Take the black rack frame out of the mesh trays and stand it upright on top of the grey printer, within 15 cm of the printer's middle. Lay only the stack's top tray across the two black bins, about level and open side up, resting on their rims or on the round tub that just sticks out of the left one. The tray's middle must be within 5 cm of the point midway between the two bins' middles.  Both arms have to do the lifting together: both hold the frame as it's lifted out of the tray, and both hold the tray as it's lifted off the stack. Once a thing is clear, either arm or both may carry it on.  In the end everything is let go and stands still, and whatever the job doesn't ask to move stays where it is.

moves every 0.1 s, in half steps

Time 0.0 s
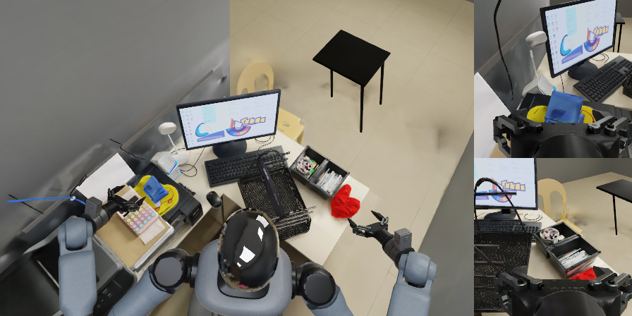C561 R627773345479559578596496529103e609745203 L400777363536558573590499457104e395744222

L503500505e497500503
L510498516503506503500e488498513
L521494532506512506500e475498526
L529490547508516509500e464496541
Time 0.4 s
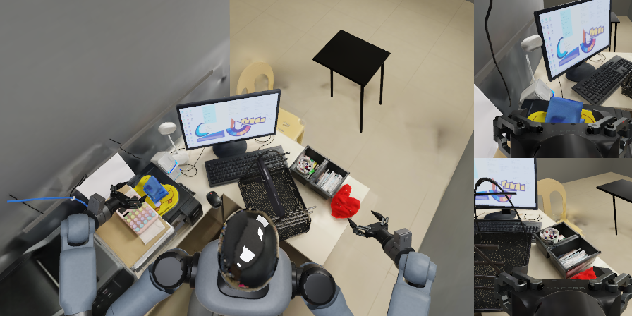C561 R627773345479559578596496529103e609745203 L403777366537558573588502453104e393744224

L541486561511520512500e453494556
L554484574515526513500e447490569
L569480581519532514500e442486584
L582478587520534517500e440480596
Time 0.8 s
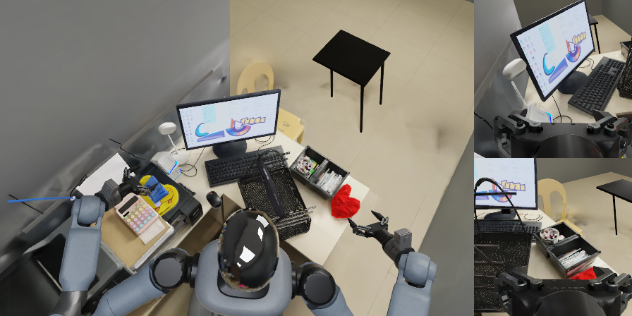C561 R627773345479559578596496529103e609745203 L414773381545554571577516438104e382742237

L598474588521538519500e442474610
L616472583523542520500e447466622
L629470576524544518500e457458631
L642472568526546519500e467450638
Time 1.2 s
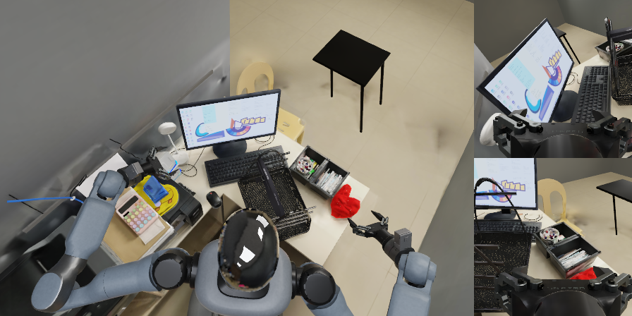C561 R627773345479559578596496529103e609745203 L441766400560549563548540422104e371733266

L652472556525550520500e478442644
L662478539525552520500e493434649
L664480525528552519500e507428643
L668494505524554518500e522424641
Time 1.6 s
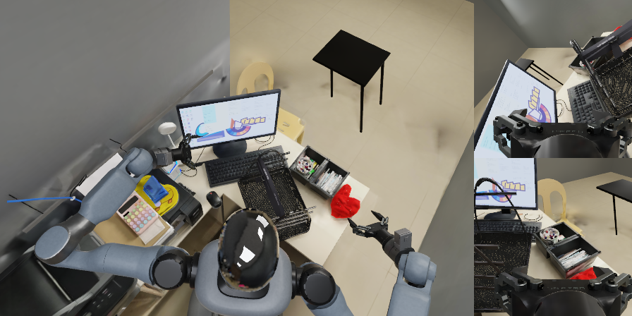C561 R627773345479559578596496529103e609745203 L471762408573548548515557419104e369722292

L661496490523554520500e539414636
L652502477523552520500e553412626
L642514461519552519500e564414615
L629522449517552518500e576416604
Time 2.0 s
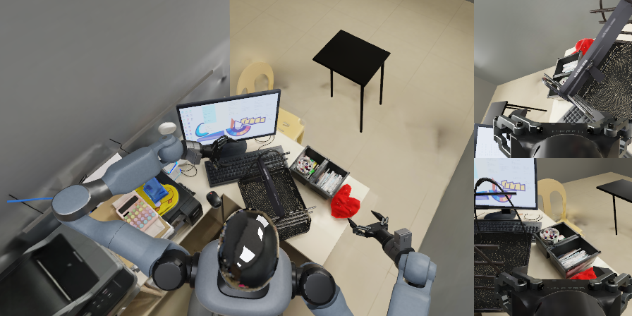C561 R627773345479559578596496529103e609745203 L507763401581554523472569434104e382702320

L612528443515550517500e582418591
L597532438512546516500e587424578
L581536437509544518500e590430566
L563538440509540518500e588436553
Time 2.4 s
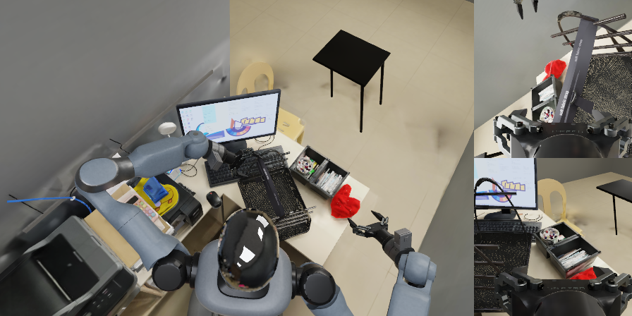C561 R627773345479559578596496529103e609745203 L527769388578562500445569454104e399688336

L548536446508536515500e584442541
L537532451506530514500e576452530
L525530460505526512500e566460523
L519522466503520509500e554470515
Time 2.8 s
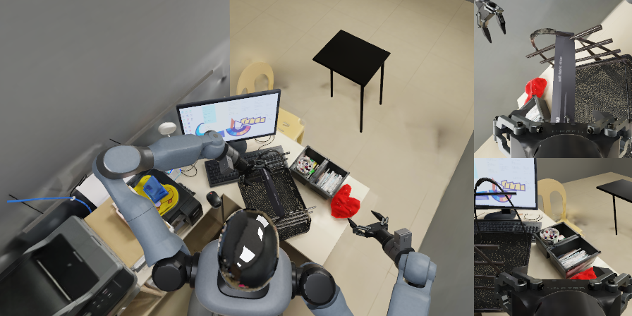C561 R627773345479559578596496529103e609745203 L535776377570570486430565470104e414678342

L509518478502514507500e539478510
L506508489501508504500e523486505
Le510494501
hold
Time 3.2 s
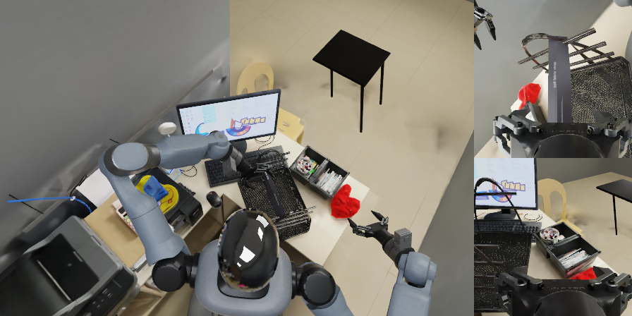C561 R627773345479559578596496529103e609745203 L536778375568572483427563473104e419676344

hold
hold
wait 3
R488504498504496499460 L503504499500500500469
R478508497507494498460 L506508500500500500469
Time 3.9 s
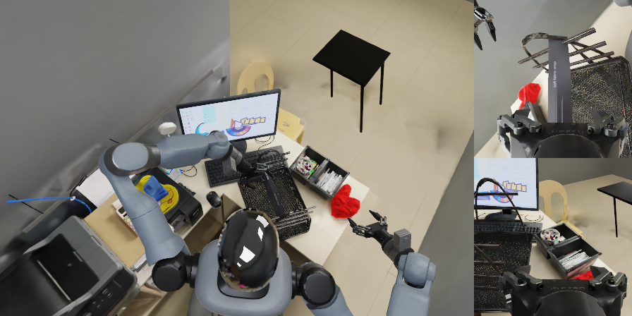C561 R627773345479558578595495530095e609745202 L536778375568572483427563474097e419676344

R470512497509492499460e486476483 L509510499500500500476
R479506500506494500466e496464486 L506508500500500500493e487524508
R481512494502494501478 L504504499e482526509
R476510497507492498488 L504504501
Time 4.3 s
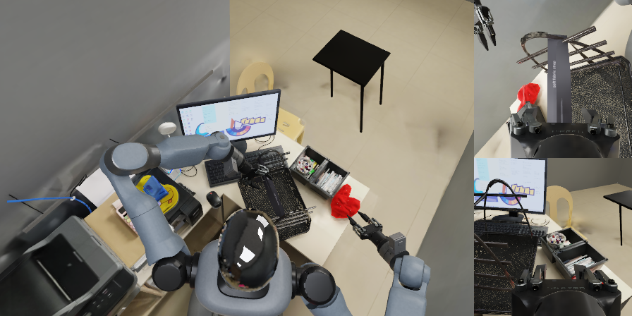C561 R622775344475554580594493534044e606741200 L537779375567572483427563474073e418679345

R470512497509492499500 L506506500
R468512496509492499500 L506508500
R468510496509492499500 L506506500e491520508
R478506497506494500500 L504504501e487522507
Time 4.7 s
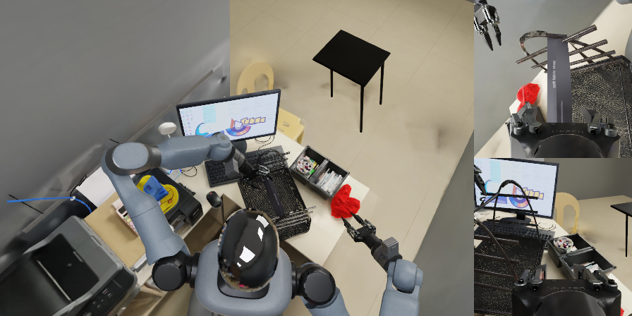C561 R616777343471550582592489539042e603743198 L538780375567572483426562474073e418681346

R480506498506494500500e493498496 L504504501
R475508498507492498500 L504504501
R472514495507492498500 L506506500
R470512497509492499500 L506506500
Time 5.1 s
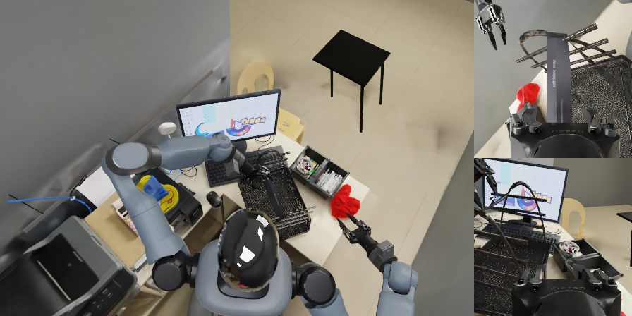C561 R612778343468546583590486542042e601743197 L539781375567572483427562474073e417682347

R470510497508492501500 L506506500e494518506
R468510496508490501500 L506506500e491520508
R480506498506494500500 L504504501
R482506498506494500500 L504502501
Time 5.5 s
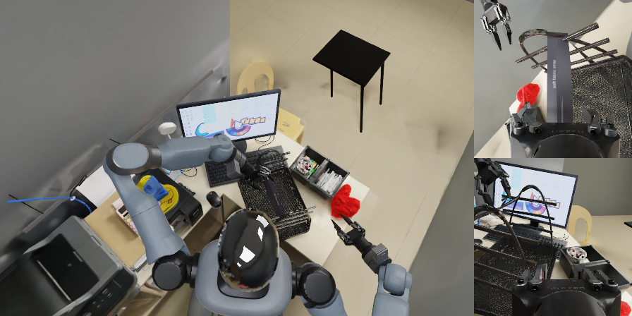C561 R607780342464542583587484546042e599745197 L540782374567572482427563474073e417685348

R475508498509492499500 L504504501
R471512497509492499500 L504506499
R472512495509494499500 L504506499
R471510497509492499500 L506506500e494518506
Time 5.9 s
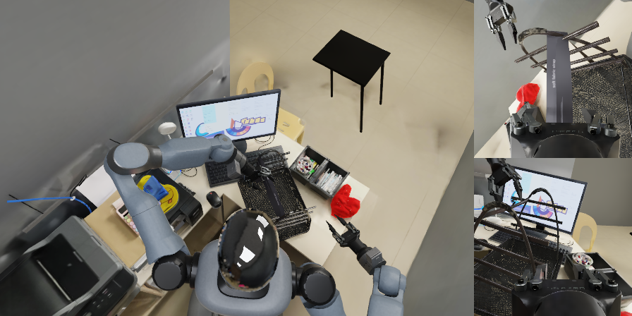C561 R601782342460537584584479550042e597747196 L540783374567572483426562474073e417685349

R470508497509492499500 L507506498e494520506
R482506498506494500500 L504504499
R482508498506494500500 L504504499
R477508499507492498500 L504506499
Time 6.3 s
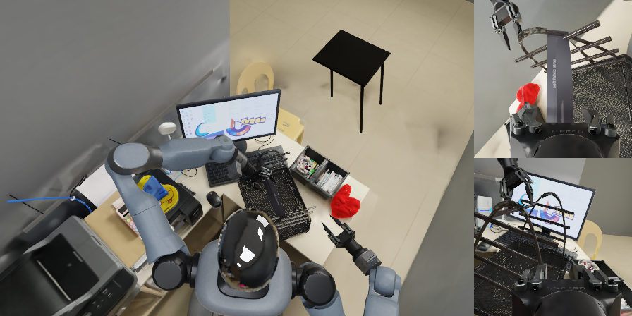C561 R596783342455533583581475553042e596749196 L541784374567572483427562474073e417687350

R471510497509492499500 L504506499
R471510497509492499500 L506506500
R472512495508492501500 L508506501
R478508497506494500500 L506504500
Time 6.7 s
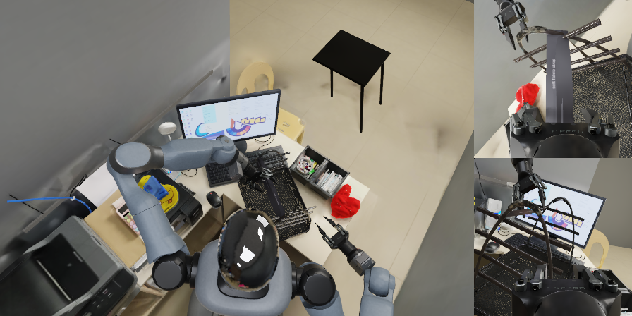C561 R590785341451528582577471556042e595751197 L542785374567572482426562474073e417688350

R480510504504496499500 L506504500e494514505
R478508510506496500500 L506504500e494516505
R476508511506494500500 L504506499
R477508512504496499500 L504506501
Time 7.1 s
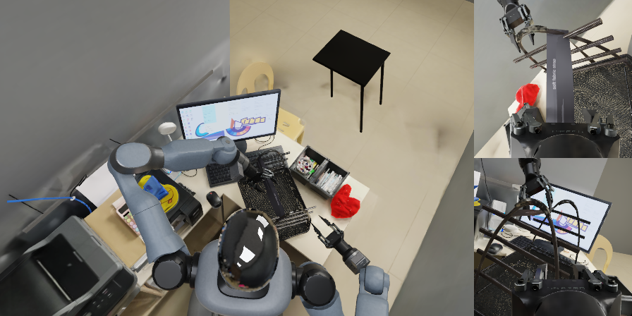C561 R586787342448526582576469558042e595754198 L543785374567572483426562474073e417690351

R480508510504496499500 L504504501
R482504511 L504504499
R487504515 L504502499
R489504515 L504504499
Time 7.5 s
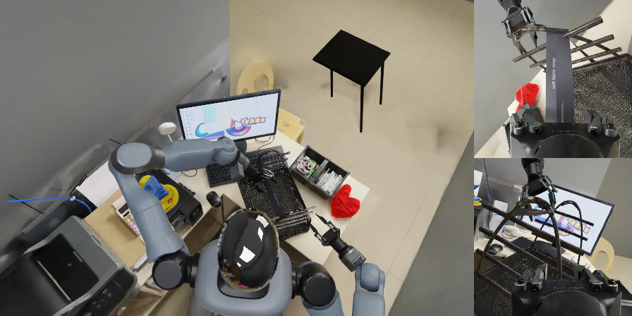C561 R583788345447524581575467558042e596756199 L543786374567572483426562474073e417690352

R488502513 L504504499
R490502512 L504504499
R491502510 L504502501
R491502510 L504502501
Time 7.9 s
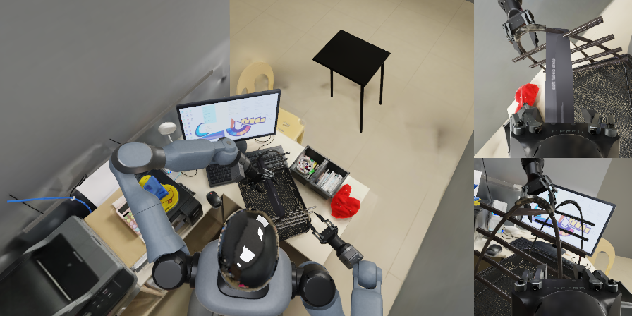C561 R582789347447524581575467558042e597757200 L544787373567572482426562474073e418690352

R491502510 L504502501
R493502508 L504502499
R493502508 L504502499e495512503
R493502508 L504502499e495512503
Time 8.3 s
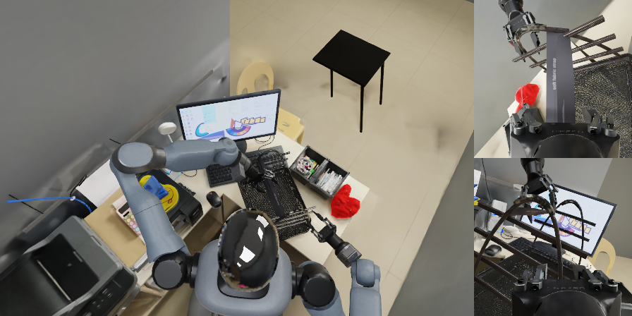C561 R580789348447524581575467558042e598758201 L544787373567572483426563474073e418691352

R493502508
R493502508 L502502501
R493502508 L502504501
R493502508 L502504501
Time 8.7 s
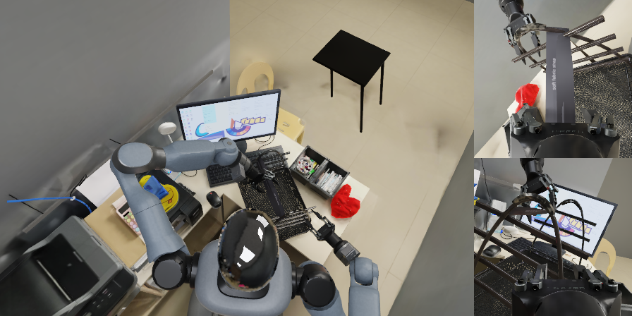C561 R579790350447524581575467558042e598759202 L544787373567572483427562474073e418692353

R493502508 L504504499
R493502508 L504502499
R494500506 L504502501
R495500503500500500460 L502500501501500498460
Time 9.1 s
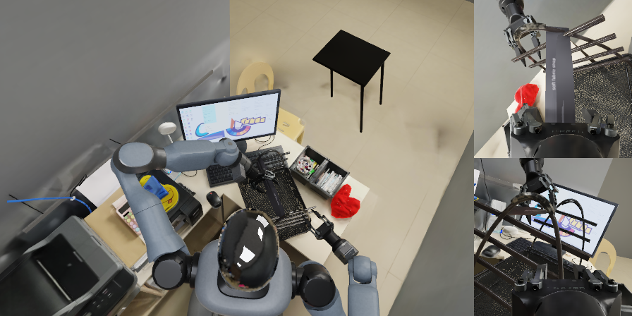C561 R578790351447524581575467558037e599760203 L545788373567572483426563474068e418692353

R497500501500500500460 L502500501501500498460
R498500499500500500469 L503500499500500500460
R500500500500500500488 L503500499500500500460
R500500500500500500492 L503500499500500500468
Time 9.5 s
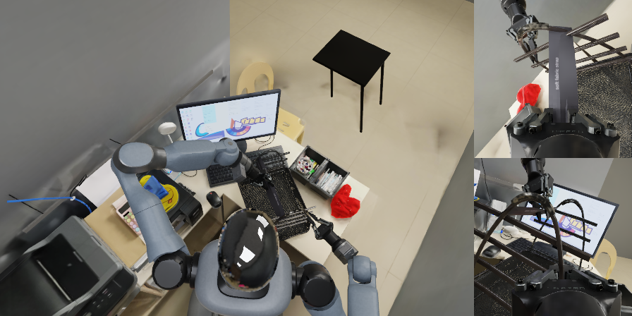C561 R578790351447524581575467558008e599760203 L546787374568571483427563474022e418692353

R500500500500500500492 L496506499500500500479
R500500500500500500492 L496506499500500500479
L496506499500500500479
L496506499
L496506499
L496506499
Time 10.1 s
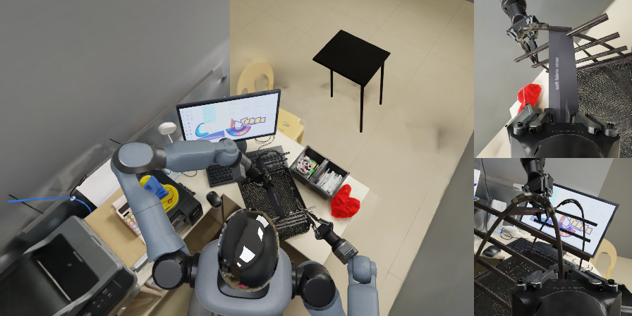C561 R578790351447524581574467558008e599760203 L546787374569571483428564474022e418692353

L496506499
L496506499
L496506499
L496504499
L496504499
L496506499
L496506499
L496506499
L496506499
L496504499
R502488501 L496492499
R502476501 L496482499
R501468503 L498470499
R501472503 L501472503
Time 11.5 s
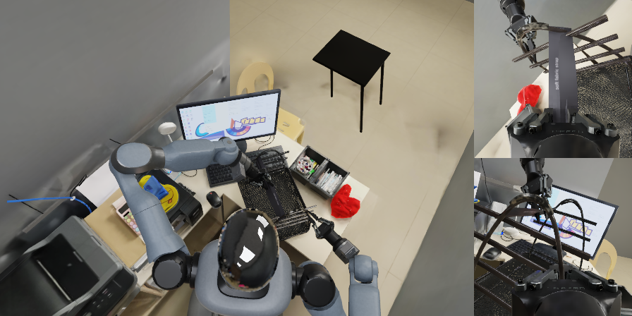C561 R578787351447525581574468559008e599759203 L545784373568571483427563473022e417691352

R501472503 L501472503
R502470501 L501468503
R501464503 L501462503
R501464503 L501464503
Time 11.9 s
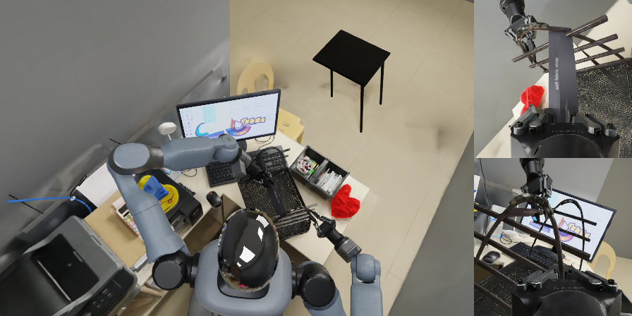C561 R578782351447525581574468559008e600758202 L545780373568571483427563473022e417689350

R501466503 L501466503
R502468501 L501466503
R500466500 L501464503
R499464502 L501462503
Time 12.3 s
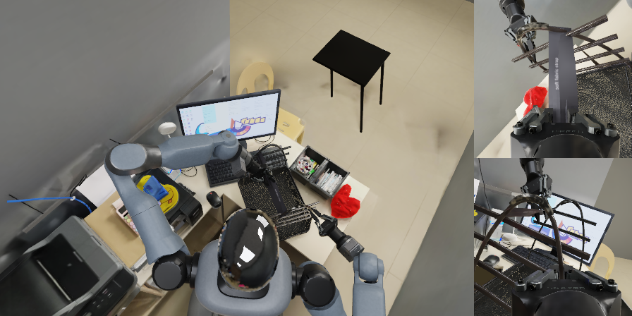C561 R578776351447525581575468558008e600757202 L545773373568571482427563473022e416686349

R501464503 L501462503
R501466503 L501462503
R501472503 L501470503
R499472502 L501470503
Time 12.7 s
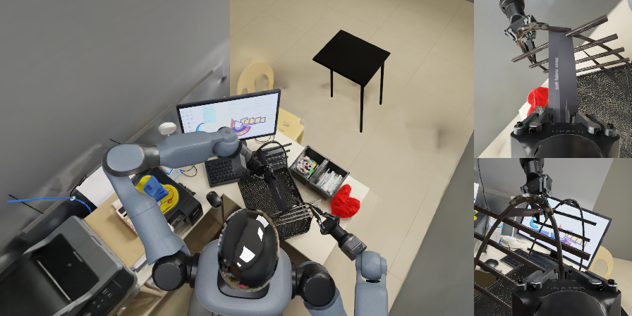C561 R578771351447525581574468558008e601756202 L545768373568571483427563473022e416684347

R500470500 L502466501
R502466501 L504462501e494498494
R501466503 L503464503e493500496
R499478502500500500529 L501476503
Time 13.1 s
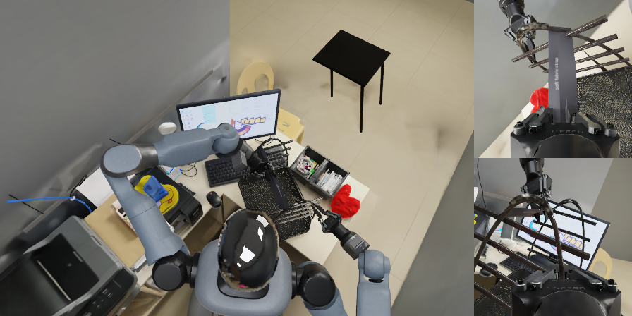C561 R578765351447525581575468558009e601755202 L545763373568572483427563473022e415683346

R500490500500500500529 L502488501
R500498500502500501524 L502492501
R498500499500500500508 L508486501
L508486501
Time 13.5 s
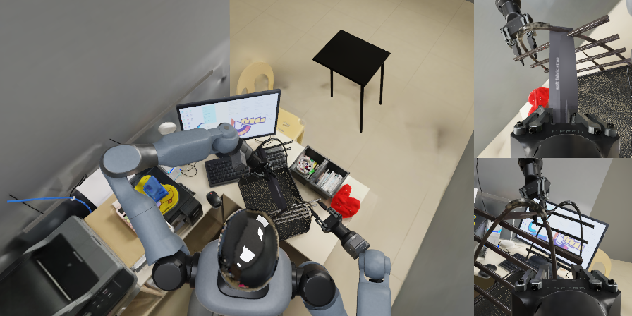C561 R578764351447524581575468558035e601755202 L544763373567572483426562474022e414683346

L508484501
L508484501
L508486501
R502498492 L508486501
R509496486 L508484501
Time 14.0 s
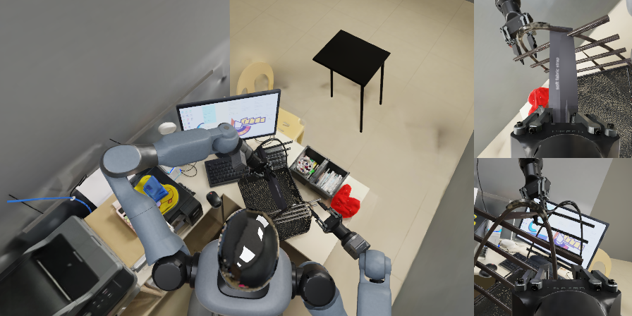C561 R579764350447525581575468558035e601755201 L544763373567572483426562474022e414683346

R511496485 L508484501
R511496487 L508486501
R510496488 L508486501
R509498490 L508484501
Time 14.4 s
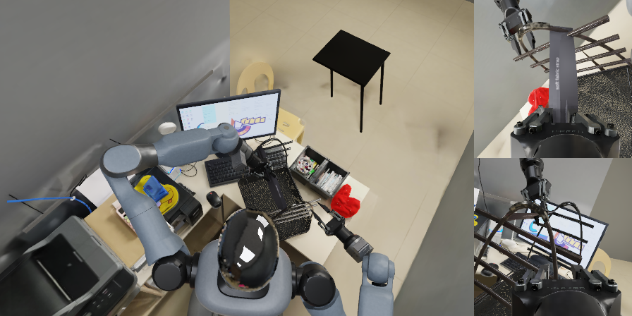C561 R580763348447525581575468558035e598754200 L544763373567572483426562474022e414683346

R509498492 L508484501
R507498492 L508486501
R507498492 L508486501
R507498492 L508484501
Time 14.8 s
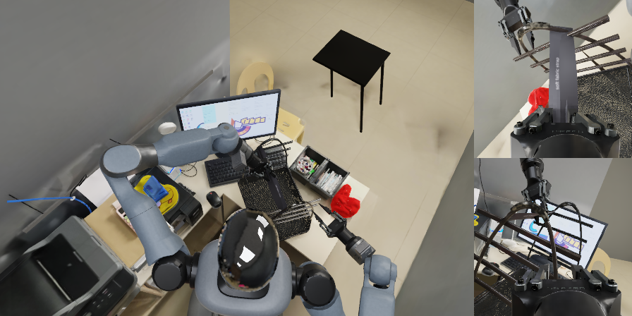C561 R581762346447525581575468558035e597754199 L544763373567572483426562474022e414683346

R507498492 L508484501e495508503
R507498492 L508486501e495510503
R509498492 L508484501
R509498492 L508484501
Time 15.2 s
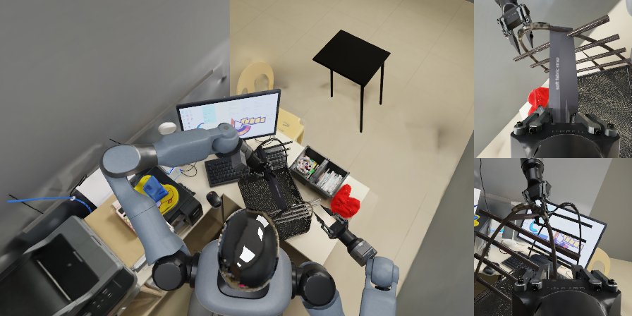C561 R582762345447525581575468558035e596753198 L544764373567572483426562474022e414684346

R507498492 L508484501
R507498492 L508484501
R507498492 L508484501
R507498492 L508488501
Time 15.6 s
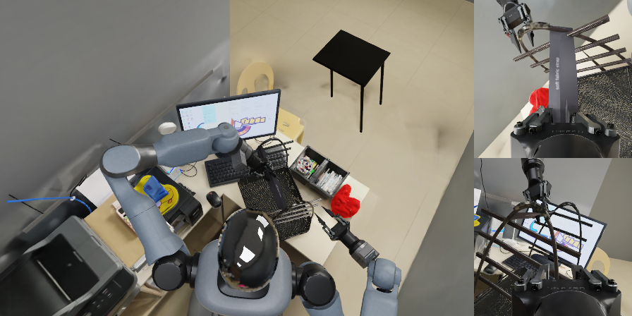C561 R583762343447525581575468558035e595753197 L544762373567572483426563474022e414684346

R506498495 L506492502
L504494501
L502494501
L502494501
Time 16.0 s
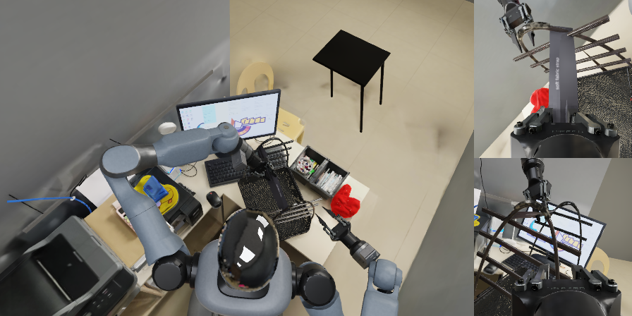C561 R584761343447525581575468558035e594753197 L545762373568572483427563474022e414684346

L502496501
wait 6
L497498503499498502490e501494498
L489490509501494503490e498482487
L476482517502488507490e494464473
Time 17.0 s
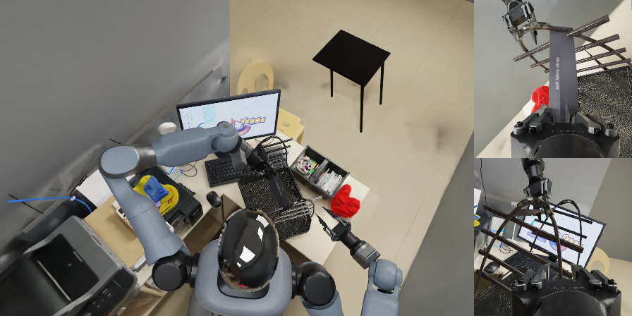C561 R584761343447525581575468558035e594753197 L544760375568572485427562471022e413681344

L466472523504482508490e490450457
L454460527503476509490e487438441
L442450532503472509490e482434425
L433442533506468508490e480432412
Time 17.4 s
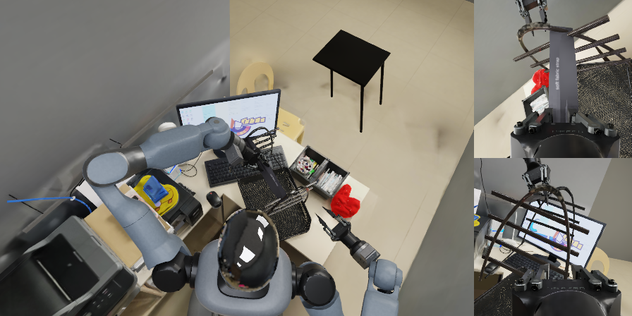C561 R584761343447525581575468558035e594753197 L534750381565576499430559459022e411669331

L427434533506462506490e476434398
L422426528505458504490e475440387
L417420522503458499490e475450379
L415418515502458494490e475462375
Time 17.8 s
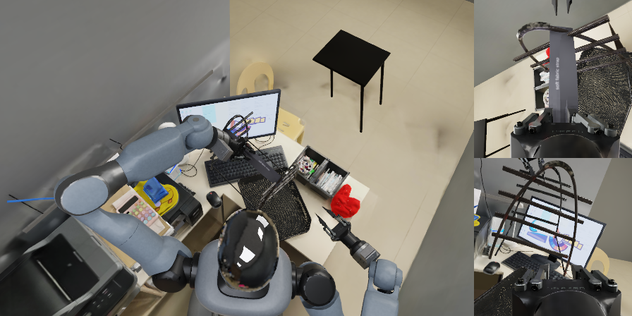C561 R584761343447525581575468558035e594753197 L518734386563575520446560442022e406658309

L415418509502458492490e475476375
L420422500501460490490e477488380
L428430494500464487490e479498388
L437438488500468487490e481506402
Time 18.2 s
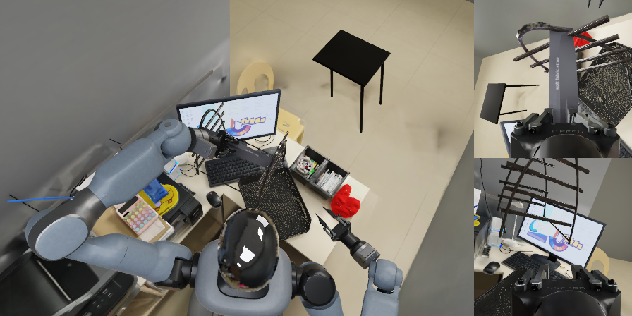C561 R584761343447525581575468558035e594753197 L503718386561570537469564430022e401656286

L446446485498472487490e483512413
L456458486498478487490e486514431
L468470490499484491490e491512449
L481484494499492496490e494508471
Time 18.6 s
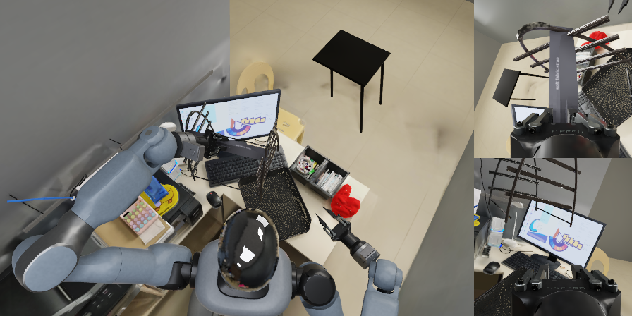C561 R584761343447525581575468558035e594753197 L495710383561565545485565426022e399658273

L490496497e497504489
L494504500
L498504499
L498502499
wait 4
L490502499499498502490e503498490
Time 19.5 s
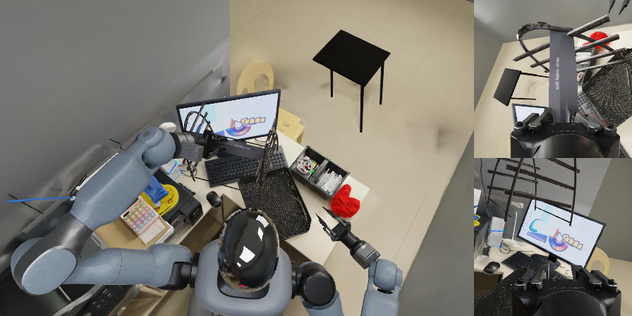C561 R584761343447525581575468558035e594753197 L494710383561565545485565425022e399658271

L471504491499494508490e516492469
L444506478498490518490e532484439
L415502465497482524490e547484410
L389492452496474526490e562492383
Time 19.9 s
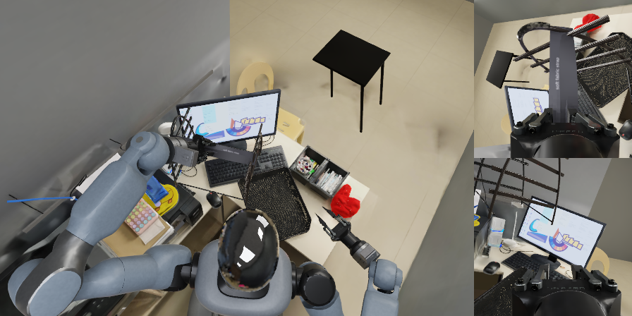C561 R584761343447525581575468558035e594753197 L484711378550572548484562423022e404656261

L367482437496468526490e575506362
L351474419497460522490e586526349
L349468402498454514490e594550343
L356468383499452504490e598572349
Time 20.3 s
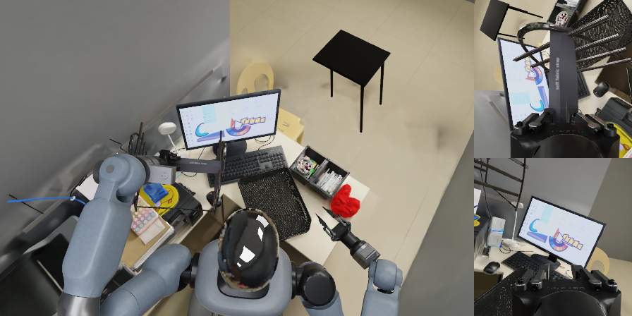C561 R584761343447525581575468558035e594753197 L451706358522580555499557418021e423663228

L373474372502454494490e598590361
L397482369504458487490e594602381
L422494377505464483490e585602405
L445502395505470483490e572590431
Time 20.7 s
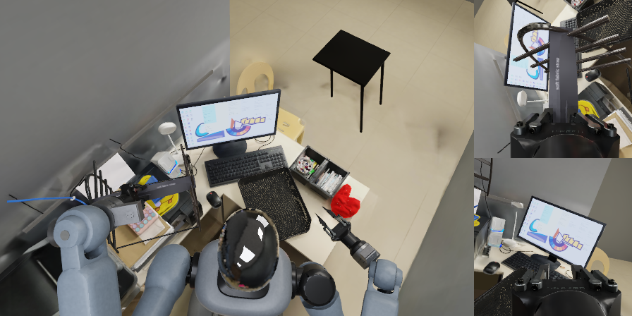C561 R584761343447525581575468558035e594753197 L433703334513578561523557422021e440680207

L466506420503478484490e556570455
L482506452502488488490e533542475
L493504481502496494490e514518490
L497502495
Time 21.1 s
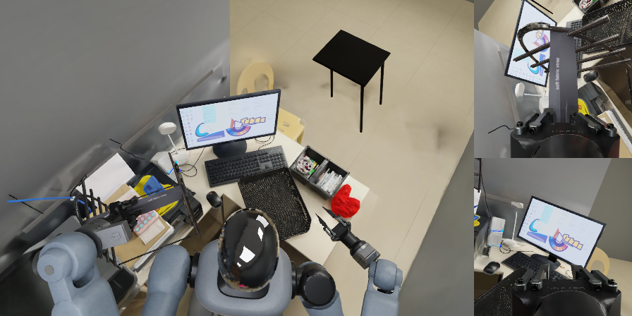C561 R584761343447525581575468558035e594753197 L429704323513576564535557426022e447690200

hold
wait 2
L488498498e504498501
L458488493505498504490e503500499
L415478484511496506490e503504499
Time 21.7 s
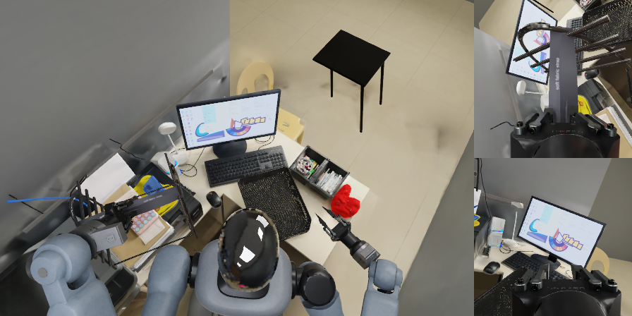C561 R584761343447525581575468558035e594753197 L425704322512575564534558426022e448689200

L376474469516496509490e501508496
L346484451515492511490e499510496
L329502429513490511490e499510496
L325524409509488511490e499510496
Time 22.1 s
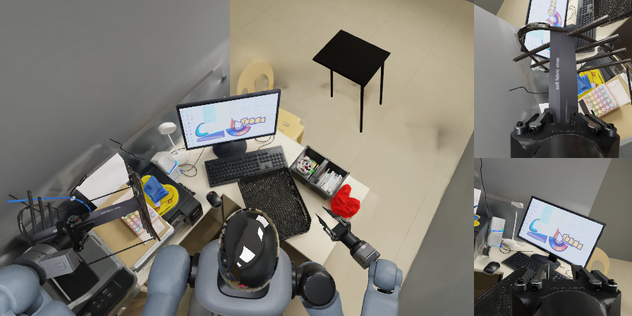C561 R584761343447525581575468558035e594753197 L392703310503569572531568433021e448692199

L333546393503488511490e499510497
L355560387499488510490e499508497
L384566394496490507490e499508497
L418558413495492503490e499506497
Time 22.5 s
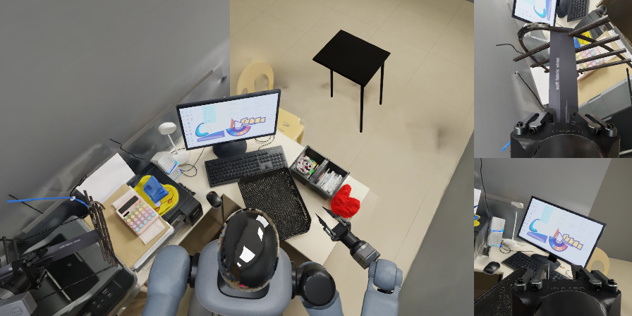C561 R584761343447525581575468558035e594753197 L365716289493571570530569434021e447694199

L452536445497494501490e498502499
L481512479e500500500
L497498497
L497496501
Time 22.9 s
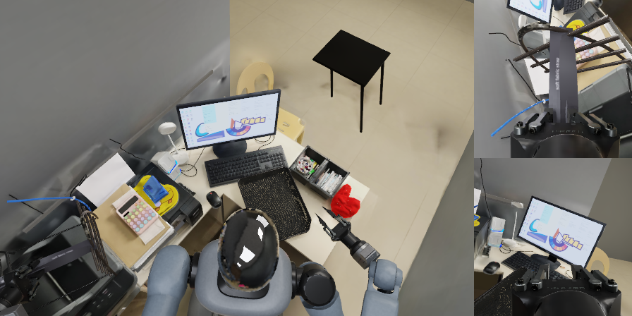C561 R584761343447525581575468558035e594753197 L361719284492571569531568434022e447694199

L498496499
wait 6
L494500500501492498490
L485502500501486496490
L478508497500478494490e494524492
L476510497501476492490e492530491
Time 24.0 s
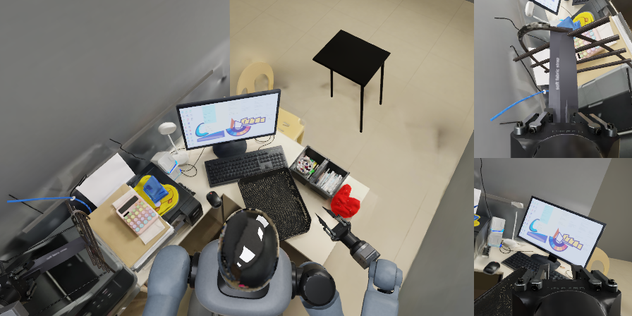C561 R584761343447525581575468558035e594753197 L357719282485571569542567439022e448695198

L487506502502484494490
L487506502501486496490
L484508499500482494490e503506499
L482508496500480494490e503506499
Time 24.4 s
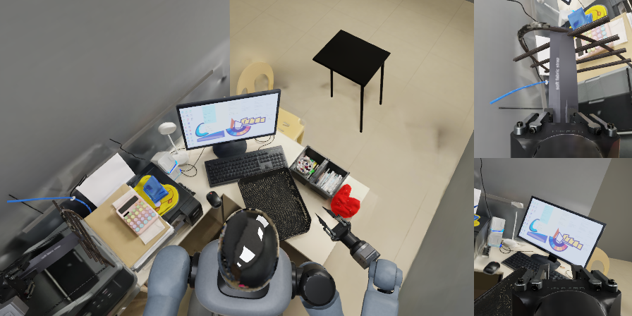C561 R584761343447525581575468558035e594753197 L353721282480571567552566446022e448697197

L489504501501488496490
L492506499501492498490
L490512497499492497490
L493514496499492497490
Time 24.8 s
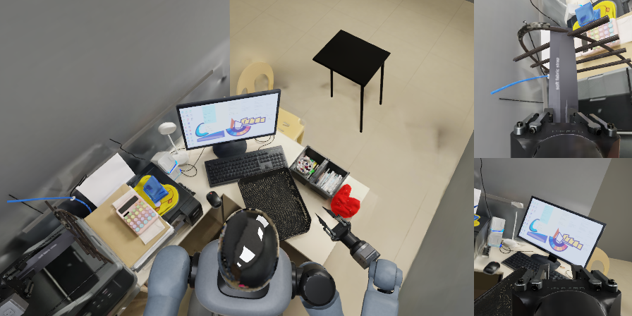C561 R584761343447525581575468558035e594753197 L351721281477571566556566450022e448698197

L493512496501494498490
L493510496501494498490
L494510498501494498490
L494508498499494497490
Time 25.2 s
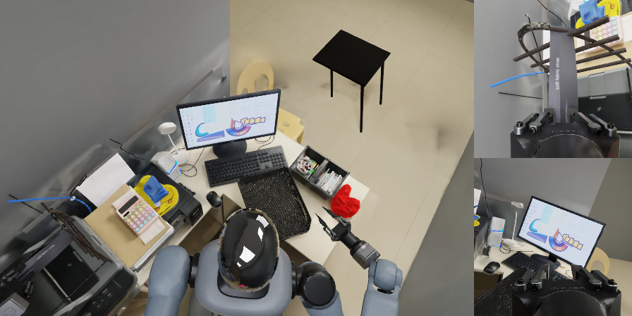C561 R584761343447525581575468558035e594753197 L350723280474571566559565453022e449698197

L497510497
L497510497e493514496
L499510497e493518496
L500510500
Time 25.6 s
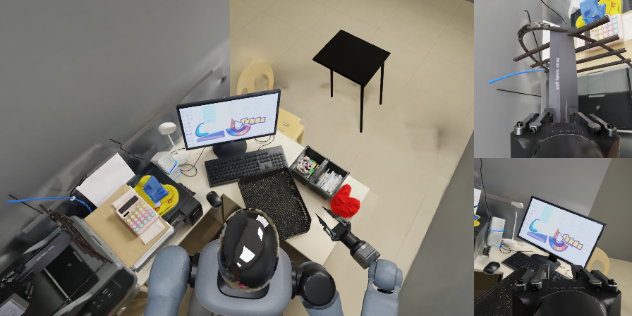C561 R584761343447525581575468558035e594753197 L349725279474571565560565454022e449700197

L499510497
L499512497
L498512499
L498512499
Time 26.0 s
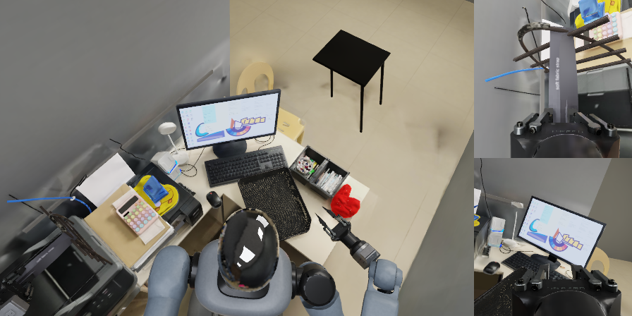C561 R584761343447525581575468558035e594753197 L348726279474571565560565453022e448701196

L500508500500502500540
L502506501500502500540
L502506501498500499540
L502506501498500499527
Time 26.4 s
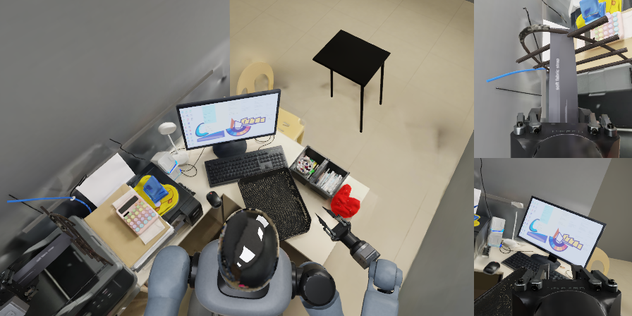C561 R584761343447525581575468558035e594753197 L348726279473570566560566454062e448701196

L502508501498500499514
L503508499498500499506
L503508499
L503508499
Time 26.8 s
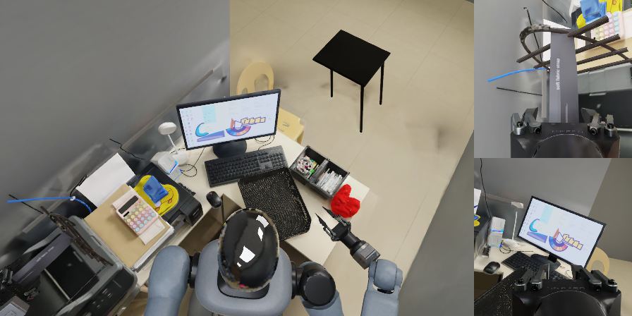C561 R584761343447525581575468558035e594753197 L348726279473570566560566454072e448701196

L504508499
L504508499
L503508499
L503508499
L503508499
L503508499
L503508499
L502508501
L502506501
L502504501
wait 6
L504492493
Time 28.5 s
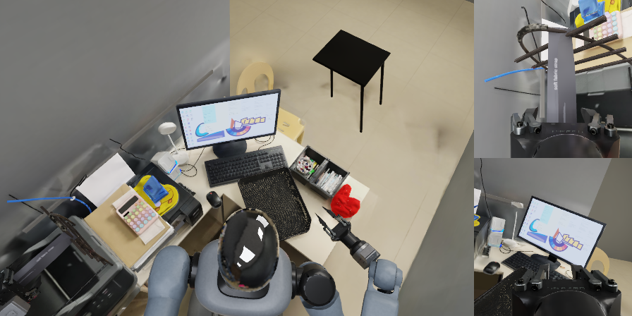C561 R584761343447525581575468558035e594753197 L348727279474571565560565453072e449701196

L507482485
L504476482
L500474485
L502470488
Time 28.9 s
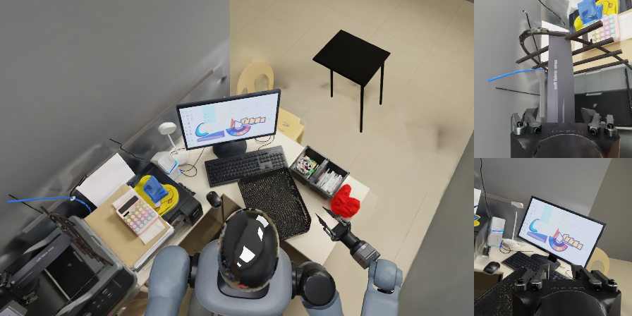C561 R584761343447525581575468558035e594753197 L350723276474571565560565453072e450700196

L502466488
L502466488
L501478492
L499478491
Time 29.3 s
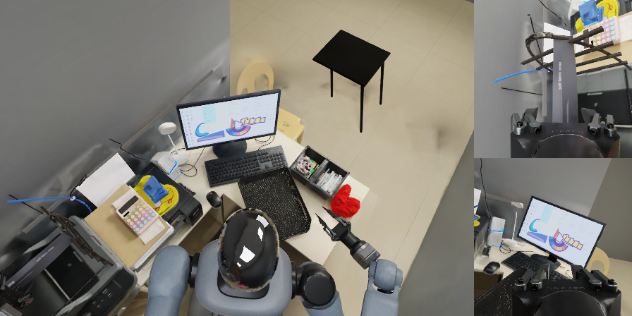C561 R584761343447525581575468558035e594753197 L350719274474571565560565453072e450698197

L501472492
L500464494
L499468496e501472509
L499482497e502478507
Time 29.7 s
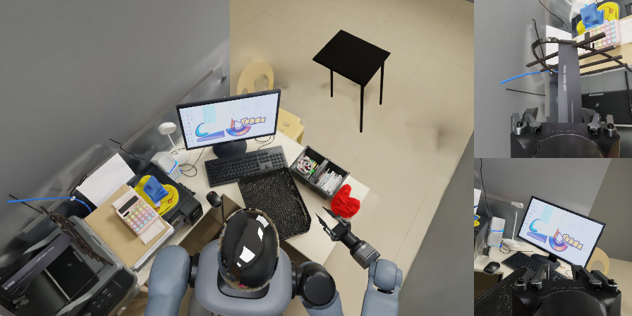C561 R584761343447525581575468558035e594753197 L351714274474571565560565453072e450695198

L497492495
L499496497
L498496499
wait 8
L499492502497500501500e497492503
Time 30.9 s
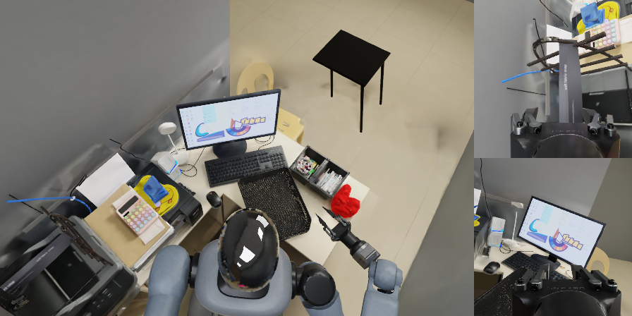C561 R584761343447525581575468558035e594753197 L350713273474571565560565453072e451693199

L498474508492502506500e497476510
L498446520486504512500e496454520
L499422537479506521500e497434530
L503402556473508525500e497416543
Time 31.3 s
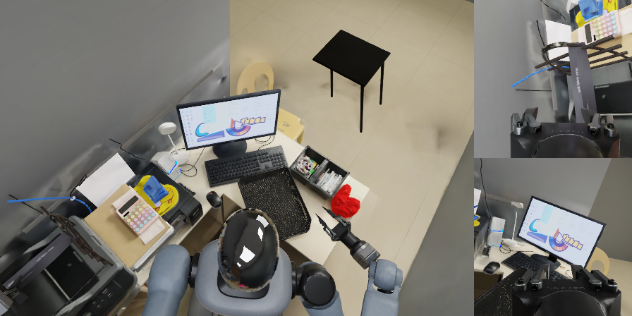C561 R584761343447525581575468558035e594753197 L350700278467575558552565444072e450683203

L508390580468510530500e496402558
L517384606464514533500e496392572
L529388633461518536500e497390589
L542400658459522535500e498390604
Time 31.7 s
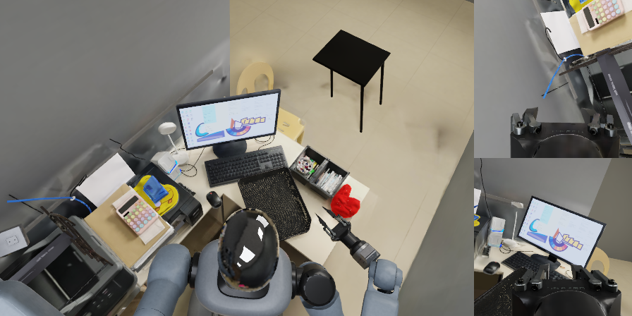C561 R584761343447525581575468558035e594753197 L354677301454578542530558424072e450663219

L558420682458528533500e497394621
L571446699457530530500e498404634
L583476709457532529500e500416640
L595508710459534525500e500430647
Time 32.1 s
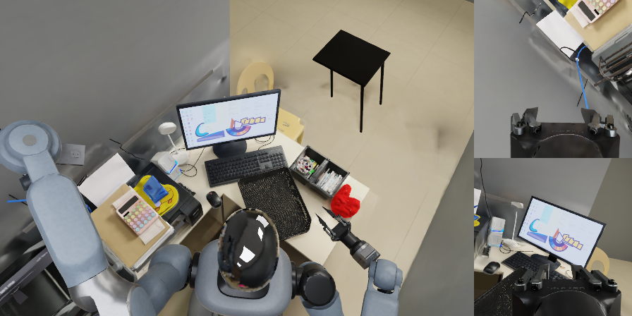C561 R584761343447525581575468558035e594753197 L367666336446578531504539408072e450645242

L601536700460536519500e500446645
L603560686464536516500e501462643
L603578665465532512500e502476635
L598588640468530507500e501486624
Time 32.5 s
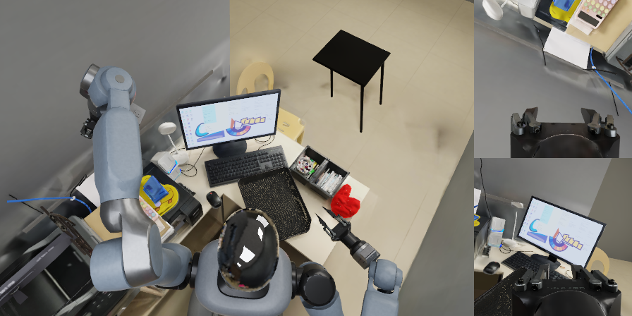C561 R584761343447525581575468558035e594753197 L390679379444579523475510404072e450637272

L586586613474526504500e500496607
L570574585480520502500e501502584
L555560559485514502500e501504563
L532536533492508499500e499504537
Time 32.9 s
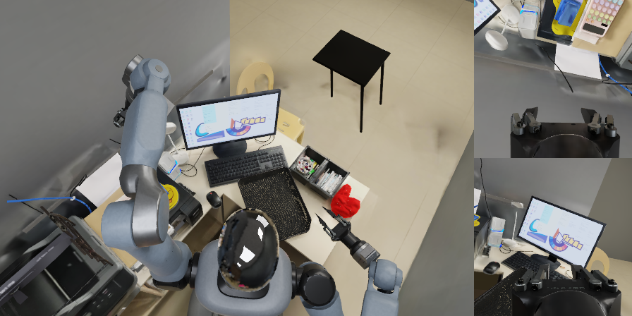C561 R584761343447525581575468558035e594753197 L403692394445581520463498407072e451636288

L511514512e498502514
hold
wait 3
L506506506498502499500e500500506
L522524522494506500500e500502525
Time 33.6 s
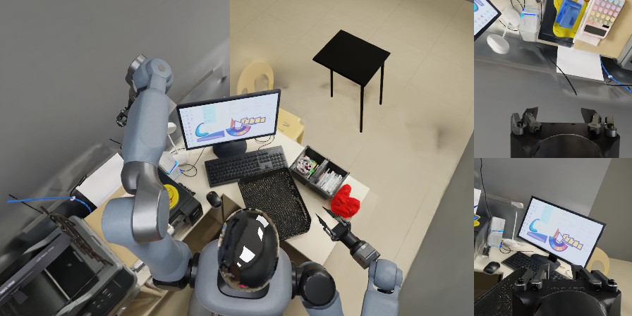C561 R584761343447525581575468558035e594753197 L405694397446582520461496408072e451637292

L544554541487512500500e501508551
L567586555482518498500e502514574
L589616564476524497500e502522593
L608642563470528495500e500534611
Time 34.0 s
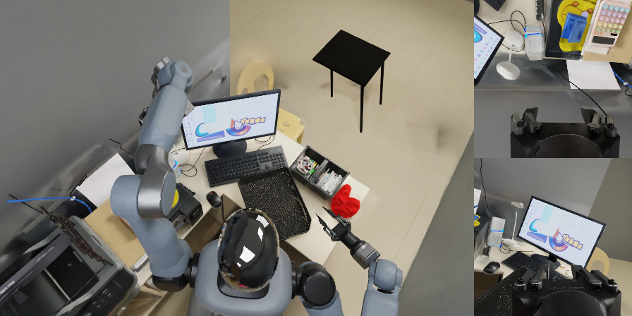C561 R584761343447525581575468558035e594753197 L421713408450585515448485416072e451641306

L625670556465530491500e500546626
L635690543464530487500e502562633
L645704520462530482500e502576633
L654712498460530479500e500592632
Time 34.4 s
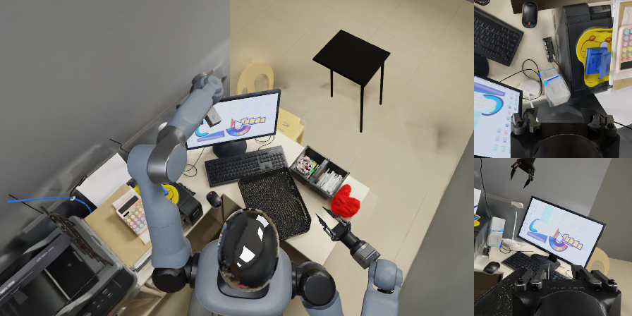C561 R584761343447525581575468558035e594753197 L445747416460591504432473432072e451651329

L656712472460528475500e500608626
L657706447458522472500e499620615
L651692428459518470500e498628604
L645672414460516468500e498632587
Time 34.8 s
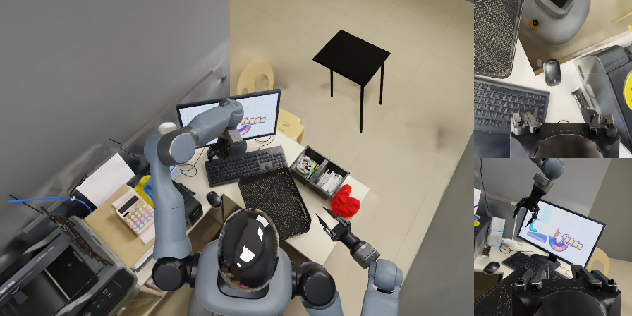C561 R584761343447525581575468558035e594753197 L482793405480596480415473455072e451677354

L632648407462512469500e497630570
L620626406465508470500e495626555
L602604409470504474500e494616540
L587580418474500477500e493602529
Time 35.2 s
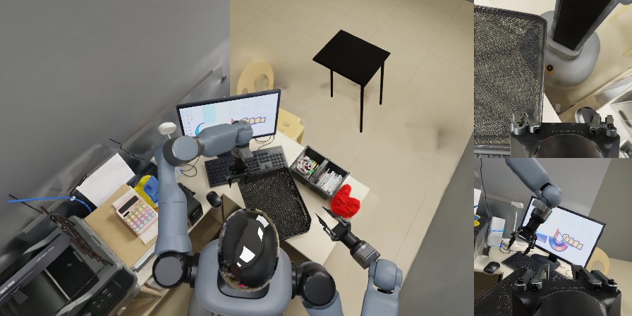C561 R584761343447525581575468558035e594753197 L505818386497591459408481466072e450700365

L570560432476498482500e496586520
L549540451483498486500e496562511
L526522470492500493500e496536505
L510508488e497514501
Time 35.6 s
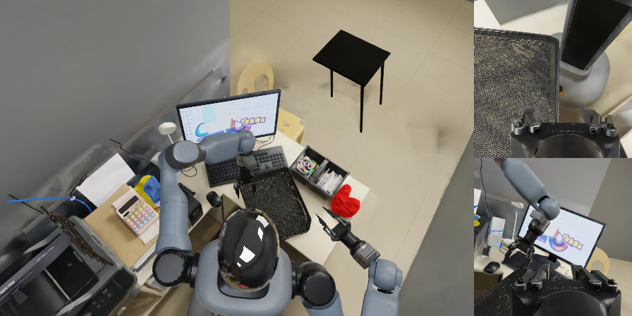C561 R584761343447525581575468558035e594753197 L514825377505586450407486466072e449712367

L501502496
hold
hold
hold
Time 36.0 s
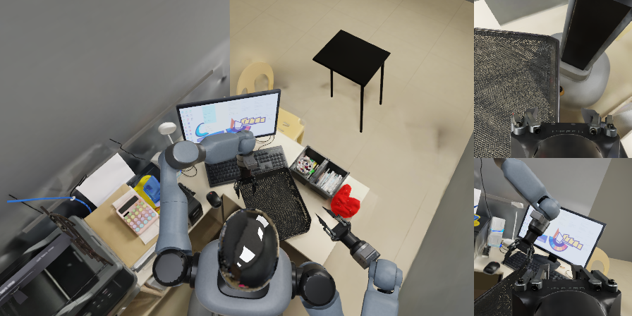C561 R584761343447525581575468558035e594753197 L515825377505586450407486466072e449712367

hold
R499500504e504500501
R500496515501502503500e515496505
R502490528500504506500e532488510
R502488540499504510500e549482518
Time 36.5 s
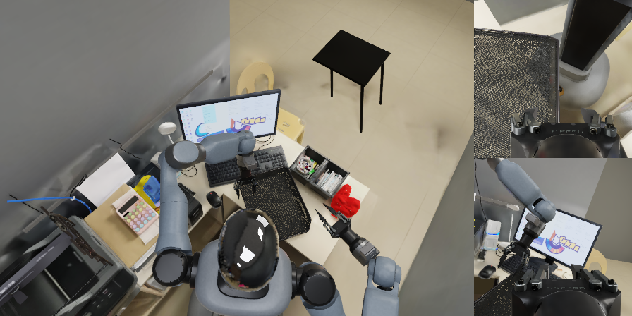C561 R585759347448522583577469556035e599751199 L514825377505586450407486467072e449712367

R502492553496506513500e563476526
R502498561493508515500e573470536
R499506569489510515500e580464544
R499518575487512515500e586460554
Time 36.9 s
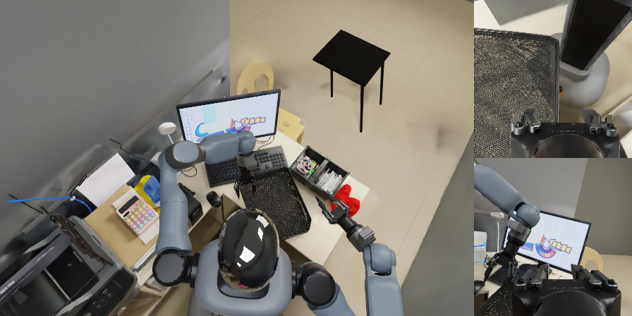C561 R586758359452521585583479552035e612746205 L514825377505586450407485467072e449712367

R497534577483512514500e588458566
R494554573477514512500e587454576
R493570569473514506500e584452587
R490586560468514502500e579452596
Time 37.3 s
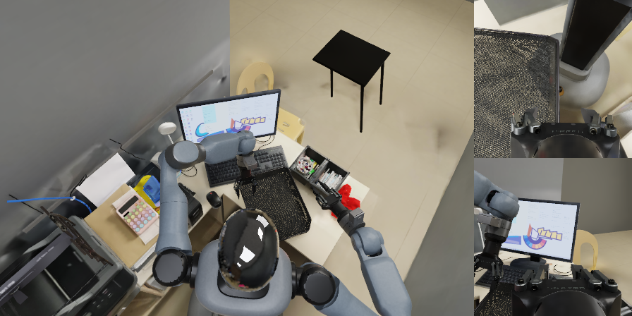C561 R585768375459529586589493545035e630737220 L514825377505586450407485467072e449712367

R488602551465516497500e572454604
R487614536464514493500e562456610
R489618522464512489500e550458612
R495620509466512483500e542462614
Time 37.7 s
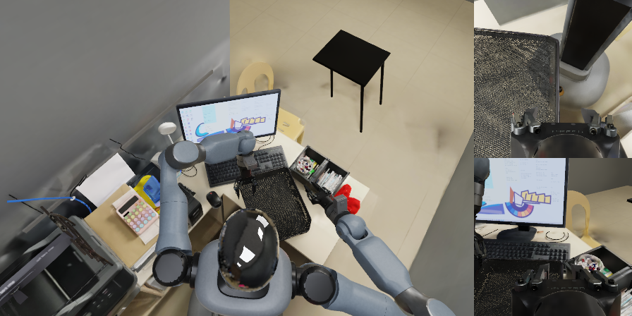C561 R584792384473554579594498534035e643727245 L514825377505586450407485467072e449712367

R497616495467510477500e532466613
R499610483468506475500e521470607
R503596478472504476500e513476598
R507580477476504476500e506482588
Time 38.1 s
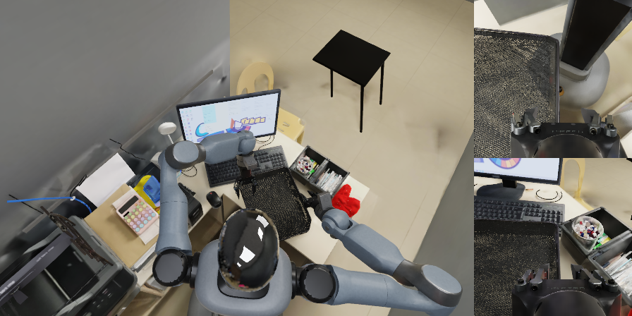C561 R585813381488573567595489530035e648721266 L514825377505586450407485467072e449712367

R509566478480502477500e503484578
R510548482485500481500e499484563
R511534485490500486500e499490544
R507520490492500491500e498494525
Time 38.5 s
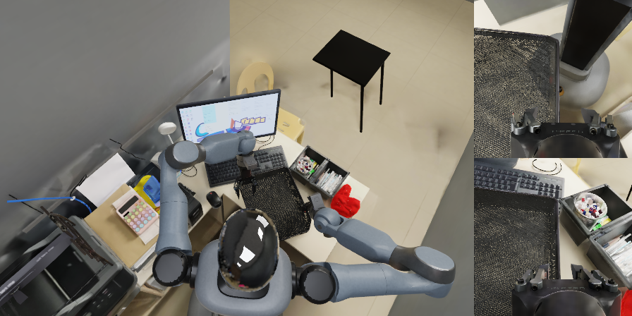C561 R586822378497580560593480531035e648719278 L514825377505586450407485467072e449712367

R503508497e499500510
hold
hold
hold
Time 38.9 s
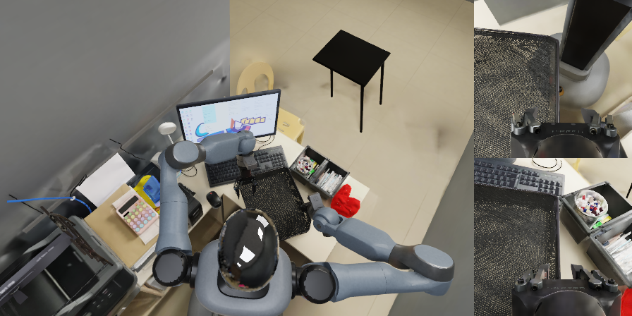C561 R586822378498581559593480531035e648719279 L514825377505586450407485467072e449713367

hold
R501510504500500500488 L502510494500500500460
R499518508500500500488 L501520490500500500460
R501522511500500500491 L502524488498500499463
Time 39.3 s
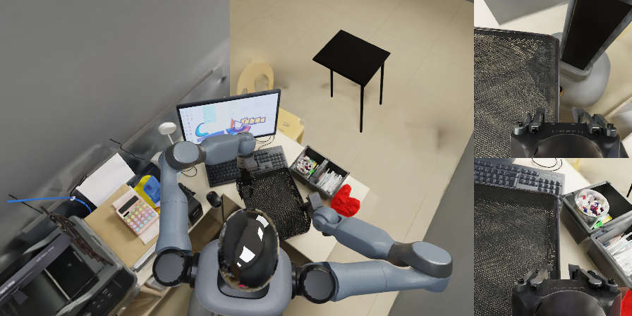C561 R586824379498581559593479531025e647719282 L515828375505586450407485467037e449713367

R501522509 L501522490498500499482
R501514504 L502512494501500498492
R499512504 L502510494
R500514506 L502512494
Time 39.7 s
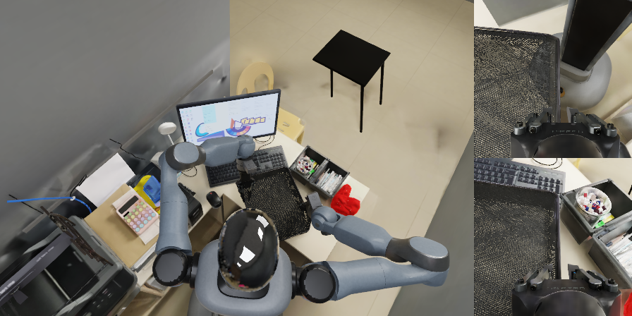C561 R586827380498581559593479531024e647719285 L515830374505586450407486467025e449715367

R500516506 L502514494
R501514504 L501514492
R501512504 L501512492
R501512504 L502512494
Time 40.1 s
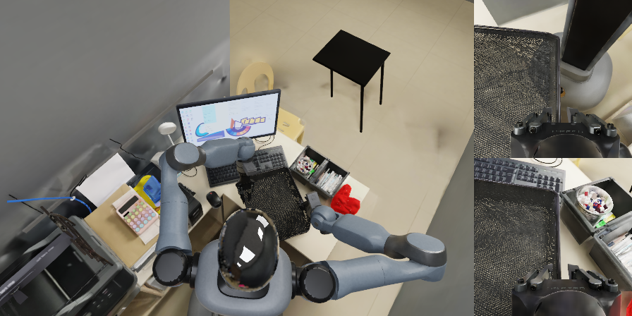C561 R586829382498581559593479531024e646719289 L515833373505586450407486467025e449716367

R499510504 L502512494
R499510504 L502510494
R501510504 L502510494
R501508503 L501508496
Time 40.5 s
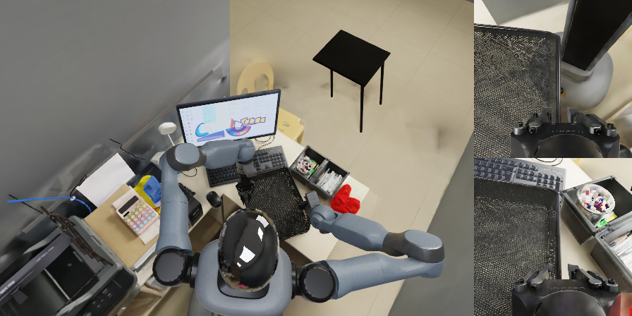C561 R586831383498581559593479531024e646719291 L515834372505586450407486466025e449717368

R499508502 L501508496
R499508504 L501508496
R499508504 L502510494
R498508506 L502510492e496514501
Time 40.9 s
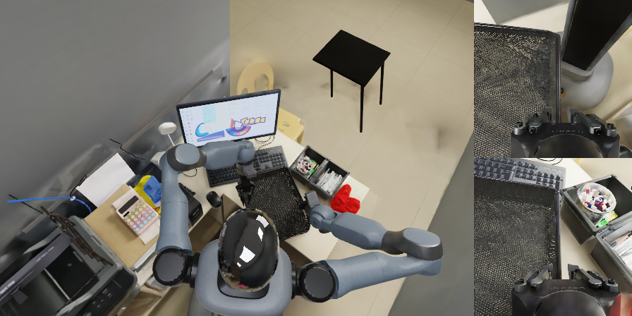C561 R586832384499581559593479531024e645719292 L515836371505586450407486466025e449717368

R498508506 L502510492e494516500
R500508506 L502508492
R500506506 L499506496
R499504504502500501475 L501504498500500500476
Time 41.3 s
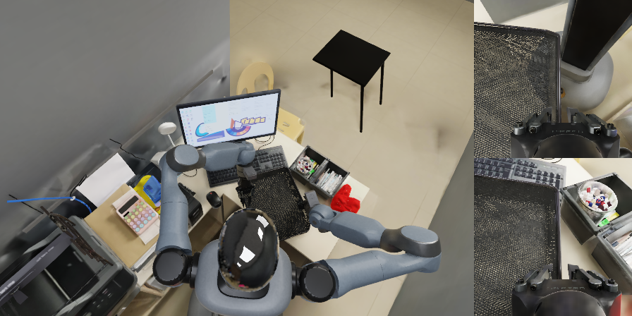C561 R586834385499581559593479531020e645720294 L515838370505586450407486467020e448720368

R497500501502500501475 L502502501500500500476
R498500499500500500484 L502500501500500500485
R504500501501500498491 L497500501499500502493
R504498501501500498491 L497502501499500502493
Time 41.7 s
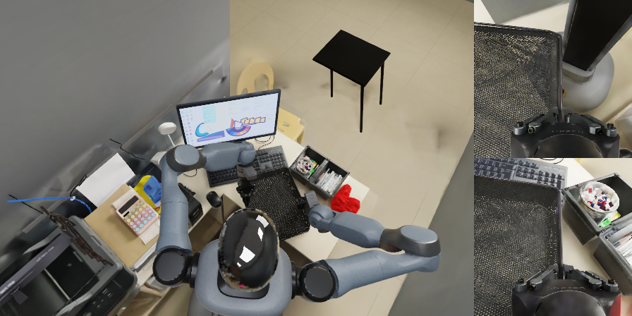C561 R586834384498581559593480531009e645720295 L516838370505586449407486466008e449720368

R504498501501500498491 L497502501499500502493
R504498501
R504498501
R504498501
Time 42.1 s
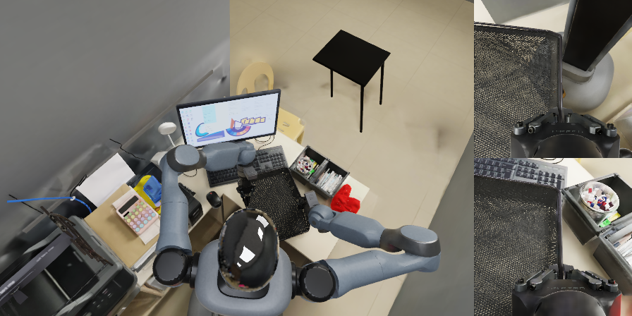C561 R586834384498581559593479531009e645720295 L516838370505586449407486466008e449720368

hold
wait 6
R502488501 L498488499
R502476501 L498476499
R501470503 L496468501
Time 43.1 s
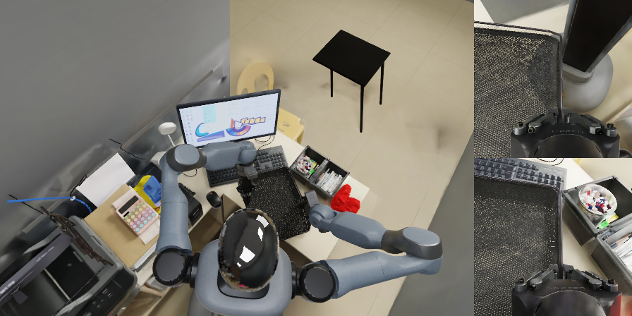C561 R586831384498581559593479531009e645719293 L516835370505586449407486466008e449718368

R501468504 L497466501
R501474504 L497472501
R501474504 L497472501
R501472503 L498470499
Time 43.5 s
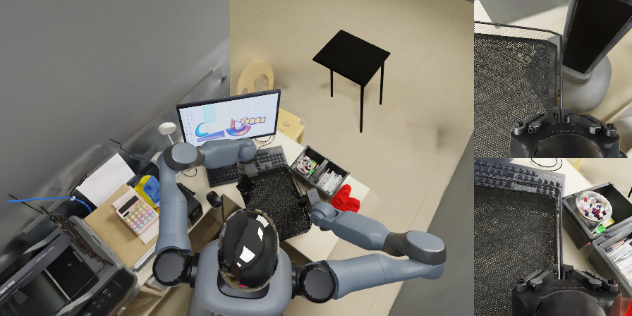C561 R586826384498581559593479531009e646718289 L516830370505586449407486466008e447715367

R503468503 L497466501
R503468503 L497466501
R503468505 L497466501
R503468505 L498466499
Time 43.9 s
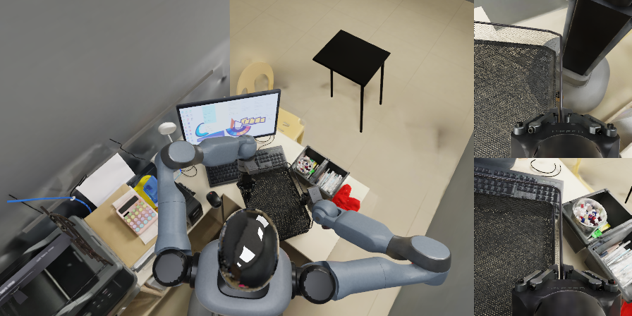C561 R586820384498581559593479532009e647717285 L516824370505586449407486466008e446712367

R503478505 L498476499
R501490503 L498488499
R501496503 L498496499e501488498
R503498503 L498496499e501488498
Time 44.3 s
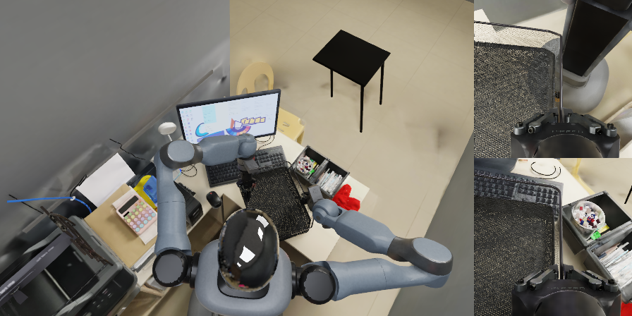C561 R585818384498581559593479532009e647717284 L515822370505586449407485466008e446710366

R503498503
R503498503
R503498503
R505498504
R505498504
R503498503
R503500503
R503500503
R503500503
R503500503
R509492511500498500491 L508492502501498498493
R517486518 L515486505501496496493
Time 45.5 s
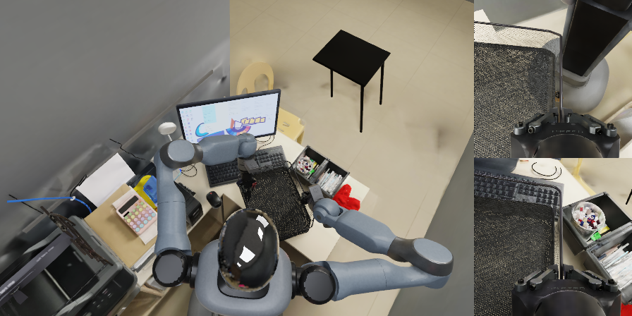C561 R586817385497581558592480533009e647717283 L516821370506586449407486466008e446709366

R522480524502496501491 L520480509504494495493
R522480524 L523480507504494495493
R524482522502498501491 L523480507502496494493
R522482524503496499491 L523480507502496494493
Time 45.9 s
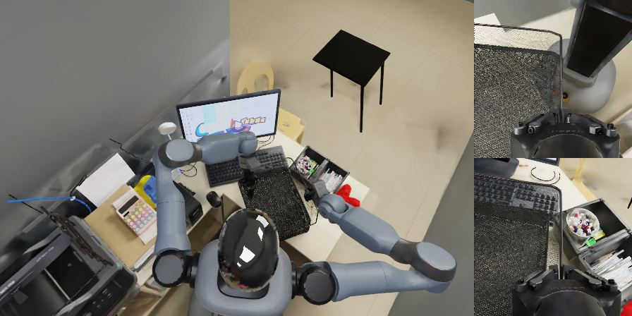C561 R589814389495581559591480536009e647717280 L520818371510587451408489463007e445707366

R517488518 L515486505
R519494521500498500491 L517492505501494496494
R522500522500496500491e498486508 L523496505501494496494
R527498527501496498491e497484510 L529498509502494494494
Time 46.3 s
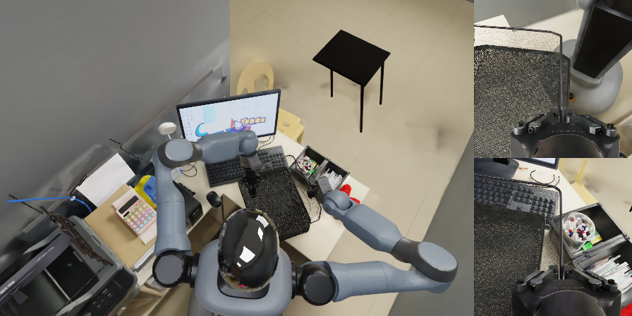C561 R592813392493581559590480538009e647716280 L523816373513587453409492460007e445706366

R527498527501496498491 L529498509502494494494
R527500527500494500491 L529498507502494494494
R527500527 L529498507502494494494
R526500525503496499491 L529500509502494494494
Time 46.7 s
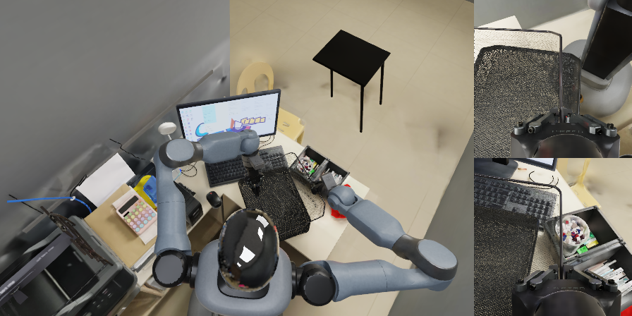C561 R596813397490580559589480542009e647715282 L528816375518588455410496456007e446707366

R525500527503494499491 L529500509502492494494
R527500527e496482518 L529498507502492494494
R527500527500496500491e495478522 L529498507502494494494
R527498527501494498491 L532498506502494494495
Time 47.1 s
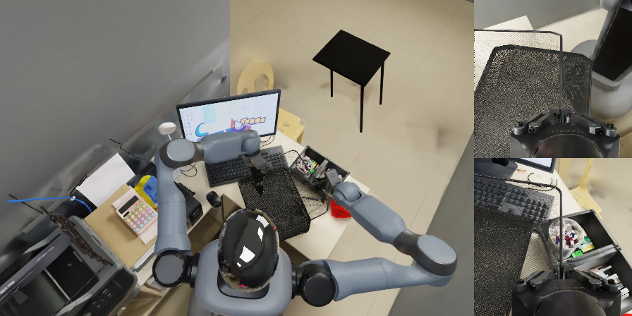C561 R599813401488580558587480545009e646712284 L533816377523588458412499452006e447708366

R527500527501494498491 L531498508502494494495
R525500527502496501491 L531498508502494494495e495520503
R526500525502496501491 L529498507502494494495e492522504
R524502522500496500491 L530498505502494494495
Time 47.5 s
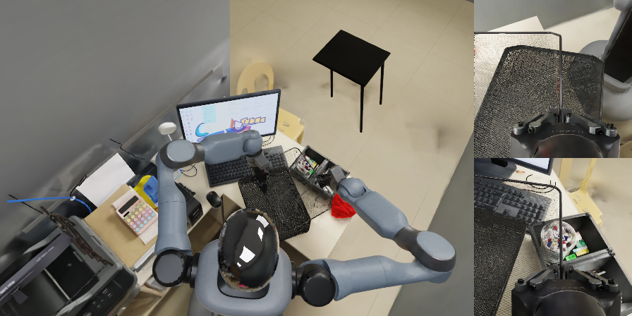C561 R603812406485580558585480549009e646711287 L538816378527588460414503449006e447710367

R523502526501494498491 L529498509504494495495
R525502527501494498491e492482525 L531498510504494495495
R526504525500494500491 L531498508502494492495e495520503
R528502525 L533496508502492492495e493524502
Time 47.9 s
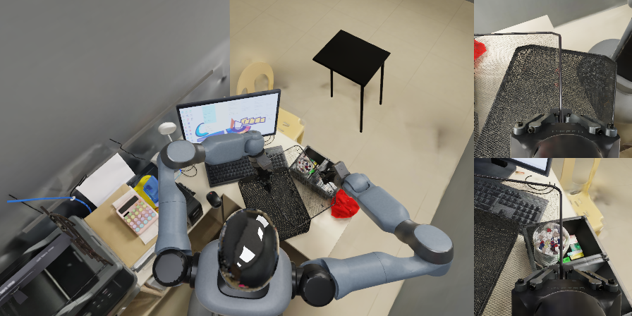C561 R606813410483580558583480552009e645709290 L542816380530588463416506446006e447711367

R526500525501496498491 L533496508502492492495
R522500522501494498491 L527496507502494494495
R522502522 L530496505502494494495
R524504524500496500491 L532498506504494495495
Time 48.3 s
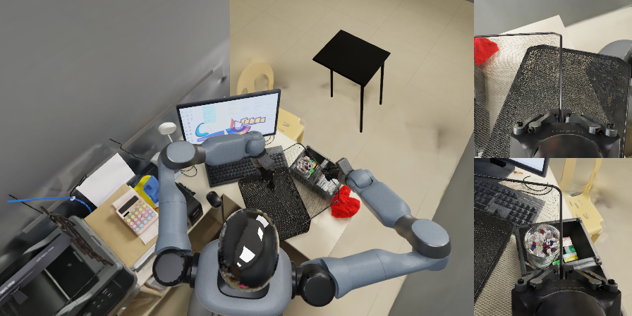C561 R610812414481579558581480555009e644707294 L547816382535588467419511442006e447714367

R526502525500494500491 L533498508504494495495e501522503
R525500527500494500491 L533496508502494494495e501526503
R523500526501494498491 L534496506500494494495
R523498528503494499491 L532496510502494492495
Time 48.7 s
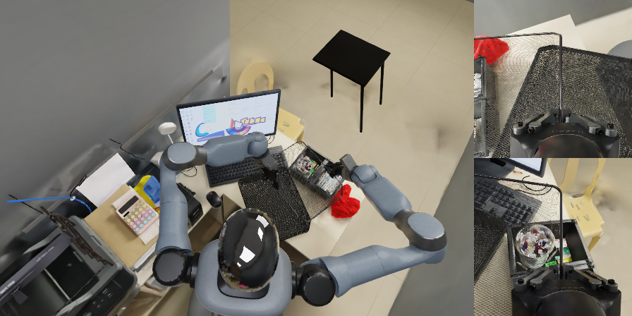C561 R614813419478579557578480559009e642707299 L553817384539587471422514439005e448717367

R522500522 L529496507504494495495
R521500521500496500491 L530496505504494495495
R522500524500494500491 L532496506504494495496e504522501
R523500528500494500491 L535494509504494495496e502526501
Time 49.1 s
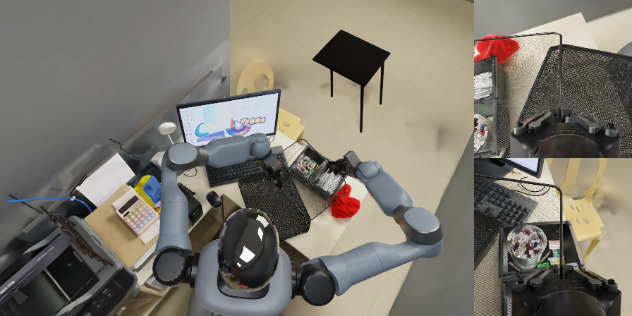C561 R618813423475579556576480562009e641707303 L558817386542587475425518437005e449719368

R521502526500494500491 L536496507502494494496
R523498526501494498491 L535496509502494492496
R523498526502494501491 L535494509502492492496
R518498522 L529494507502494494496
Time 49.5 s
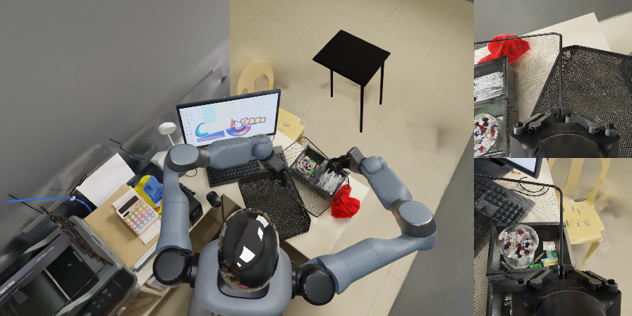C561 R621813428473579555573480565009e639707308 L563817388546587479428522434005e450721368

R519500521500496500491 L530494505504494495496
R519500525501494498491 L533496508504494495496
R521500526501494498491 L535494509504494495496e508524501
R524502524500494500491 L537494510504494493496e508528501
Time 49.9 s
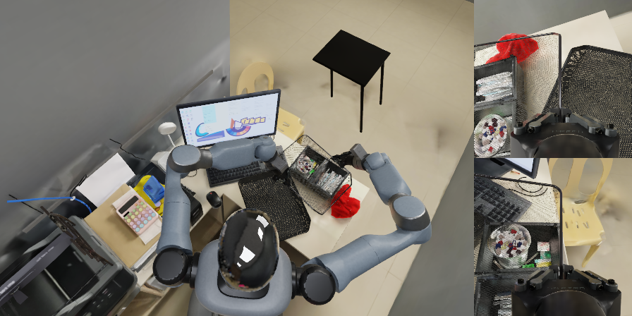C561 R624812432471579554570479568009e636709313 L568817390548586483431525432005e452723368

R524502524500494500491 L537494510502492492496
R524502524500496500491 L537494510502492492496
R519500519500496500491 L531492510502494494496
R517500518 L527492508504496495496
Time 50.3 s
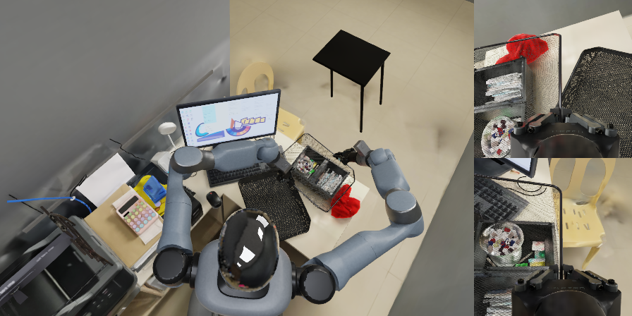C561 R627813435468579553568480571009e634711318 L573817391551585487434528430005e454725368

R517502518502496501491 L529494509504494495496
R517504518 L529496507501494496496
R518504516500496500491 L527496507501496496496
R515500517 L525494508504496495496
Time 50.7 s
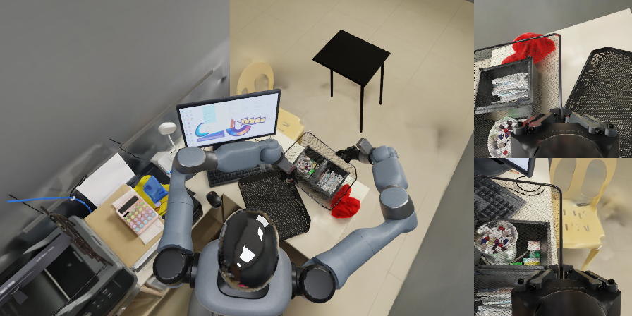C561 R630813439466578552566480573009e631714323 L577817393552585491437531429005e456726368

R514500515501498498491 L523494507504496495496e504516499
R511502512500498500491 L520494504e504516499
R510502509500496500491 L520494502499496496496
R509500511 L518494504501496496496
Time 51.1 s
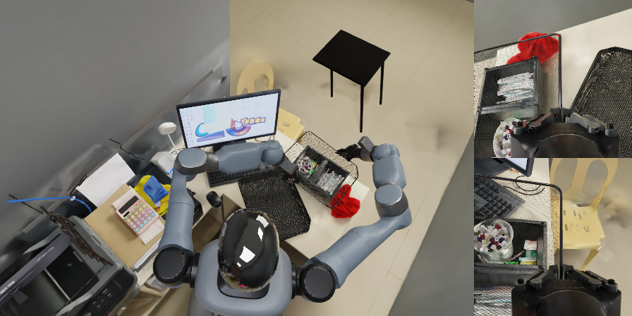C561 R632813441465578551564480574009e629717326 L579817394554584493438533429005e457728368

R510500509 L518494504
R508502507 L516494503501496496496
R506504506502498501491 L515498500
R505508506 L511500499
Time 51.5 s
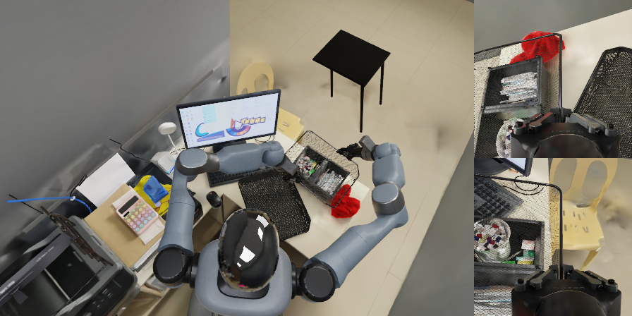C561 R633813442465578552564480574009e628719327 L581817395554584495440535428006e458729368

R505510506 L511502499
R505508506 L512502502500498500495
R505508504502500501491 L512502502
R505508504 L510504501503498499495
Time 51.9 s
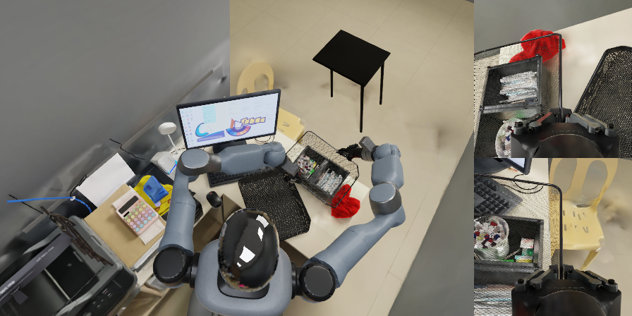C561 R634815443464578552563479575009e627721328 L582819395554584496440535428006e459729368

R503508505501498503491 L508504501
R503508505 L509504499
R503506503 L508502501
R501504503 L508500501
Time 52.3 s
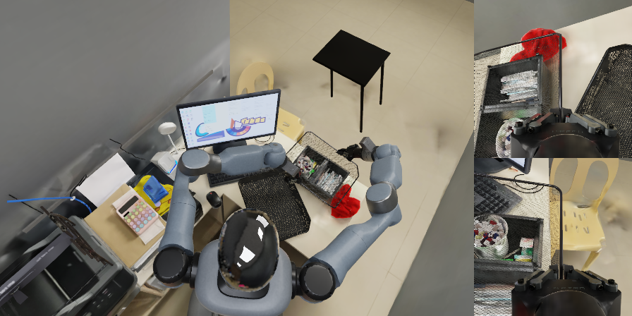C561 R634817443463577552563480575009e626724330 L583820395554584497440536428006e460730368

L506500500
L505500497
L505498497
L505498497
L505498497
L505500497
L505500497
L505498497
L504498499
L504500499
L505500497
L503500497
R500500500502500501525 L503498497500500500529
R500500500502500501525 L503498497500500500529
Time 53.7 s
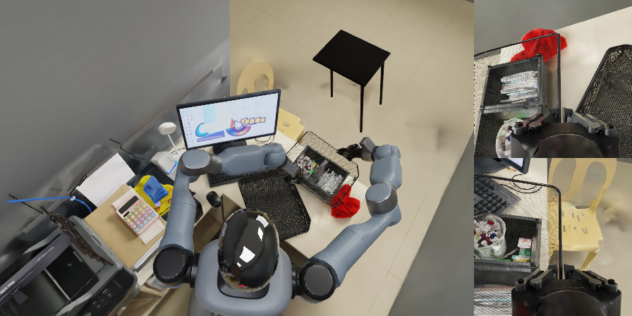C561 R635817444464577553563478574019e626724330 L583820395554584497440535428018e460730368

R497500497499500502521 L504498499500500500524
R491502495497498501507 L506496502501500498508
R491502495 L505496504
R492502493 L505496504
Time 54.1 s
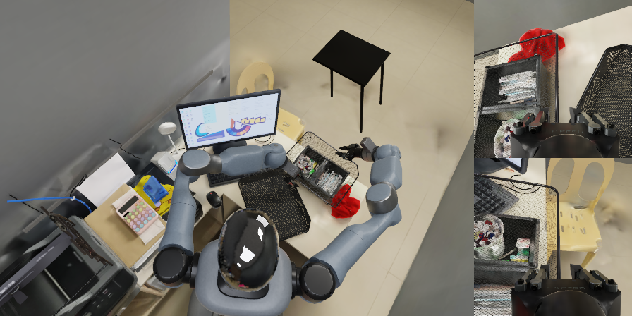C561 R635816444464576554564478574033e626724330 L583820395553584497440535428034e460730368

R492502493 L505496504
R494502494 L505496504
R497490491 L501484503
R497480489 L497474503
R500472487 L493466502
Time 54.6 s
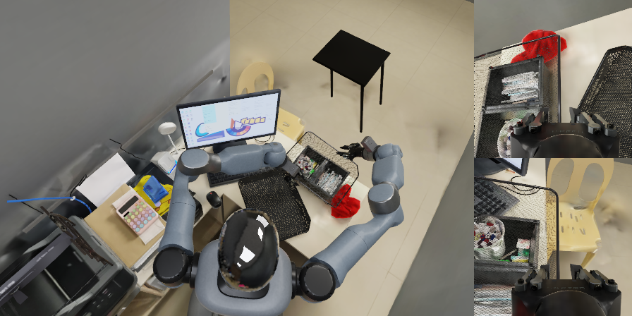C561 R635814444464576554564478574033e627722329 L582818395554584497440536428034e459729368

R498474485 L494466500
R496482486 L496474499
R496482486 L496474499
R496480486 L494472500
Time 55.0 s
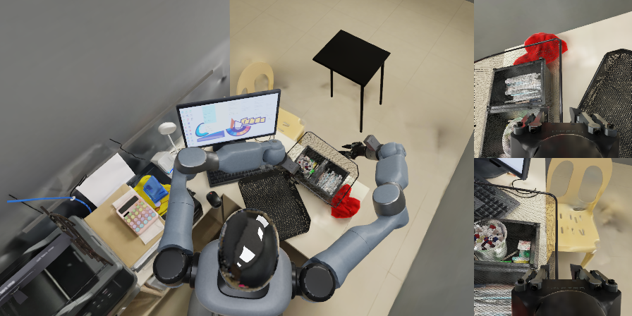C561 R636809442464576554564478574033e629718326 L581813395554584497440536428034e457726368

R500474487 L493466502
R498474485 L494466500
R496480486 L496474499
R495492490 L498486499e494504500
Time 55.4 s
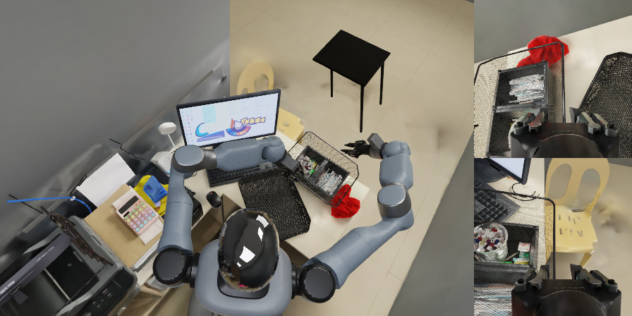C561 R638804441464576554564478574033e630715324 L580808396554584497440536428034e455724368

R492502491 L501494498e496510499
R492504491 L501498498
R492504493
R492504493
R494504494
R494504494
R494504494
R492502493
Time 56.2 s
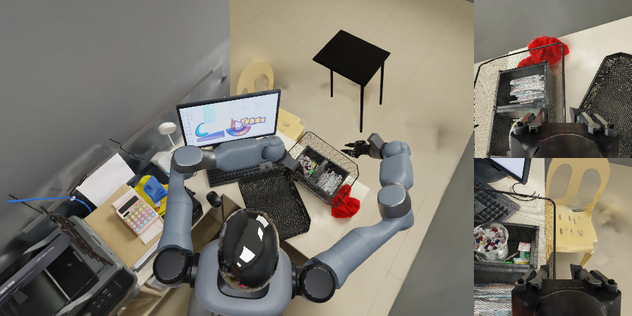C561 R637804441464576553564478574033e630715324 L580807396554584497440536428034e455725368

R492502493
R493502496
R495502496
R495502496
R495502496
R495502494
R495502494
R497502497
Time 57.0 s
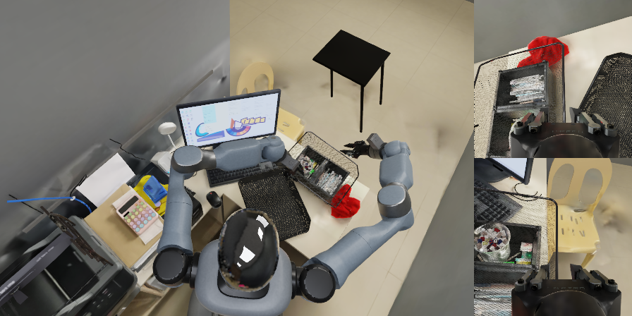C561 R637804441463577553563479575033e630715324 L580807396554584497440536428034e455725368

hold
hold
hold
hold
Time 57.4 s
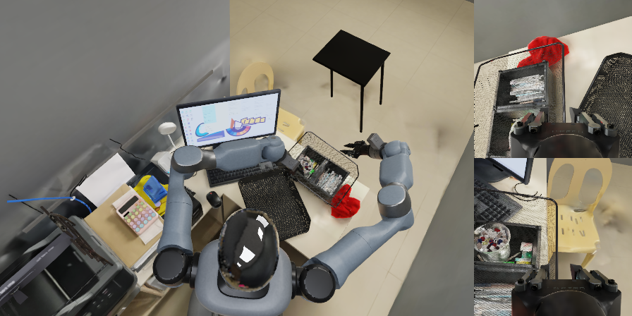C561 R637804441463577553563479575033e630715324 L580807396554584497440536428034e455725368

hold
hold
hold
hold
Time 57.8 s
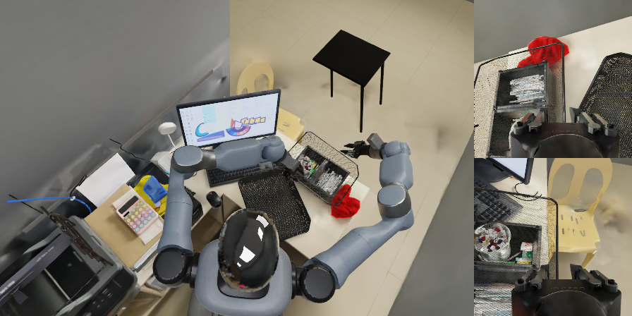C561 R637804440463577553563479575033e630715324 L580807396554584497440536428034e455725368

hold
hold
hold
hold
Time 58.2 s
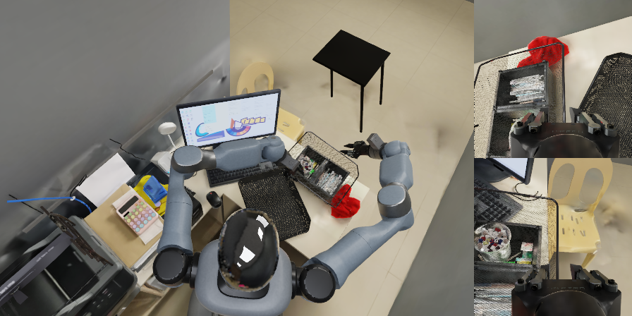C561 R637805440463577552563479575033e630715324 L580807396554584497440536428034e455725368

done
